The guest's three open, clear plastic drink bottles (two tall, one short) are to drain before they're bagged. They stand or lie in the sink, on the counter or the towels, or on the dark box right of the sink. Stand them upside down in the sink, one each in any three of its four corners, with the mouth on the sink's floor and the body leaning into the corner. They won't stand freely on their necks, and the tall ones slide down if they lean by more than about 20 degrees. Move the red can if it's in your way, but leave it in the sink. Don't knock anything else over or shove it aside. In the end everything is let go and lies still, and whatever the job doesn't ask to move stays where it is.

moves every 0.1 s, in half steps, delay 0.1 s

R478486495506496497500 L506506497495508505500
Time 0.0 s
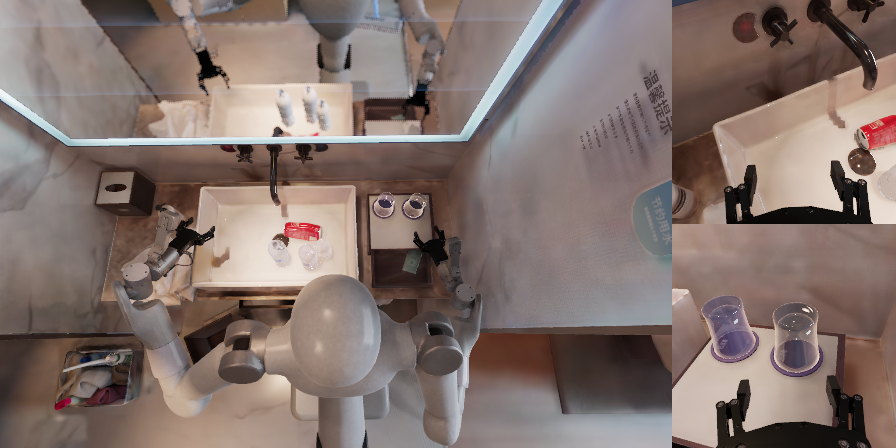C572 R576787336471528592596503529071e573761198 L391752332529557577593501464071e391751215

R455470488515490496500 L515512494488514513500
R418460483527482493500 L526524489481524522500
R393454484537476493500 L536534485477534525500e447414501
R387454483541474495500 L543544481478538527500e451410504
R393456482541474497500 L545552480480538528500
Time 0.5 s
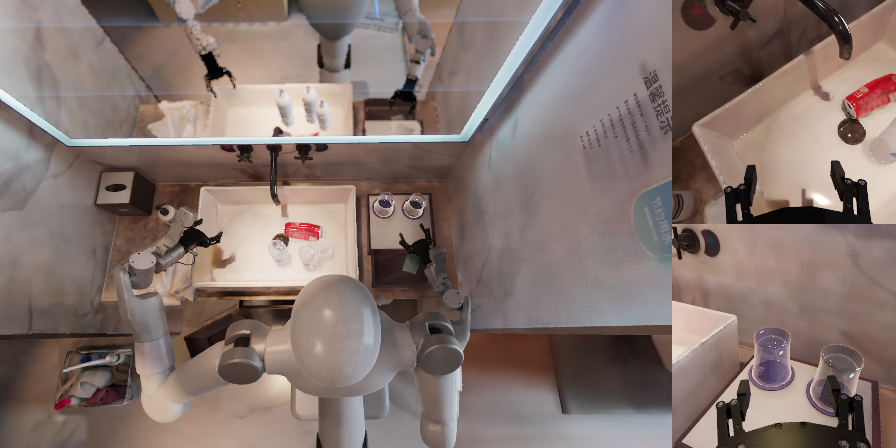C572 R558777334459508591590489542071e569760196 L397757330533570563583509445071e384740216

R406454481542474502500e508510513 L560558474485544522500
R414448481544474506500e515516522 L571564469489548519500
R423444476541472507500 L580570458498546502500
R429438472541472509500 L589570449504546486500e505486476
R442432468539472511500 L581558450506534471500e510492471
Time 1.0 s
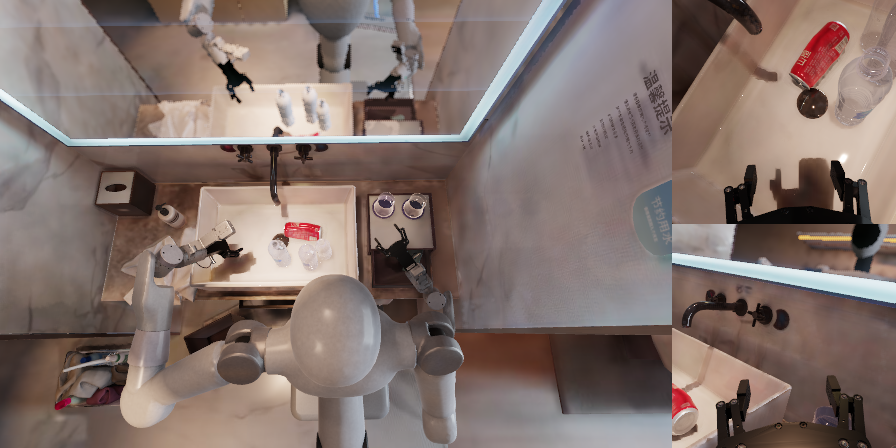C572 R535763327439473575579472555071e570763200 L414771323545578543553515417071e379730217

R448430467539468513500 L569548453503526460500
R452428463537466513500 L553536467502518454500
R457428462534464515500 L545528478500512452500
R461430461532462514500 L534518490500508458500
R463432463531460512500 L525514497499506466500e482484532
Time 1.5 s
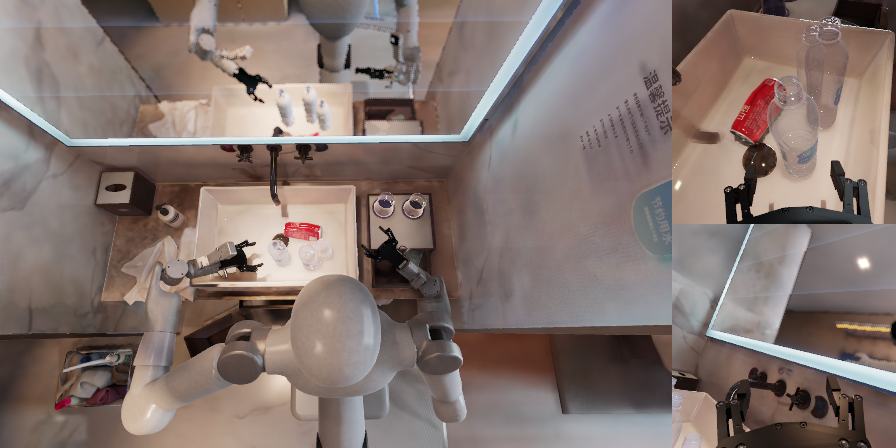C572 R523744317428444541566463566071e578768212 L430780314578552534539502408071e380731214

R468444470525464509500 L520510505499504478500e479474534
R473458478519468507500 L516516502498502488500
R479474487513476506500 L510508501499502494500
R483482492512484504500
R490490497506492501500
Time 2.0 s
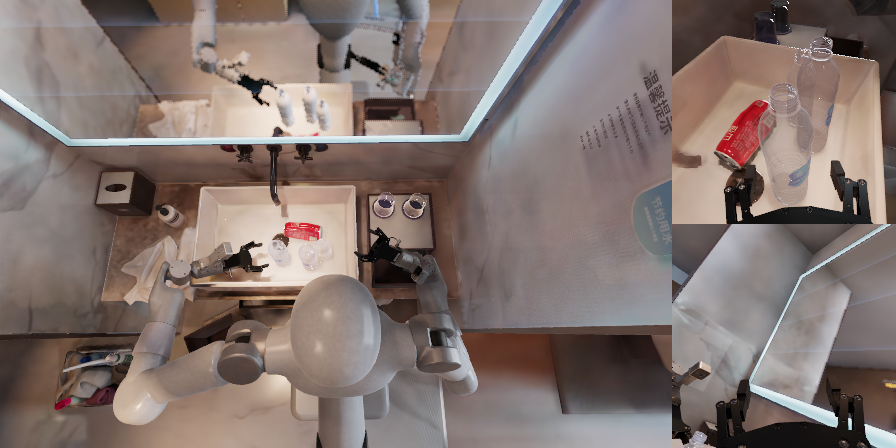C572 R516733310426434510550455574071e586771228 L434782314586540531536495407071e378729220

R498496500 Le496488503
Le496488503
hold
hold
hold
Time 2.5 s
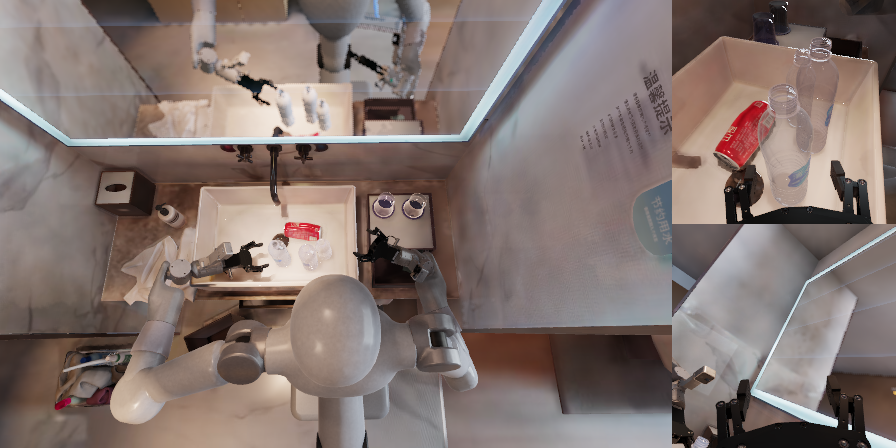C572 R515732310426433507548454575071e587771230 L435782314586540531535495407071e377728221

L511508511
L523518521500498500500
L536520519
L542520516
L539514511
L533510510
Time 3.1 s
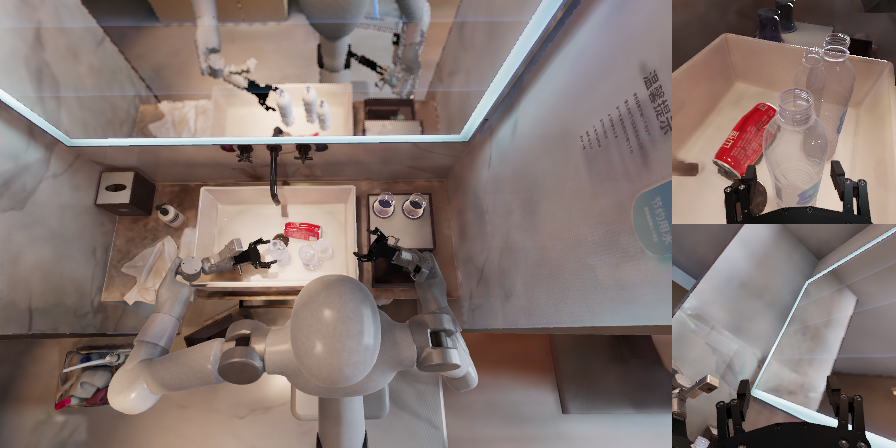C572 R515732310426433507548454575071e587771230 L441787319586540532537495407071e375728226

L521506507500500500460
L516502504500500498460
L508502501500500500460
L504502499500500500460
L502502498500502500460
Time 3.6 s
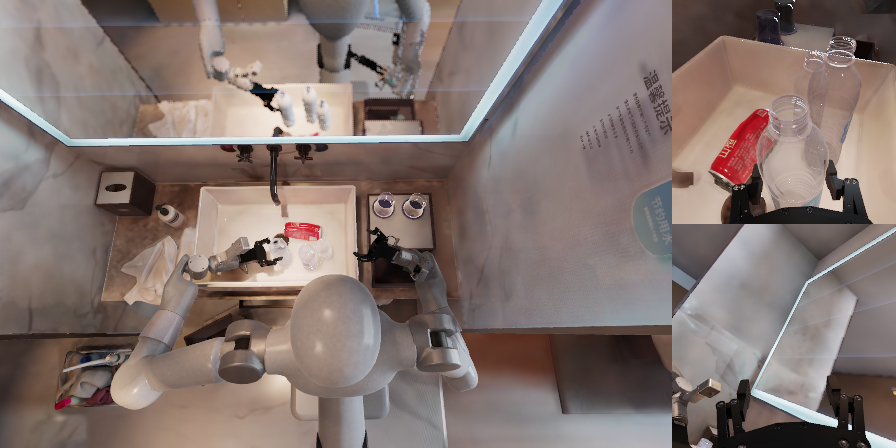C572 R515732310426433507548454575071e587771230 L445788320586539532537495407058e376730228

L502502498500502500460
hold
hold
hold
L503482496496500497490
L503464494494500497490
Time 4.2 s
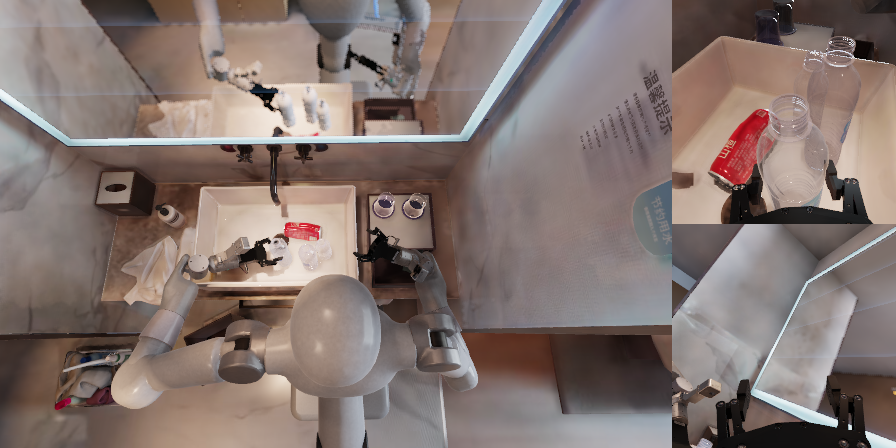C572 R515732310426433507548454575071e587771230 L445788320586539532537495407058e376729228

L503456492482500485490
L501460490467496475490
L497460494461494473490
L497456494462496471490
L497452492464496469490
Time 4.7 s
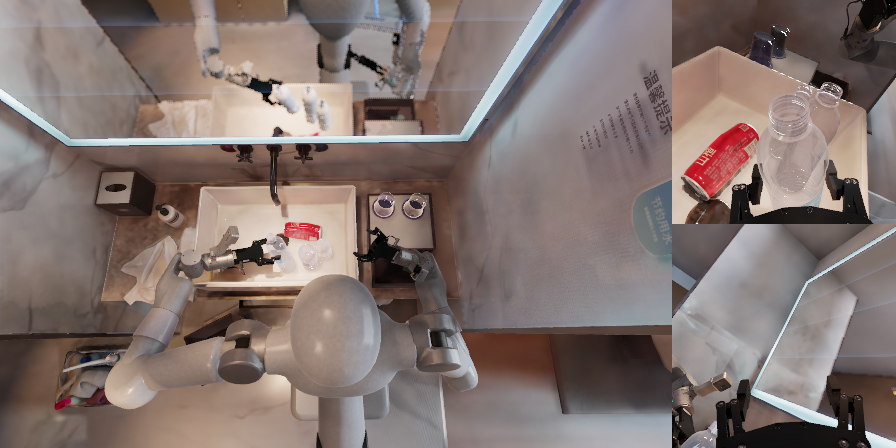C572 R515732310426433507548454575071e587771230 L446777318592530526536465413058e374726229

L499450490464496469490
L503448490464498469490
L507446491464498469490
L517446492464498467490
L525444491464498465490
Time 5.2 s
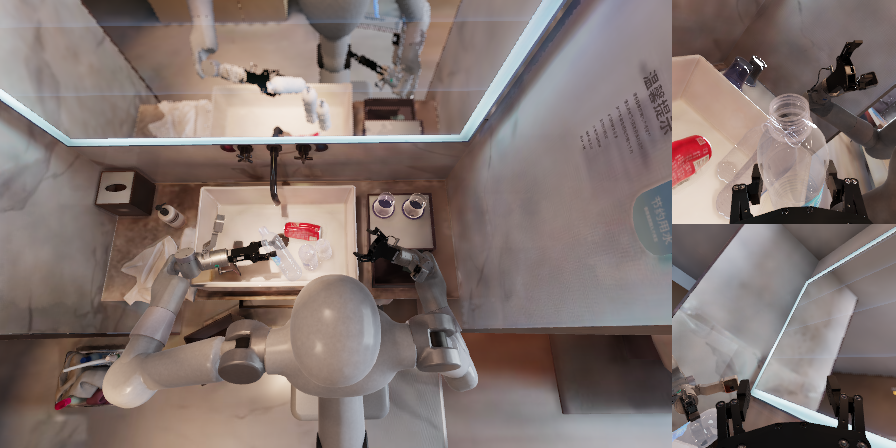C572 R515732310426433507548454575071e587771230 L447763316597509523523430433058e374725230

L535444497466500465490
L542444502466498465490
L558442508468498464490
L567444511469498462490
L580442519471496462490e525568497
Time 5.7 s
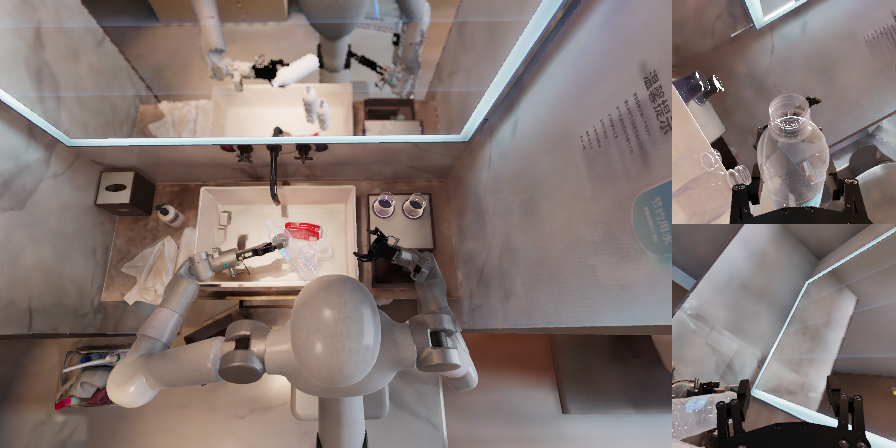C572 R515732310426433507548454575071e587771230 L457749317595485527497409459058e376729230

L590442524471496462490e534584499
L599440527471496460490
L605440530471494460490
L590444524476494465490
L572450518482494469490
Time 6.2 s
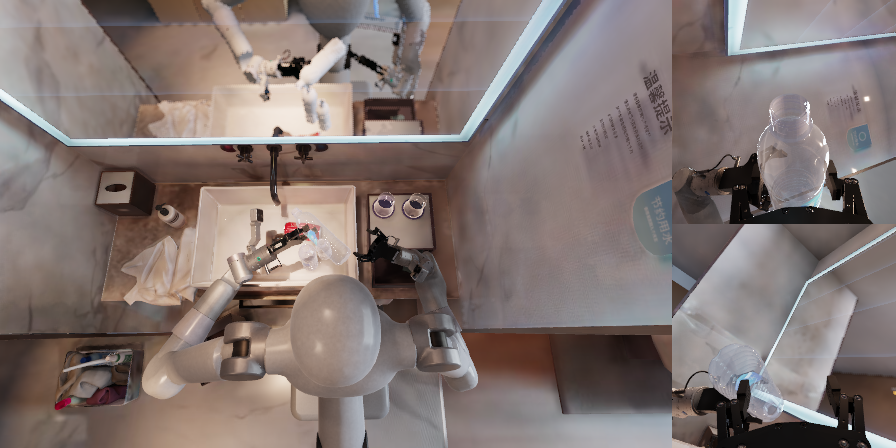C572 R515732310426433507548454575071e587771230 L480737325584464540468407485058e385749231

L547462512486496480490
L530470504492498485490e537540497
L514482500497498492490e525526493
L504490499
hold
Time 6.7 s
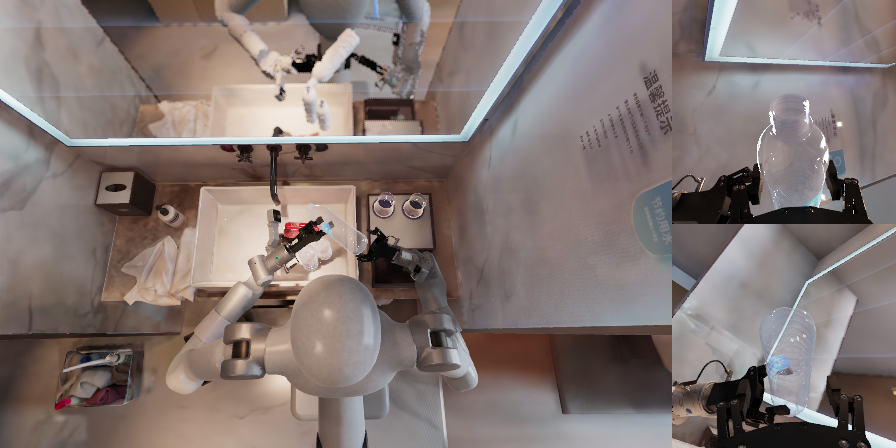C572 R515732310426433507548454575071e587771230 L489730327577457547455411492058e393759231

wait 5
R488482500498504500500
R478464501496506497500
R467456502
R461458503
R465462503
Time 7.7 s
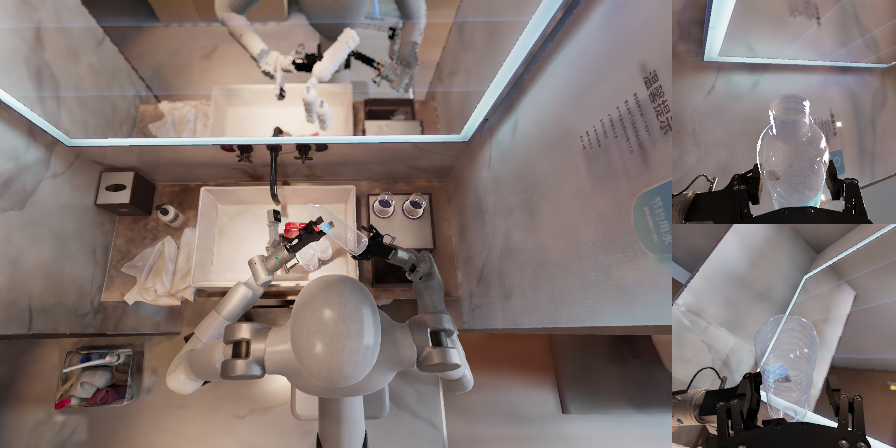C572 R510726311425435510549455574071e584772229 L489730327577457547455411492058e393760231

R471468502
R482480502502500502460
R490486501502500502460
R496494501500500500460
R498496500500500500460
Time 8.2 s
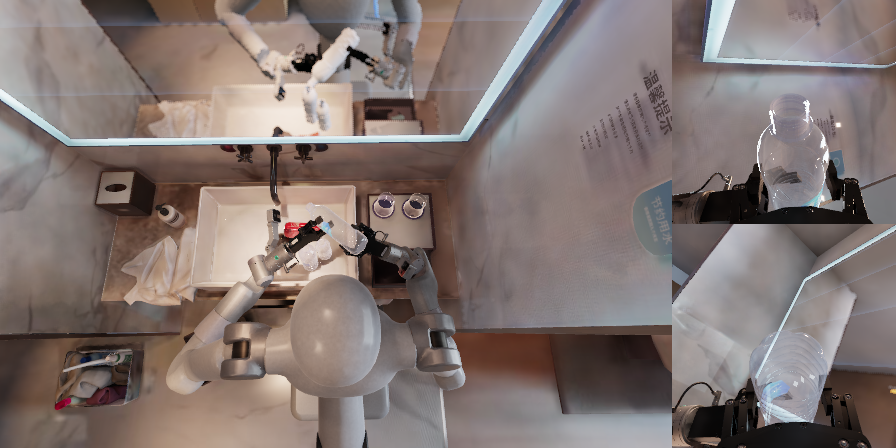C572 R504721312425434510549454574057e579775230 L489729327577456547455411492058e393760231

R498496498500500500460 L502504498
R498496498500500500460 L502504498
L502504498
L502504498
L502504498
L502504498
L502504498
L502506498
L502506498
L502506498
L504510499499502504514
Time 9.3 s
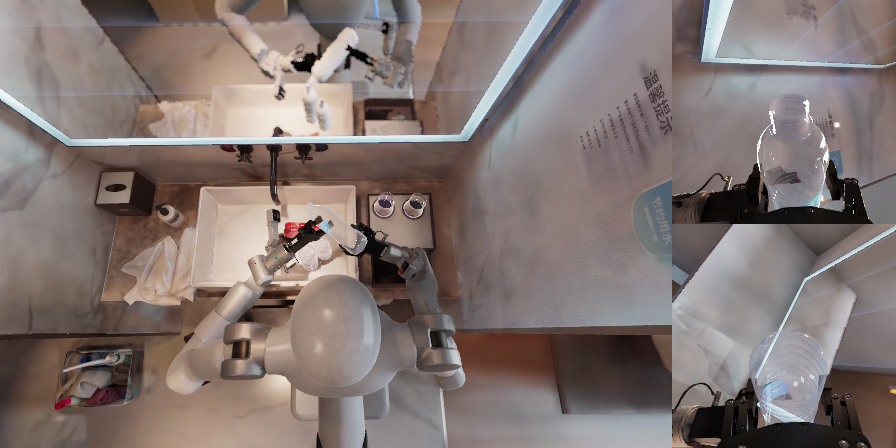C572 R504721311425434510549454574057e579775230 L489729327577456547454412491058e393759231

R498498498 L506514499497502504513
L487524488497502504511
L467528477
R502512516490502497490 L439544474497494508500e477458443
R502524531481506493490 L419554473497486510500e477444428
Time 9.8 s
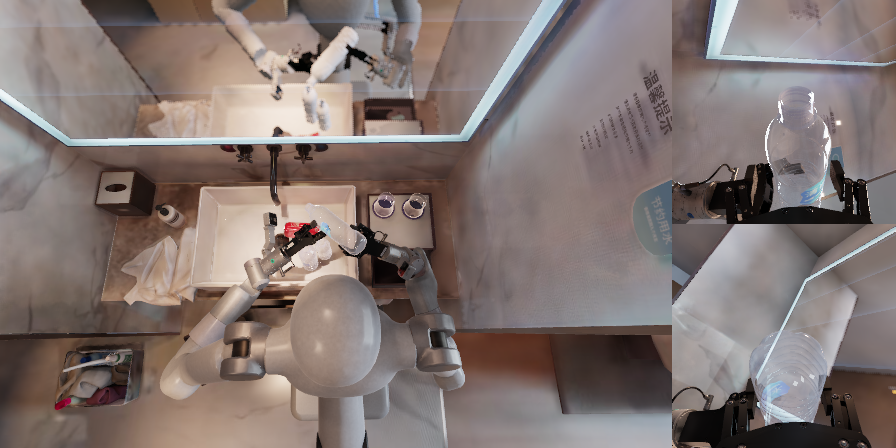C572 R504721312425435510549455575057e579775230 L484733324577457547456411492070e391756227

R499542552469512488490 L411562504494474513500
R499556568460516485490 L415566535493468519500
R500562577456518484490 L412564539493462519500
R498562578456518484490 L407566530494460517500e519490448
R497560582458518484490 L425556516494470511500e524500455
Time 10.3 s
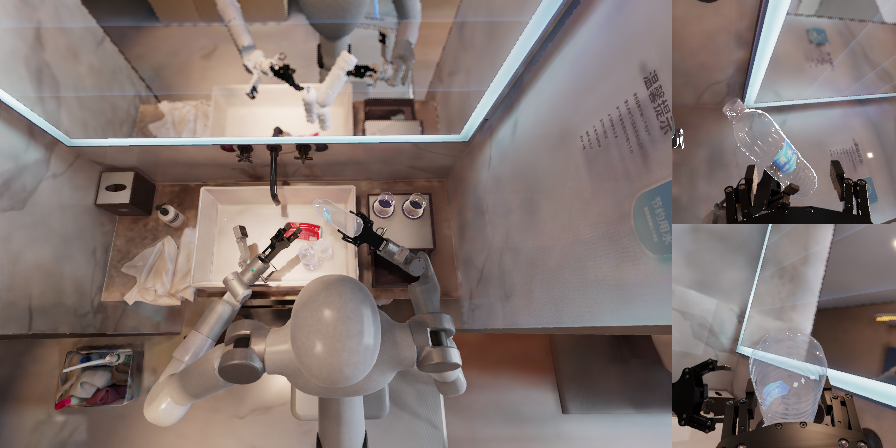C572 R503733328421452539554475580057e579774227 L462747329567469568472405485070e388746214

R497558584460516485490 L442542511497478506500
R497554586460516485490 L471520504500488502500
R497552586460516483490 L490508501
R495548584460516483490
R495546586460516485490
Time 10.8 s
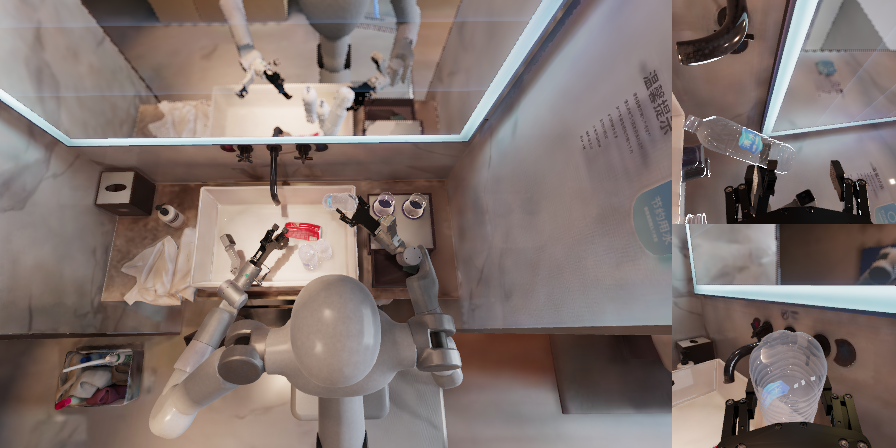C572 R502750350424486564565498576057e578776233 L453754330558473577478404484070e392746208

R495544580462516485490
R498544578462518485490
R499544570462518485490
R500544564460516485490
R502536545467514488490
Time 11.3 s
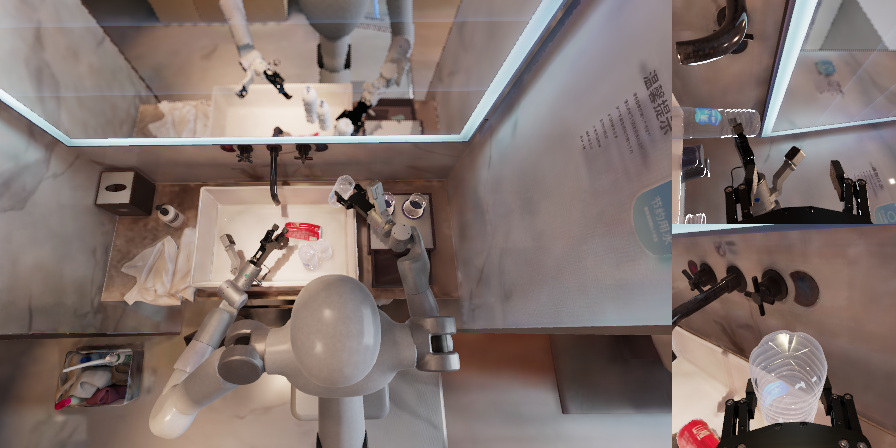C572 R502766369436525573577515562057e571778249 L453754330558473577478404483070e392746208

R504526531475512491490
R504530519484506496490
R504528515
R505522507
R506512503e514498500
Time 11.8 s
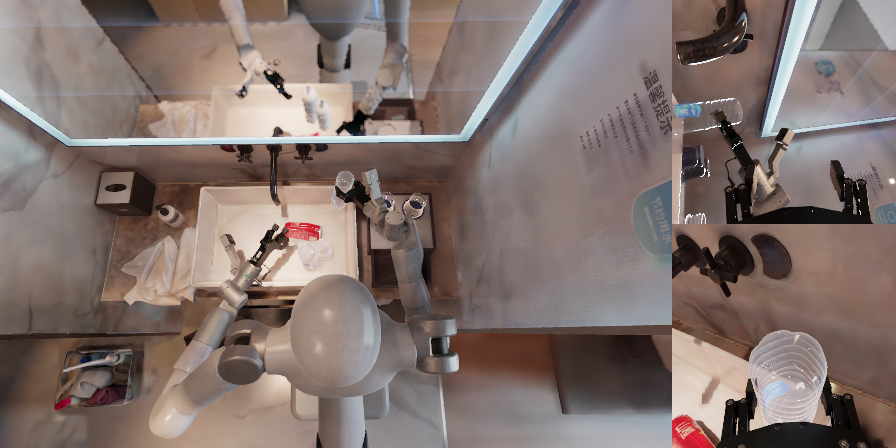C572 R503774374443540572582520554057e565779257 L453754330558473577478404483070e392746208

R502504500e512498502
R504502503
hold
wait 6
R504504501
R508508501502500500490
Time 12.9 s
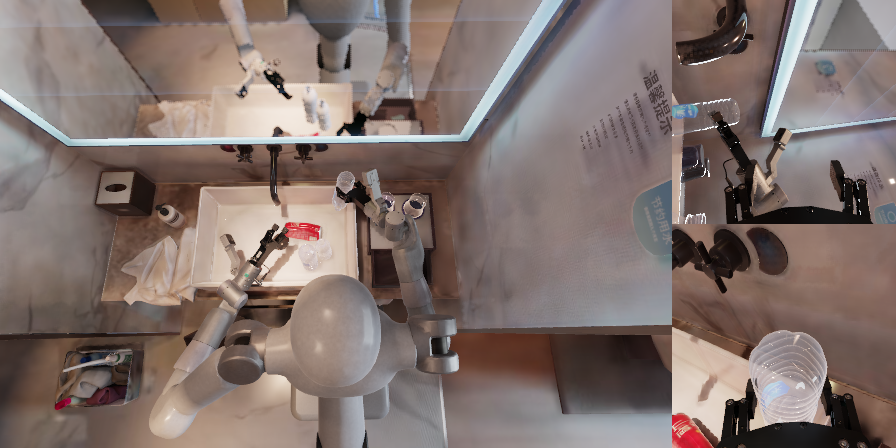C572 R504775375443540572582520554057e567778257 L453754330558473577478404483070e392746208

R510514499
R512518498
R512516500500502498490
R508516499
R506518501
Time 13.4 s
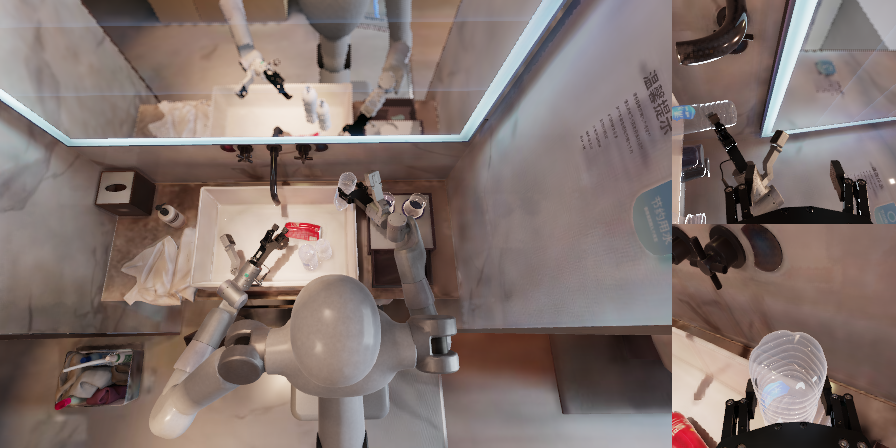C572 R505777375443539572582519554057e568778256 L453754330558473577478404483070e392746208

R504520501
R504520501
R500500500500500500490
R500500500
hold
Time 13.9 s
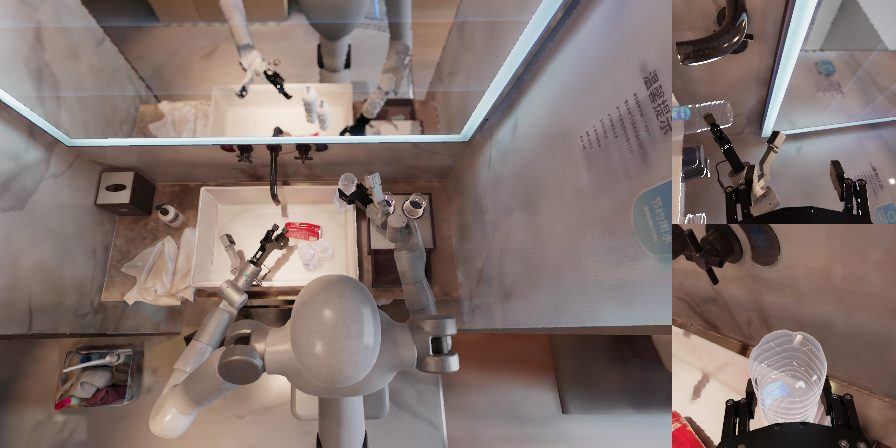C572 R506779375443538572582519554057e569778255 L453754330558473577478404483070e392746208

hold
hold
R500502500500500500514
R500502500500500500514
R500502500500500500512
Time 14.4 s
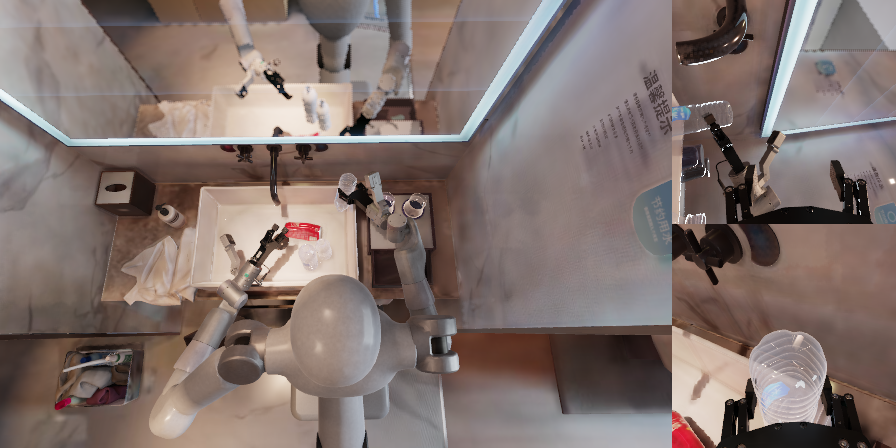C572 R506779375443538572582520554062e569778255 L453754330558473577478404483070e392746208

hold
hold
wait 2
R512486487
R521470477
R537450463504500503500
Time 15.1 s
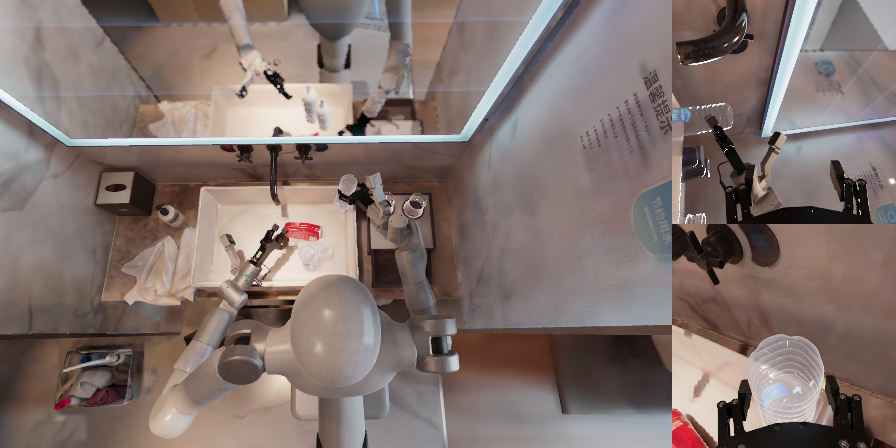C572 R507777374443538572582520554070e570778253 L453754330558473577478404483070e392746208

R547440450506500503500
R562438429517496510500
R568438414526492518500
R557482401526490516500
R536512398526488516500
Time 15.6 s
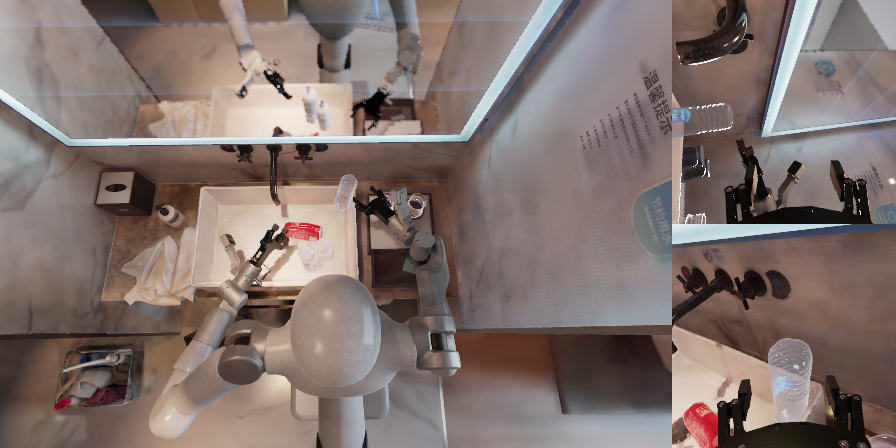C572 R520759358436519575577518561070e578776236 L453754330558473577478404483070e392746208

R500550393518484515500
R474566392515480512500
R445578398505476505500
R427580408501472496500
R417570423494468481500
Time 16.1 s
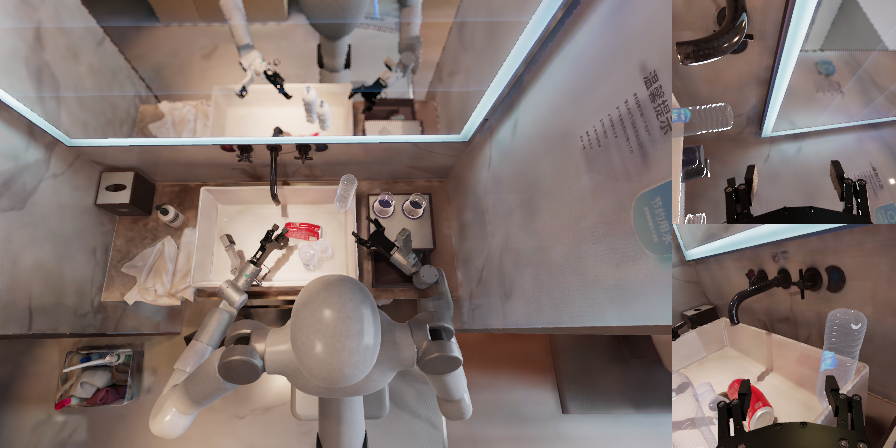C572 R514770333423501563563513577070e582767213 L453754330558473577478404483070e392746208

R418564435490468468500
R433540455491470462500
R447526473489474458500
R461514487492476455500
R471506494492478455500
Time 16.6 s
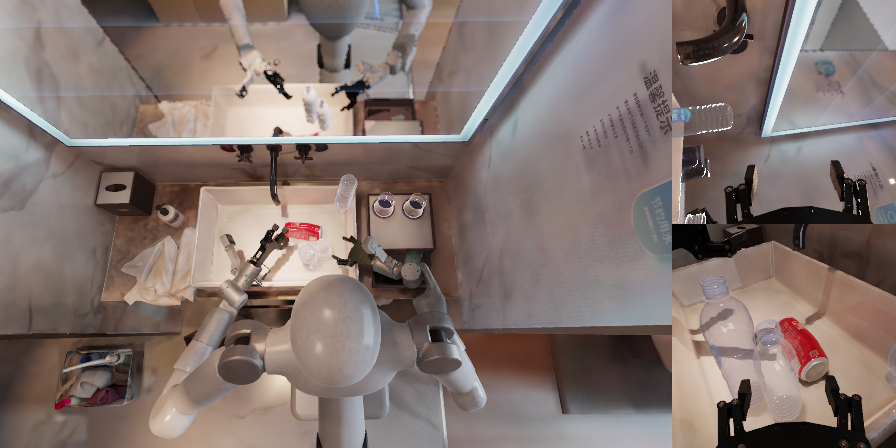C572 R497785319415534540544506590070e589767220 L453754330558473577478404483070e392746208

R480500501495482461500
R485494506498486467500
R489496507501490478500
R489496509502494486500
R493500505501498492500
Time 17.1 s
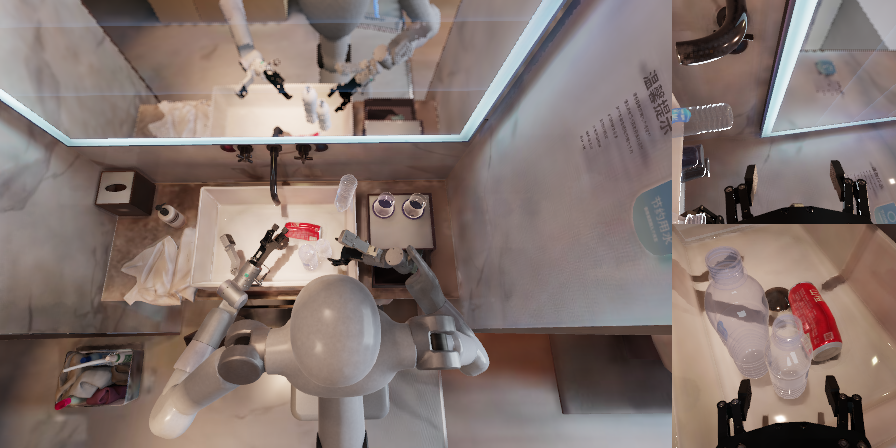C572 R493787319424559527534500594070e593769241 L453754330558473577478404483070e392746208

R496498503
hold
hold
hold
R490506511500482500500
R481514522498464502500
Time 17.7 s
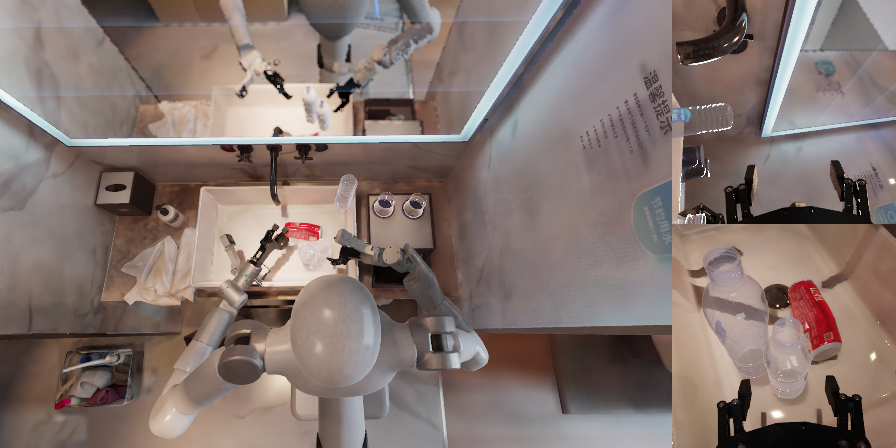C572 R492787319424561525530499595070e593769246 L453754330558473577478404483070e392746208

R478520529500458500500
R473522525500458498500
R470522516500472498500
R470518514502488500500
R477512503500494500460
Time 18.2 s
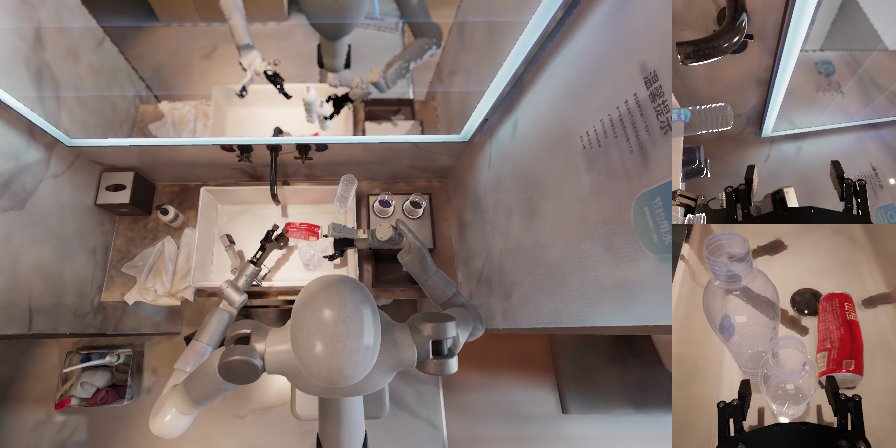C572 R485793322421561500500500600070e592767264 L453754330558473577478404483070e392746208

R488508500500498500460
R496502501500500500460
R498502500500500500460e505496505
R500502498500500500460
R502502498500500500460
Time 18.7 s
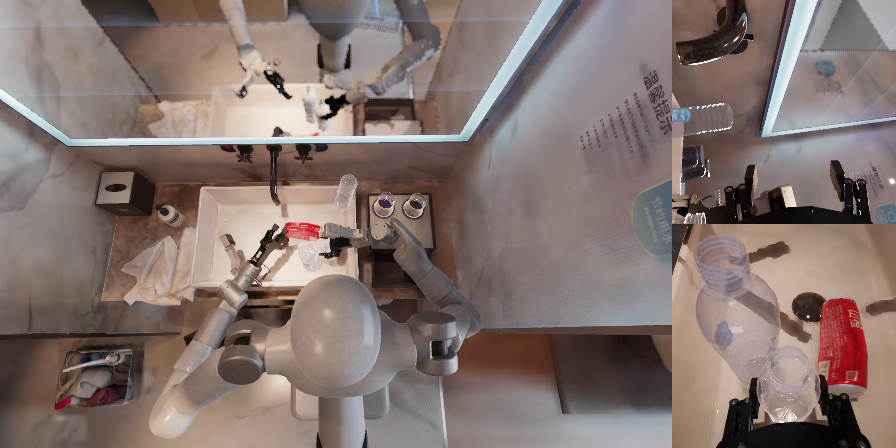C572 R483794323421561499499500600051e590767266 L453754330558473577478404483070e392746208

hold
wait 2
R507480511
R511458522
R510448530500498518490
R507450525499496536490
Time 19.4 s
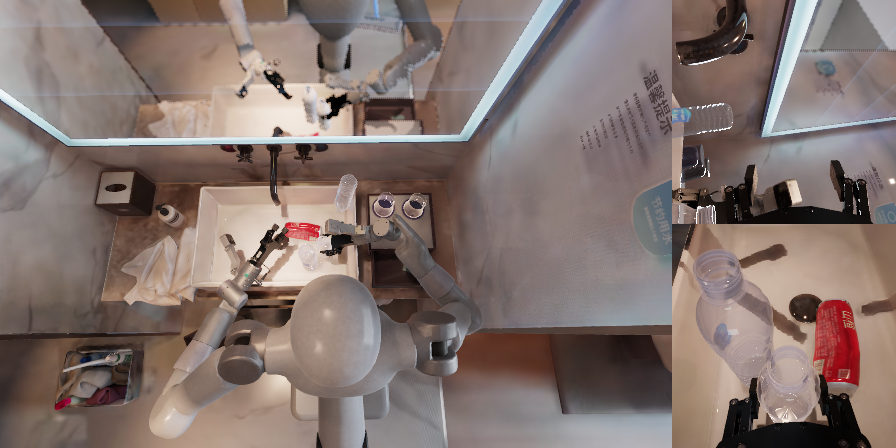C572 R484789325419559498498501600051e591766268 L453754330558473577478404483070e392746208

R511466524494500544490
R507470521493500550490e499510476
R505468525493504552490e494510483
R508466531492506547490
R503454535489508549490
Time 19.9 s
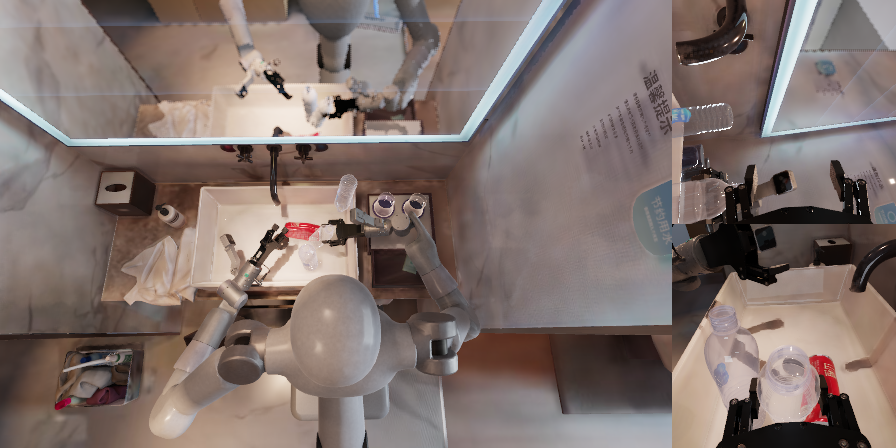C572 R485778331402520496497503600051e589768263 L453754330558473577478404483070e392746208

R501446536488510549490
R497438536484512548490
R495432536482514546490e469516494
R490428527478514544490e471514488
R485428518474512541490
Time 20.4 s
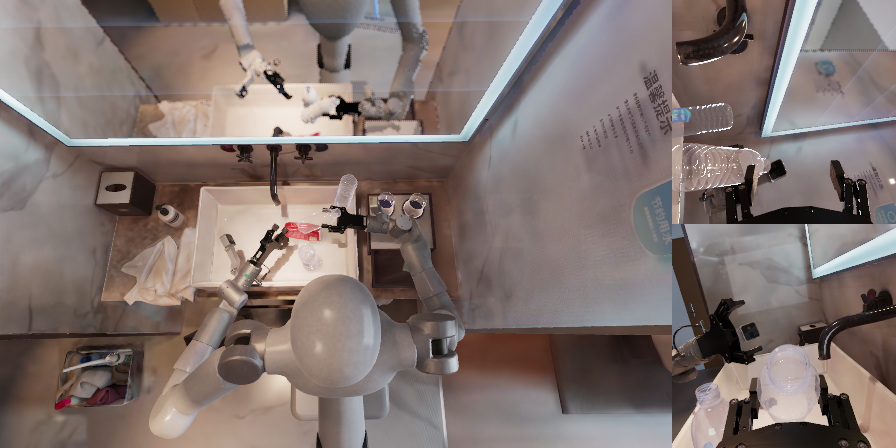C572 R485762341403477508504516599051e580774261 L453754330558473577478404483070e392746208

R481426508468510540490
R482426502466508540490
R486440498470504532490
R490454499473502525490
R496468501480500517490
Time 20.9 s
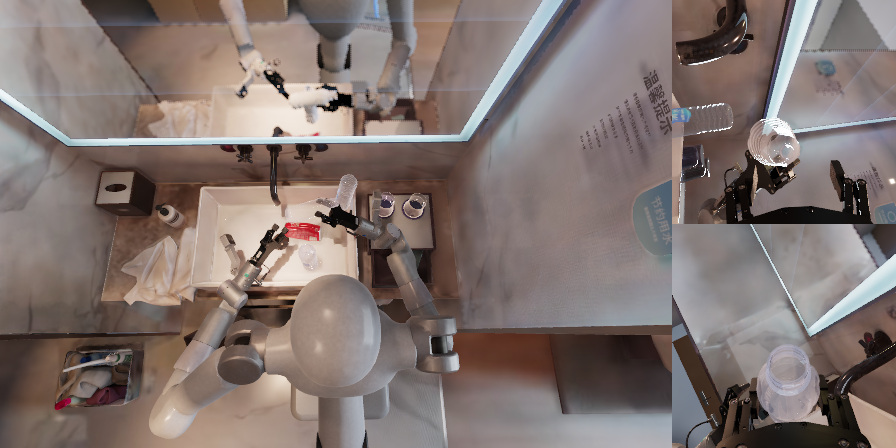C572 R482745343416452525502544590051e571778253 L453754330558473577478404483070e392746208

R498476502486500512490
R499488504493500507490
R500494500
hold
hold
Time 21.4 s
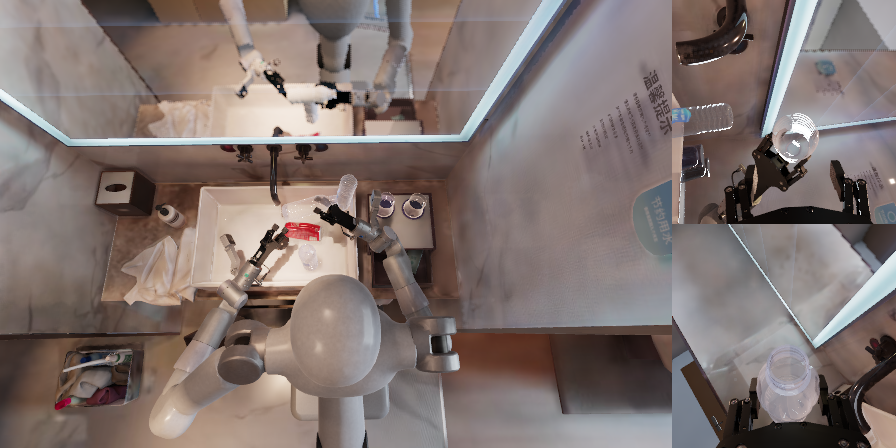C572 R481742343419449529498551586051e568779251 L453754330558473577478404483070e392747209

hold
L510490517
L520480533
L531472542
L536474545
L533476539
L526480532e521538527
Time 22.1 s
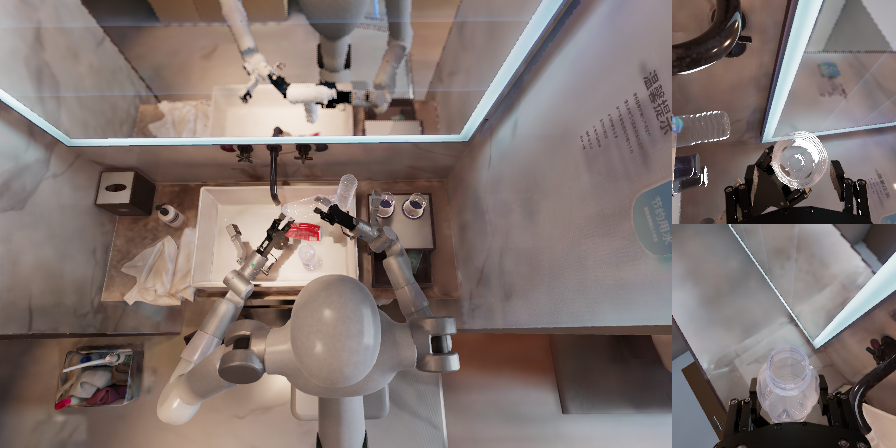C572 R481741343419448529498551586051e567779251 L459751339558474577478404484070e393753215

L515486520501500496460e520530517
L508490513501500496460
L505498507500500500460
L504500503500500500460
R497500496 L502500500500500500460
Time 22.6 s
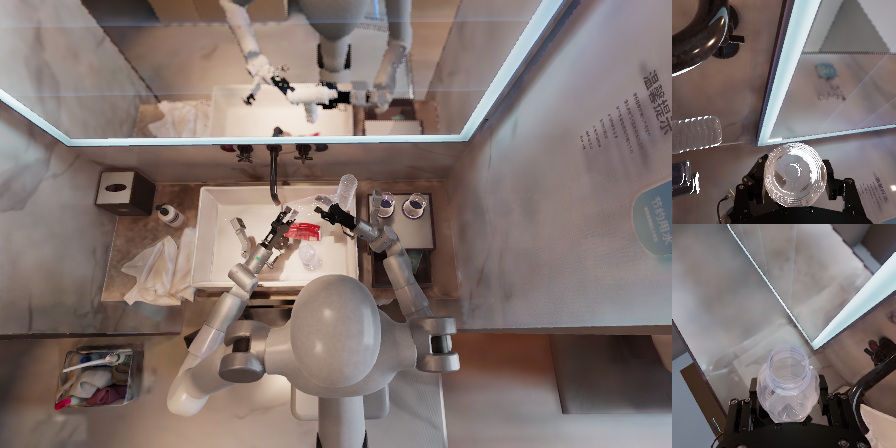C572 R482741344420448530498551586051e568779251 L461748343558473577477404483052e395757218

R497500496 L502500500500500500460
R497500496
R497500496
R497500496
R497500496
R495500495500498498520
R493502493500498498520
R514516486502498498518
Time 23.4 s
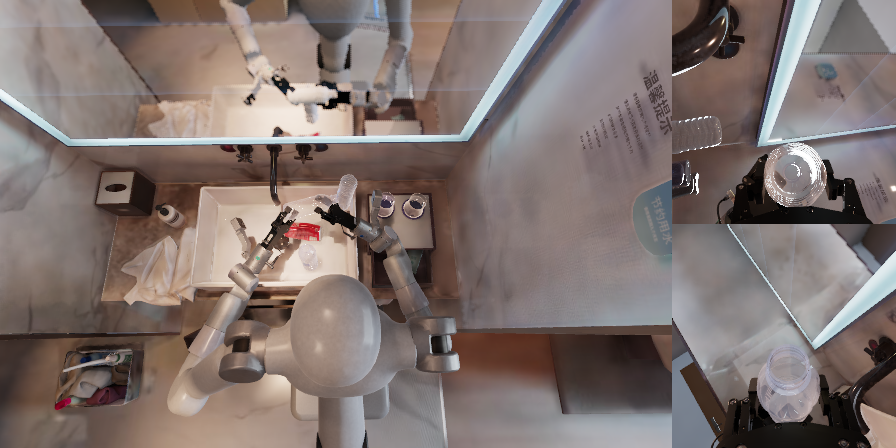C572 R481741343419449529498552586059e568779250 L462748343558473577477404484052e395757218

R544532486500500498505
R563546484507512491500 L487504494502502512490
R569548479516524486500 L472510486503504523490
R559546463525530479500 L445518471505506537490
R547544452530532474500 L427526460508508547490e456420464
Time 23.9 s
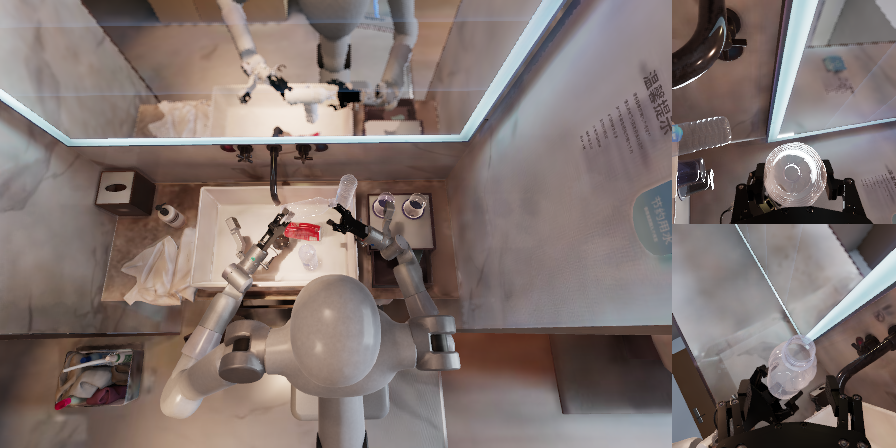C572 R492748337419451531509542590070e575777242 L457750341562478575487402482052e392752217

R537544436532530472500 L411532454507508553490e467418457
R530550427534528470500 L401534453505504551490
R512558427533520466500 L398534450505504551490
R495562429531516464500 L394534448505506551490
R473566444524508459500 L388530447505504551490
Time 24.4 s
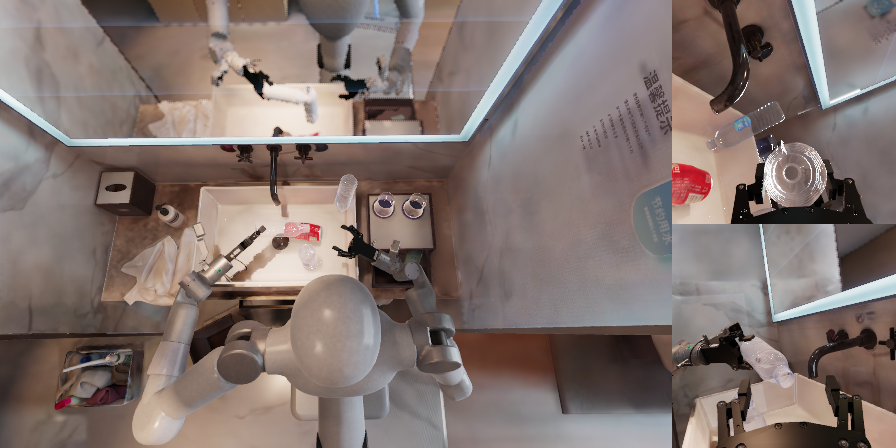C572 R498760320414463536537504593070e582772224 L435757329572504570531409474052e386735206

R457568460516500454500 L386528449505504551490
R453558478504492452500 L386526447505504551490
R455550490492488453500 L388524447506504549490
R464536497484488453500 L390524447506504549490
R474524501477490457500 L392524449505504551490
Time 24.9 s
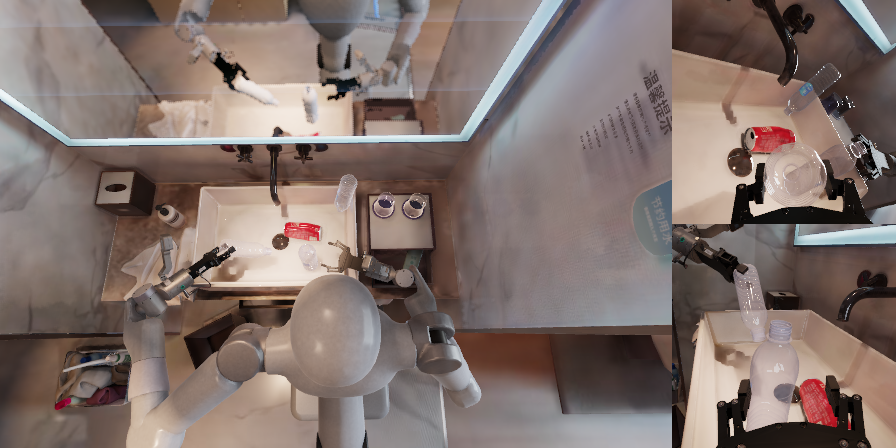C572 R486777312404501529528487595070e585769221 L407765315566533567567434466052e388726198

R484516500475492462500e508510545 L399526452508504549490e517494478
R488510498474494464500e501514553 L407528455508504549490e519504478
R494504501479498473500 L418528463510502550490
R496498503486498482500 L430532465508504549490
R499500506493500491500 L451538471505504541490
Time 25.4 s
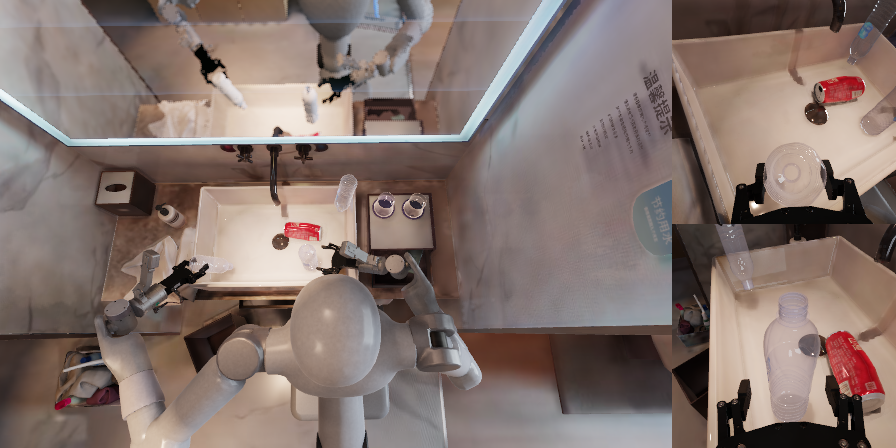C572 R483782310409537518521503598070e588771231 L383773304548556568588475459052e392724193

R501494508 L470536482506504533490e522516483
R503498506 L488536486504502519490e517524490
R503500506 L495530493
R503500506 L496518497
R503500506 L496506499
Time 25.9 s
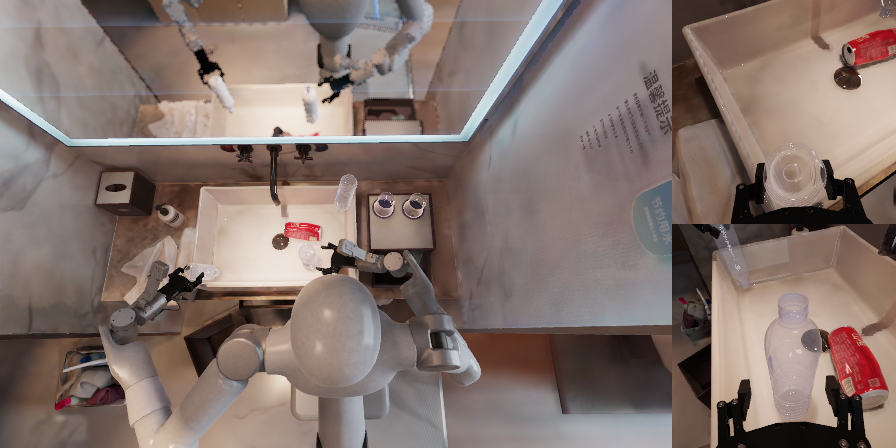C572 R482782310409539517520505598070e588772234 L377781299537562569590494457052e396726190

R503500506
R501500506
R501500504
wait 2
L500502498
L499506496
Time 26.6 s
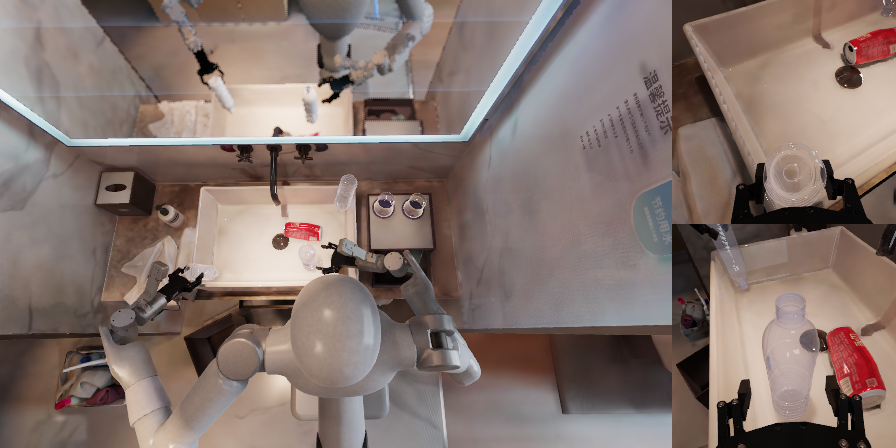C572 R482782310410539517521504598070e588772234 L377782299537562569590494457052e396727190

L497508494
L497506492
L499506492
L499506492
L499508492502500498490
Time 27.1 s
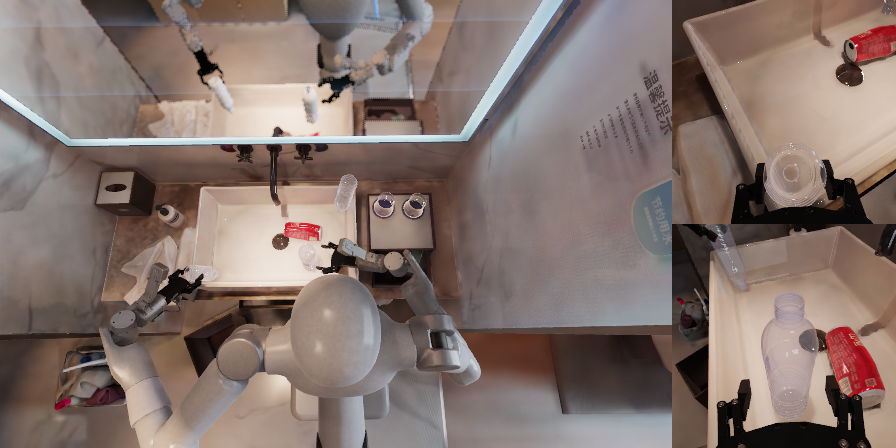C572 R483782311410539518521504598070e588772234 L376783298537562569590494457052e396727190

L499508492
L497506492
L499506494
L499508496
L498510498
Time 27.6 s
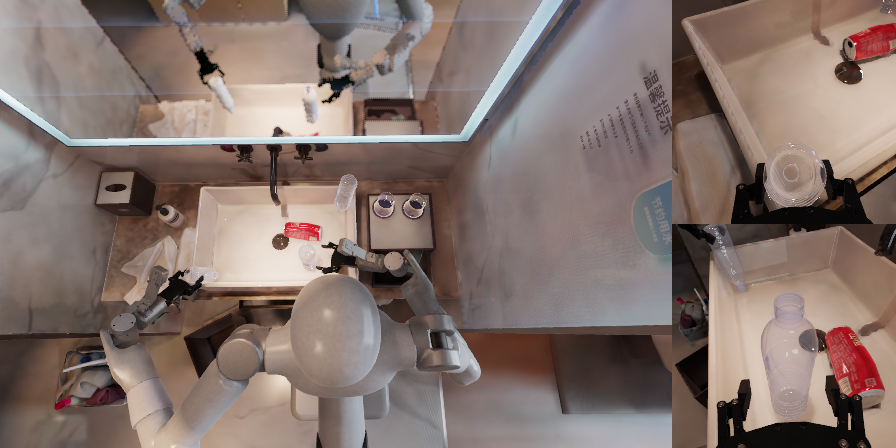C572 R483782311410539518521504598070e588772234 L376785297538561569590494456052e397727189

L498510498
L500500500
L500500500500500500490
hold
hold
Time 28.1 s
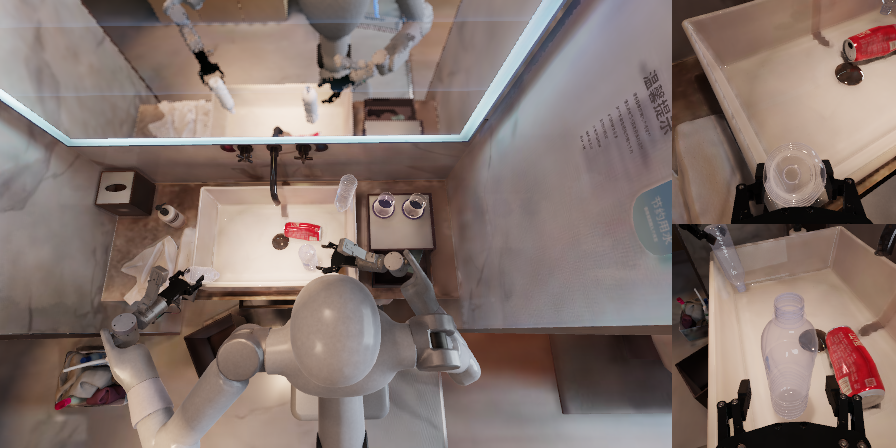C572 R483782311410539518521504598070e587772234 L376785298538561570590494456052e397728189

hold
hold
R485508506 L500502498500500500519
R470516512 L500500498500500500519
R456516510 L500500498500500500517
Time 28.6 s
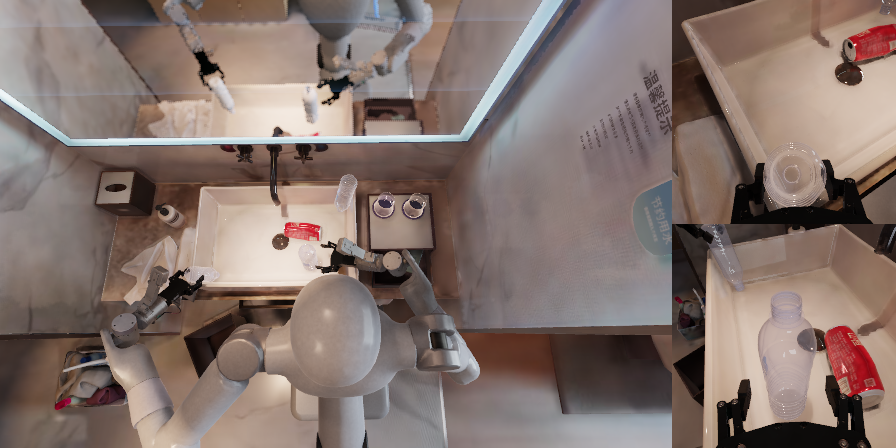C572 R481783312410539518521504598070e586772235 L376785298538561570590495456060e397728190

R450516510 L500500500500500500505
R457512506
R463510505
R475506503500500502460
R486502500500500502460
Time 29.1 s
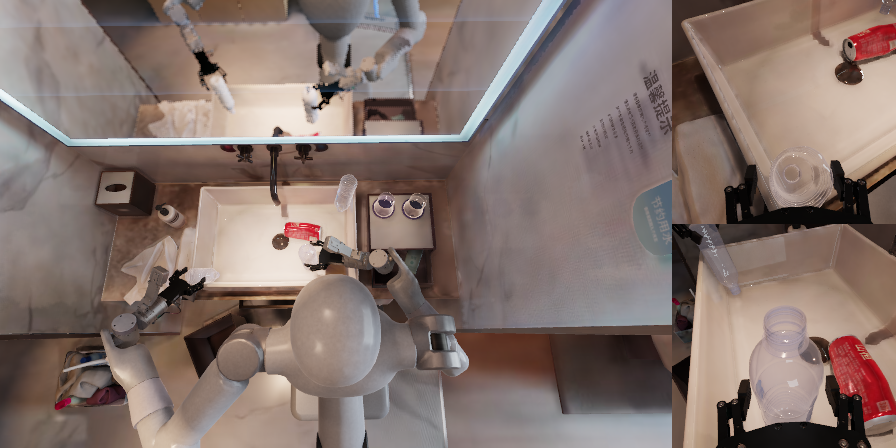C572 R472787314410539518521504598065e580776239 L376785298538561570590495456070e397728189

R494500497500498500460
R496500497498498500460
R498500498498500500460
R498500498500500500460
hold
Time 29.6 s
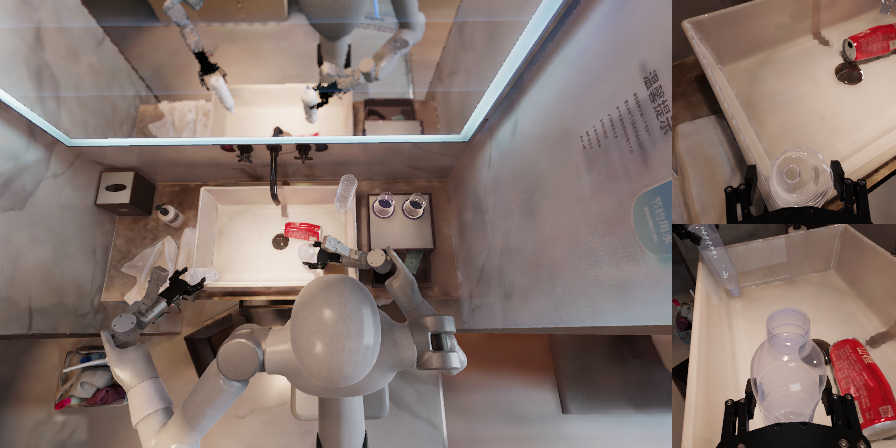C572 R471787314410539518521504598058e579776240 L376785298538561570590495456070e397728189

R499500496
R499500496
R499500496
R499500496
R499500496
R499500496
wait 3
R498482500 L493474489
R498466500 L488450480
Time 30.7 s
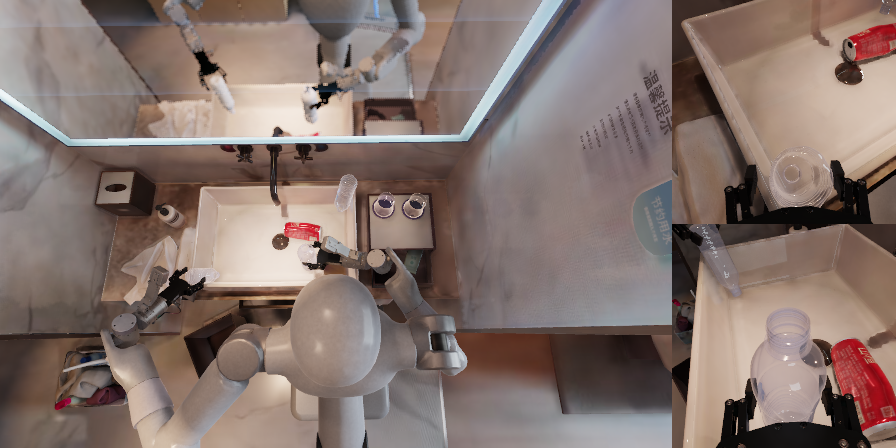C572 R470787314410539518521504598058e579776239 L376784297538560570590494456070e397727189

R500452502507500511490 L501424478497498492500
R501446506513502522490 L519410480496496483500
R509452507515504524490 L561438508494494469500
R515452508517504524490 L599470533490490456500
R521448511517504524490 L614484539488492452500
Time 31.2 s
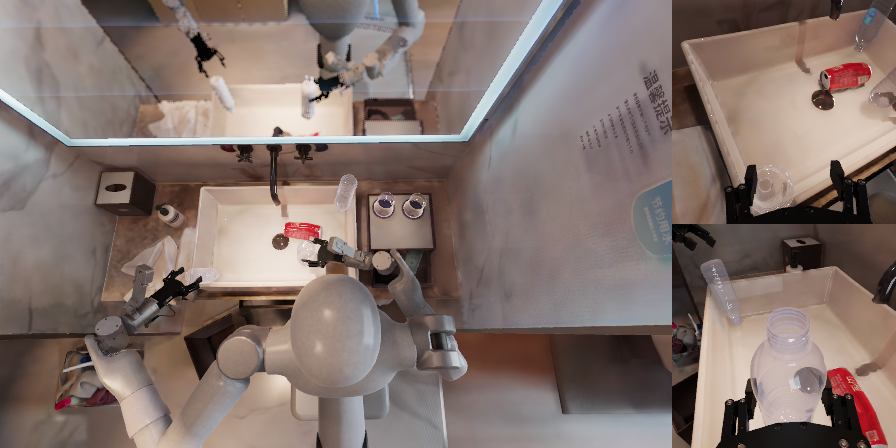C572 R471775315405524522522497598058e579776236 L383768296546555570589476461070e399725187

R522448513515504524490 L608486534488494450500e505538509
R524444513515504526490 L601486531488496450500e504544513
R524442513515506526490 L595482533488496450500
R525440511515506526490 L589484528488496450500
R523436509515506526490 L586484523488498450500
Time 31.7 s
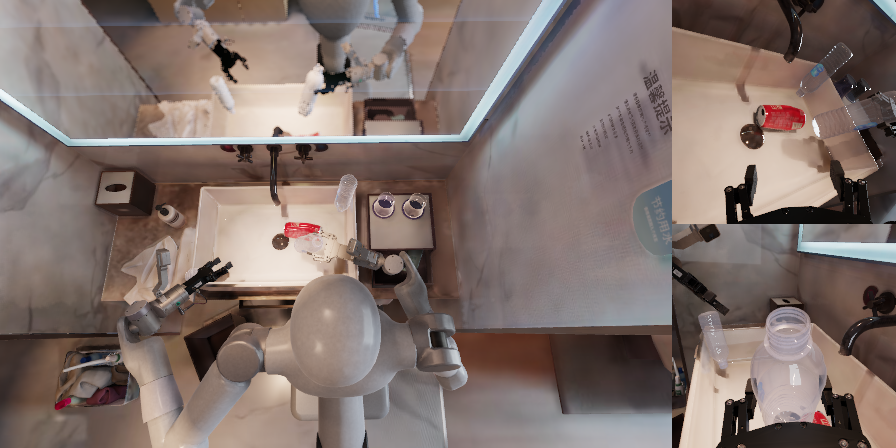C572 R477760318404498527527488595058e579775230 L409764305563538567570435471070e400733189

R520436505512504528490 L580482519489498448500
R516434500510504528490 L576482518489498448500
R510434497510504528490 L571482515490498450500e493498505
R505432491510504530490 L567480513490500450500e484480502
R500432486510504532490 L566492507486502450500
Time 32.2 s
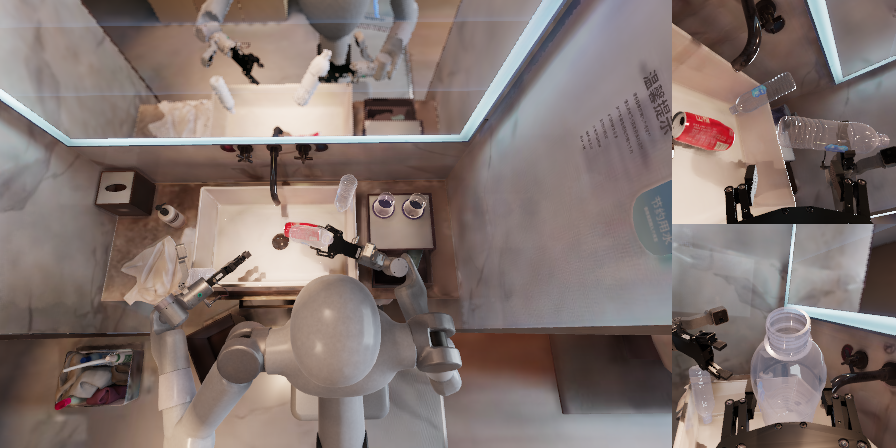C572 R481742318409471529534484593058e574775226 L428758310573511567532408480070e402740191

R496432481508502531490 L562486506489500448500
R498440486505500527490 L558482508491498448500e497504504
R499448490503500523490 L556482507493498449500e495502505
R501462494502500516490 L554486503491500448500
R503474496502498512490 L552480503493500447500
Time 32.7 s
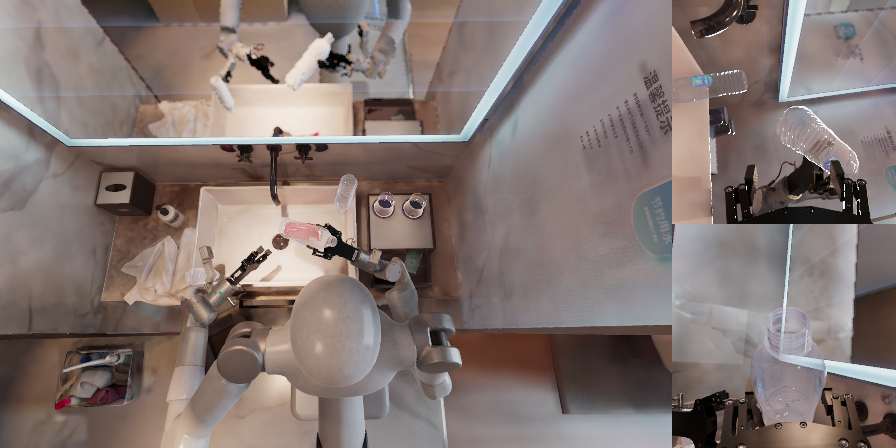C572 R480728314418450528539487591058e567776224 L443753312571482568486402489070e401741192

R502486500501498508490 L548482504493498449500
R500496502e513500512 L546480506493496447500
Re519500511 L538484505494498455500
L532488504497498463500
L522492505497498473500
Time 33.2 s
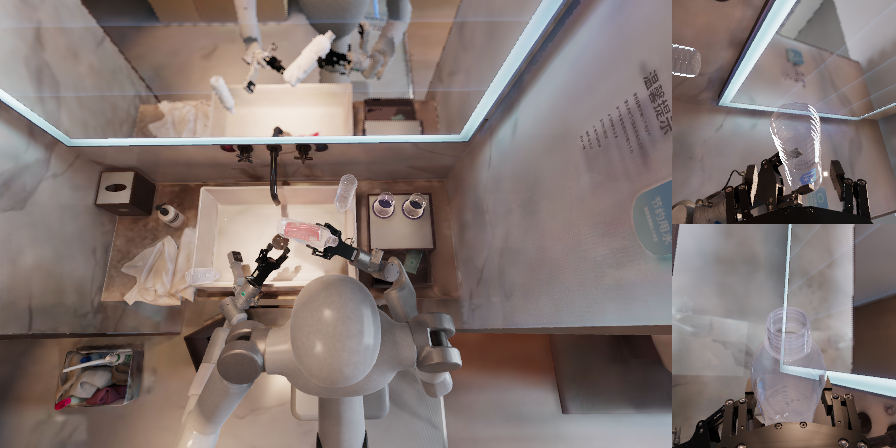C572 R480726314420446527538489592058e568777225 L454749313557458571446416494070e407748193

L514494504499498480500
L506498503499498490500
hold
hold
hold
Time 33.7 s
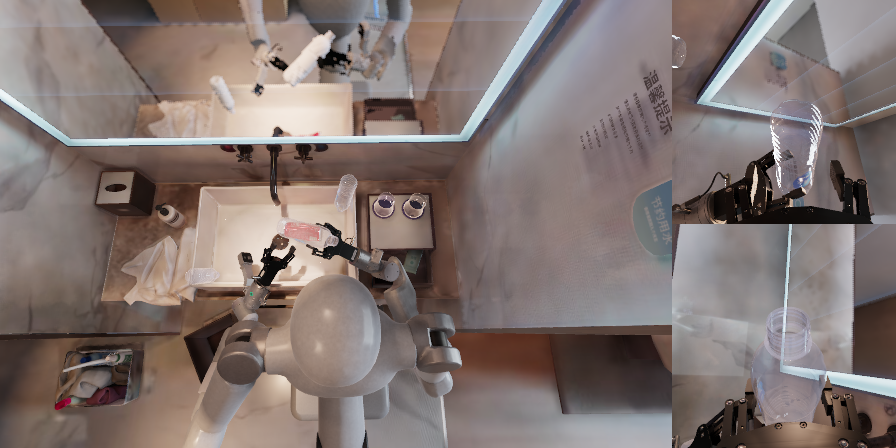C572 R480725314420446527538489592058e568777225 L457748314551452572437423494070e411752194

L506486515498498502500
L514470528496496503500
L528462534
L532466536
L528470534
L524474529
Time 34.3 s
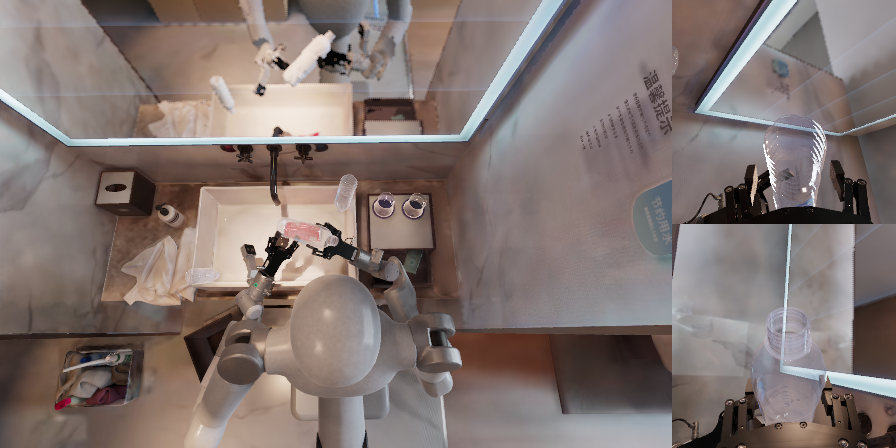C572 R480725314420446527538489592058e568777225 L461742322550455574438422494070e410755197

L516484518502502500460
L509490509502500500460
L503496504500500500460e514508500
L504498501500500500460e512506498
R497500496 L502498500500500500460
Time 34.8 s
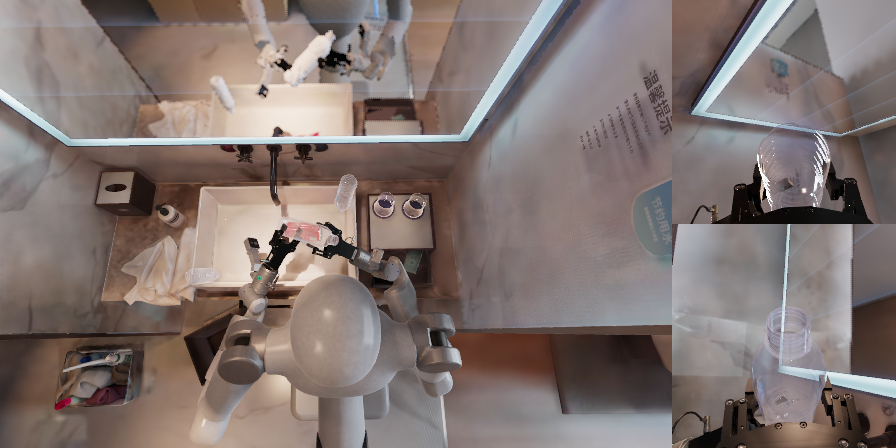C572 R481725314421445527539489591058e568777225 L464739325550455574438422494056e411759201

R497500496 L502498498500500502460
R497500496
R497500496
R497500496
R497502496
R498502498
R498502498
R497504496500498498514 L504500499502502500490
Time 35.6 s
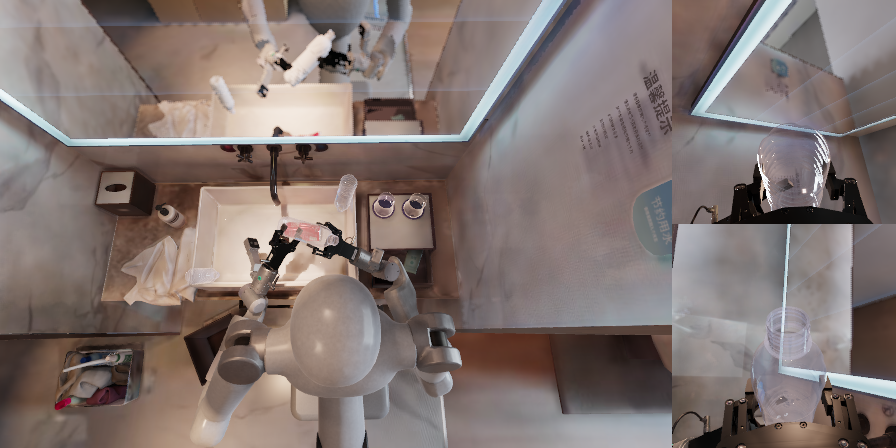C572 R481725314421445527539489591058e568777225 L464739325550455574438422494056e411759200

R495506495500498498513 L506500497502504502490
R516518488500498498512 L506500499
R540530487
R574544492 L485504508501498510490
R596552494 L468512516501496522490e488494502
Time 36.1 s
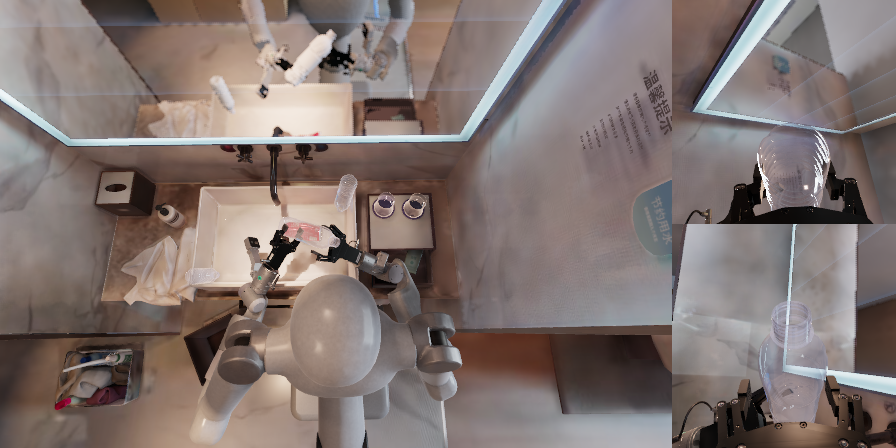C572 R486728311420445525537488592070e572775223 L464739325552455573440420494056e410759201

R587544501 L442522527501492538490e471484506
R568530507 L423526532502490549490
R537514507 L417528535501490555490
R514508504 L415528535499492554490
R504502503 L413526535497492554490
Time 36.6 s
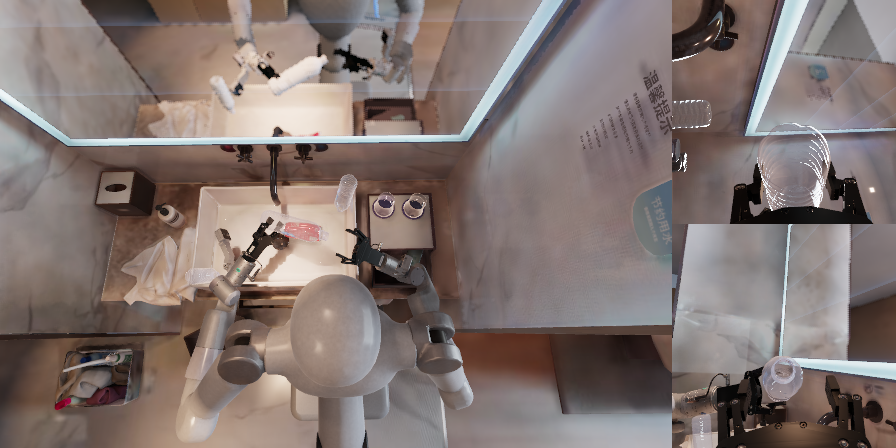C572 R501735311420446526537488592070e581770219 L448745333560476576474404491056e401753204

R504502503 L410524537497492556490
R504502503 L410524539495492556490
R504500503 L410524541495492554490e464476530
R504500503 L410522543495492554490e466478532
R504500503 L407516548495490552490
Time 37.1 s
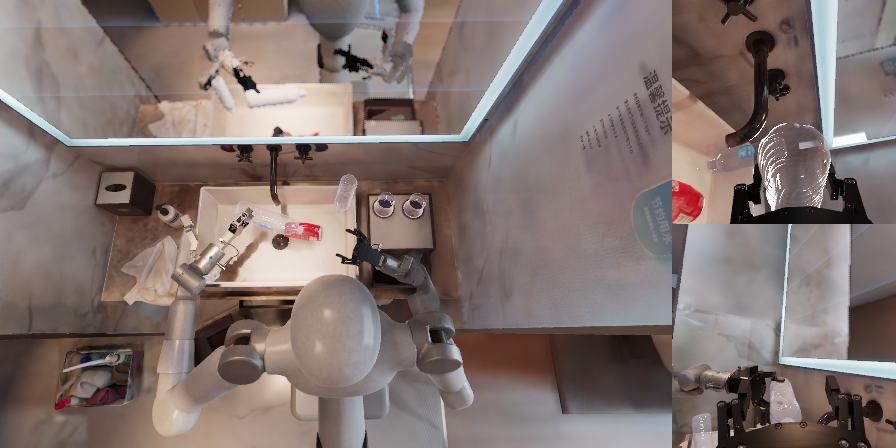C572 R501735311420446526537488592070e581770219 L425752342558510581524403495056e389745210

R504500503 L411516549493490552490
R504500503 L411518551491488553490
L412518553491486553490
L416518554491488551490
L421522552491486549490
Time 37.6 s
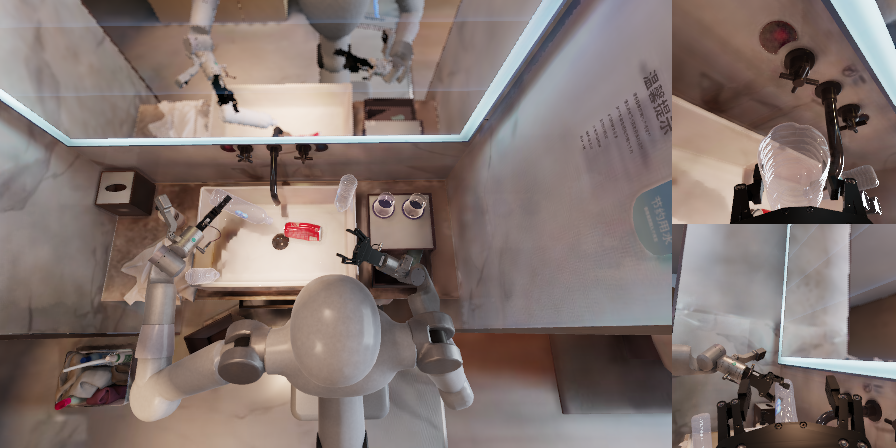C572 R502735311420446526538488592070e582770218 L402758355536540584566425507056e380734221

L422524554491484551490
L429528551491484551490
L433528550491484551490
L444534543493482550490
L449538538493482552490
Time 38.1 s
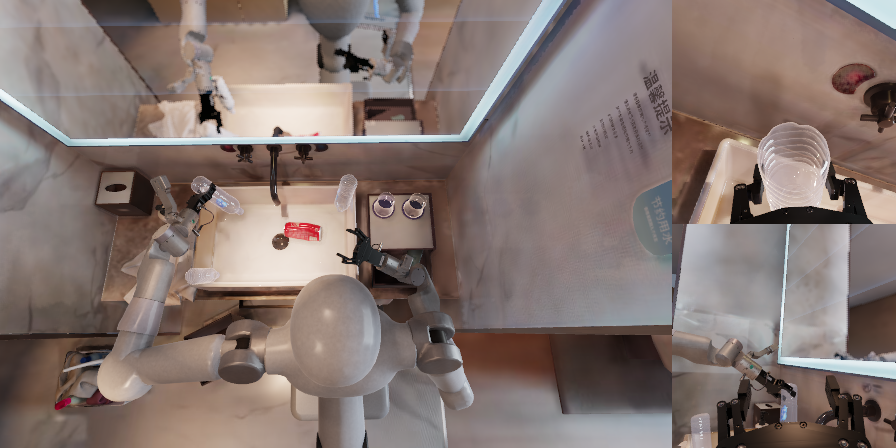C572 R502735311420446526538488592070e582770218 L383765369500554584589462524056e373716236

L465542524492486545490
L478544513493488539490
L489546507495494520490
L497544506495500507490
L494528501
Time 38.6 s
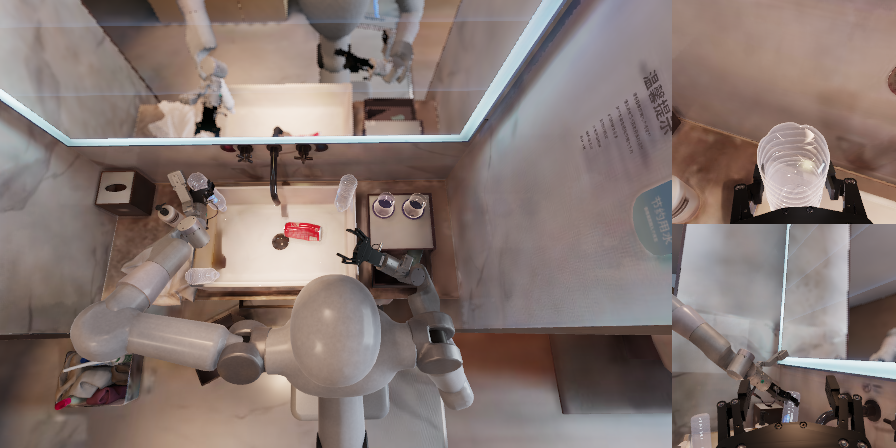C572 R502735311420446526538488592070e582770218 L375773374475553581593491535056e375693257

L500510502e500510502
Le497510496
hold
hold
hold
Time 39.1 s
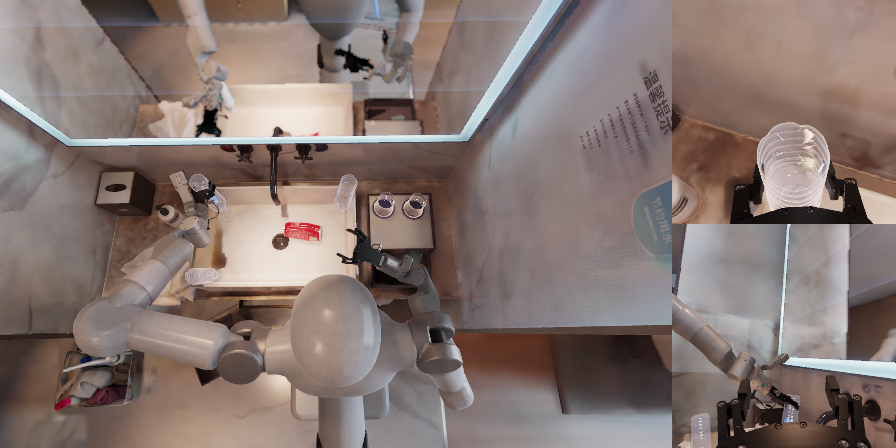C572 R502735311420446526538488592070e582770218 L375776375474554580593492535056e375694259

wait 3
L498502500
L496506499502498500490
L496506499
L496506501
L496504503502500500490e495516495
L496506501e495518493
L494510497502498498490
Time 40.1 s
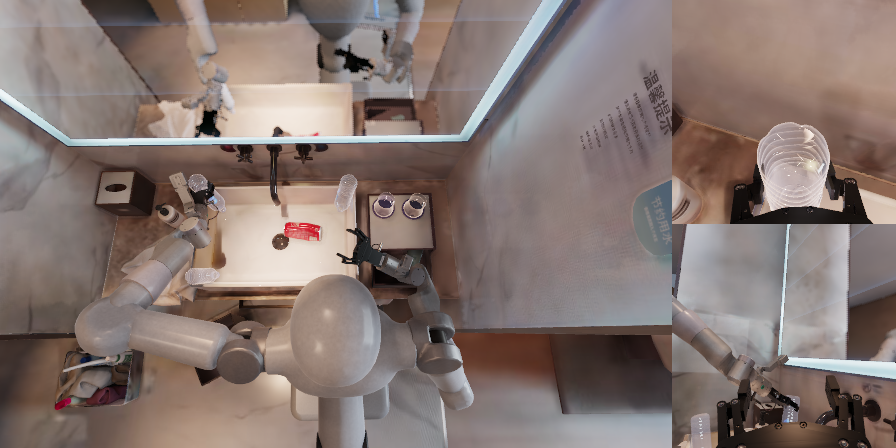C572 R502735311420446526538488592070e582770218 L374777375474552581593492536056e375696259

L498508500
L500508502
L500508502
L500508500
L502512500e498512498
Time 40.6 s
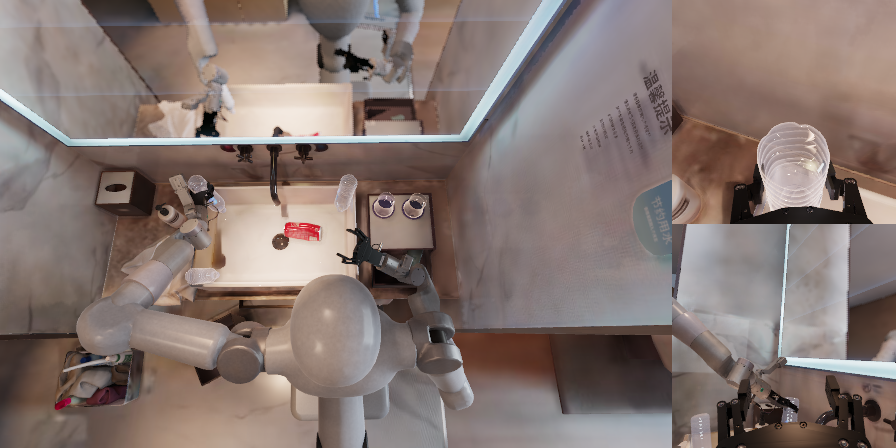C572 R502735311420446526538488592070e582770218 L373778375473551581593491536056e374697260

L500500500
L500500500500500500490
hold
hold
hold
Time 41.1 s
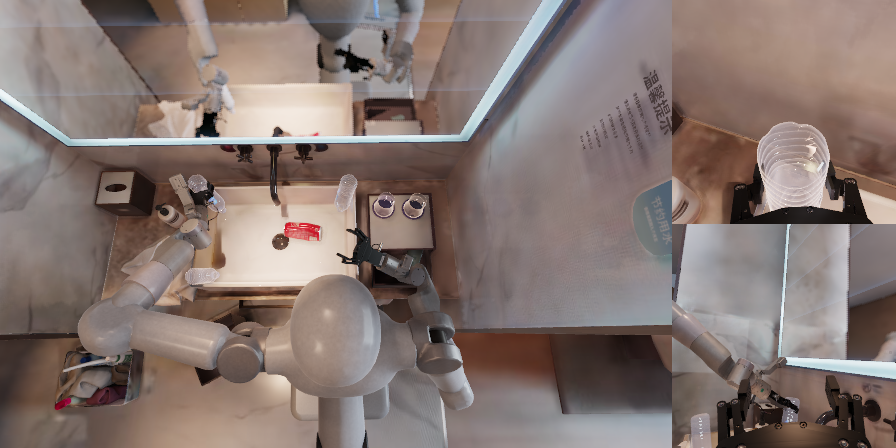C572 R502735311420446526538488592070e582770218 L373779375473551582593491536056e374699259

hold
L500500500500500500516
L500500500500500500516
L500500500500500500514
hold
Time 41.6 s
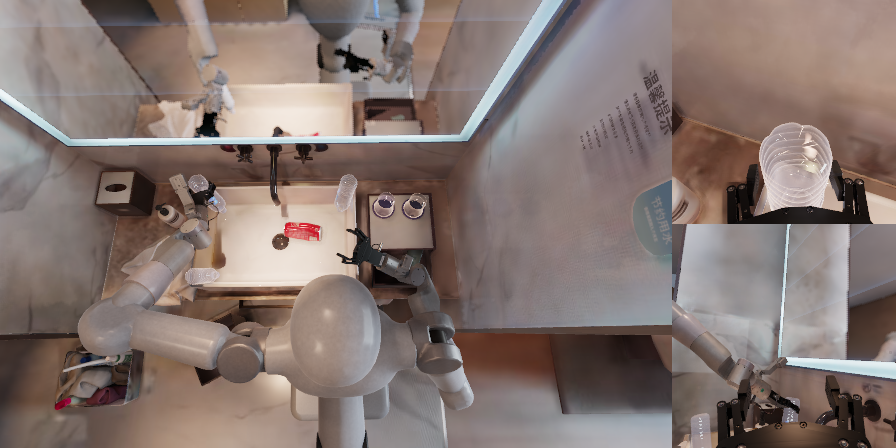C572 R502735311420446526538488592070e582770218 L373779375473551582593491536068e374699259

hold
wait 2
L504480484
L508460469
L514432451
L520412440
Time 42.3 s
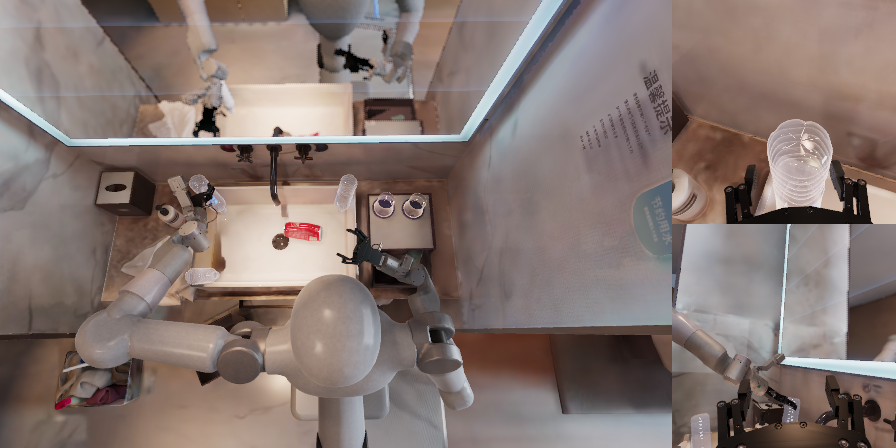C572 R502735311420446526538488592070e582770218 L373774370472552581593493536070e373702251

L519418450505500495500
L516430468507500495500
L508460485
L504484497
L502496500
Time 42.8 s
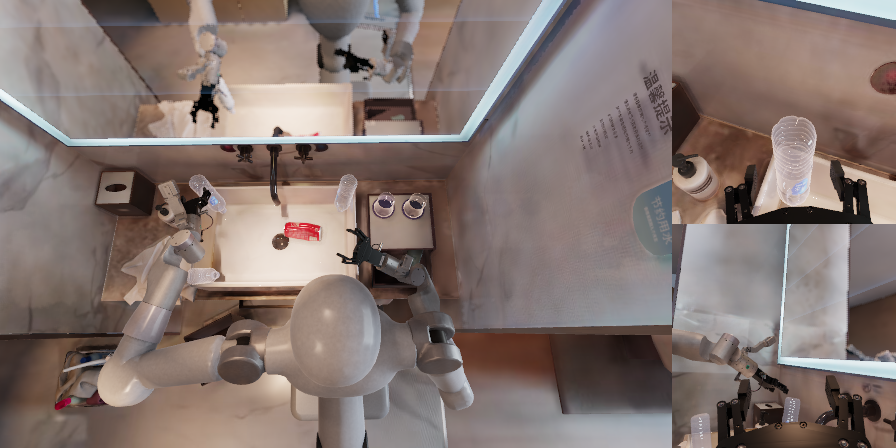C572 R502735311420446526538488592070e582770218 L376760361473551582593491536070e373719231

hold
hold
hold
hold
hold
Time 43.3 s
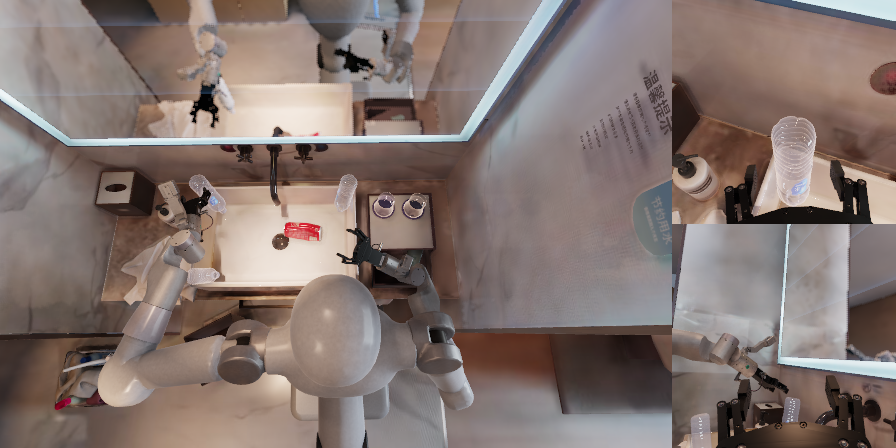C572 R502735311420446526538488592070e582770218 L376760361473551582593491536070e373719231

hold
hold
hold
hold
hold
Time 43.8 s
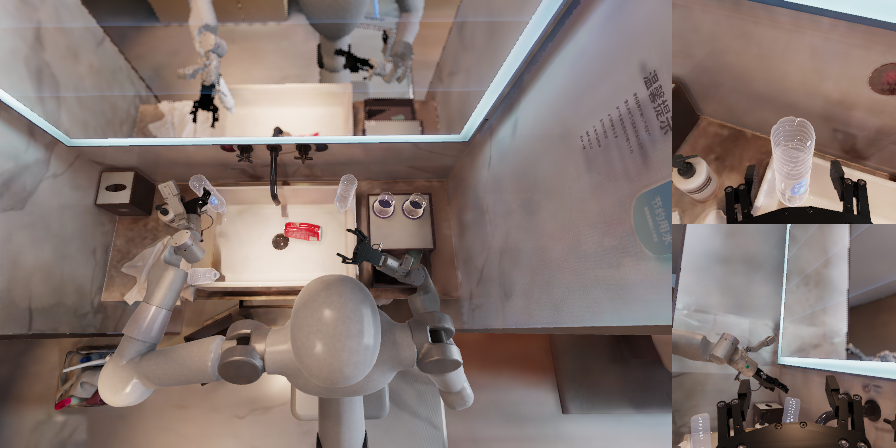C572 R502735311420446526538488592070e582770218 L377760361473551582593491536070e373719231

hold
hold
hold
hold
hold
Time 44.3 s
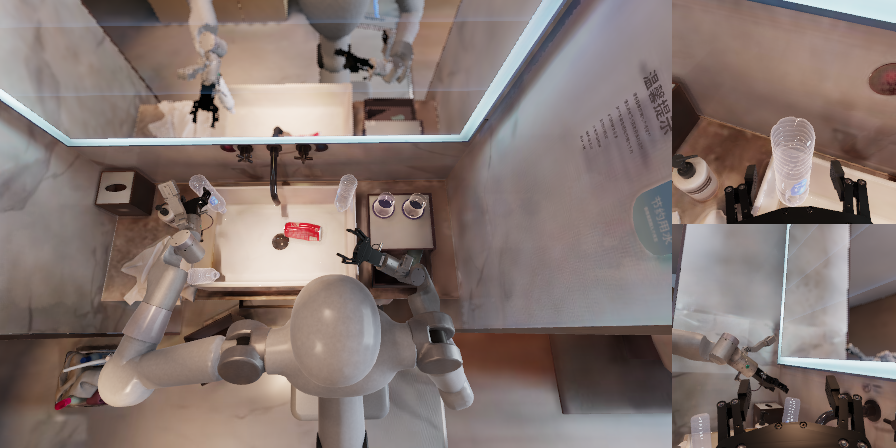C572 R502735311420446526538488592070e582770218 L377760361473551582593491536070e373719231

done
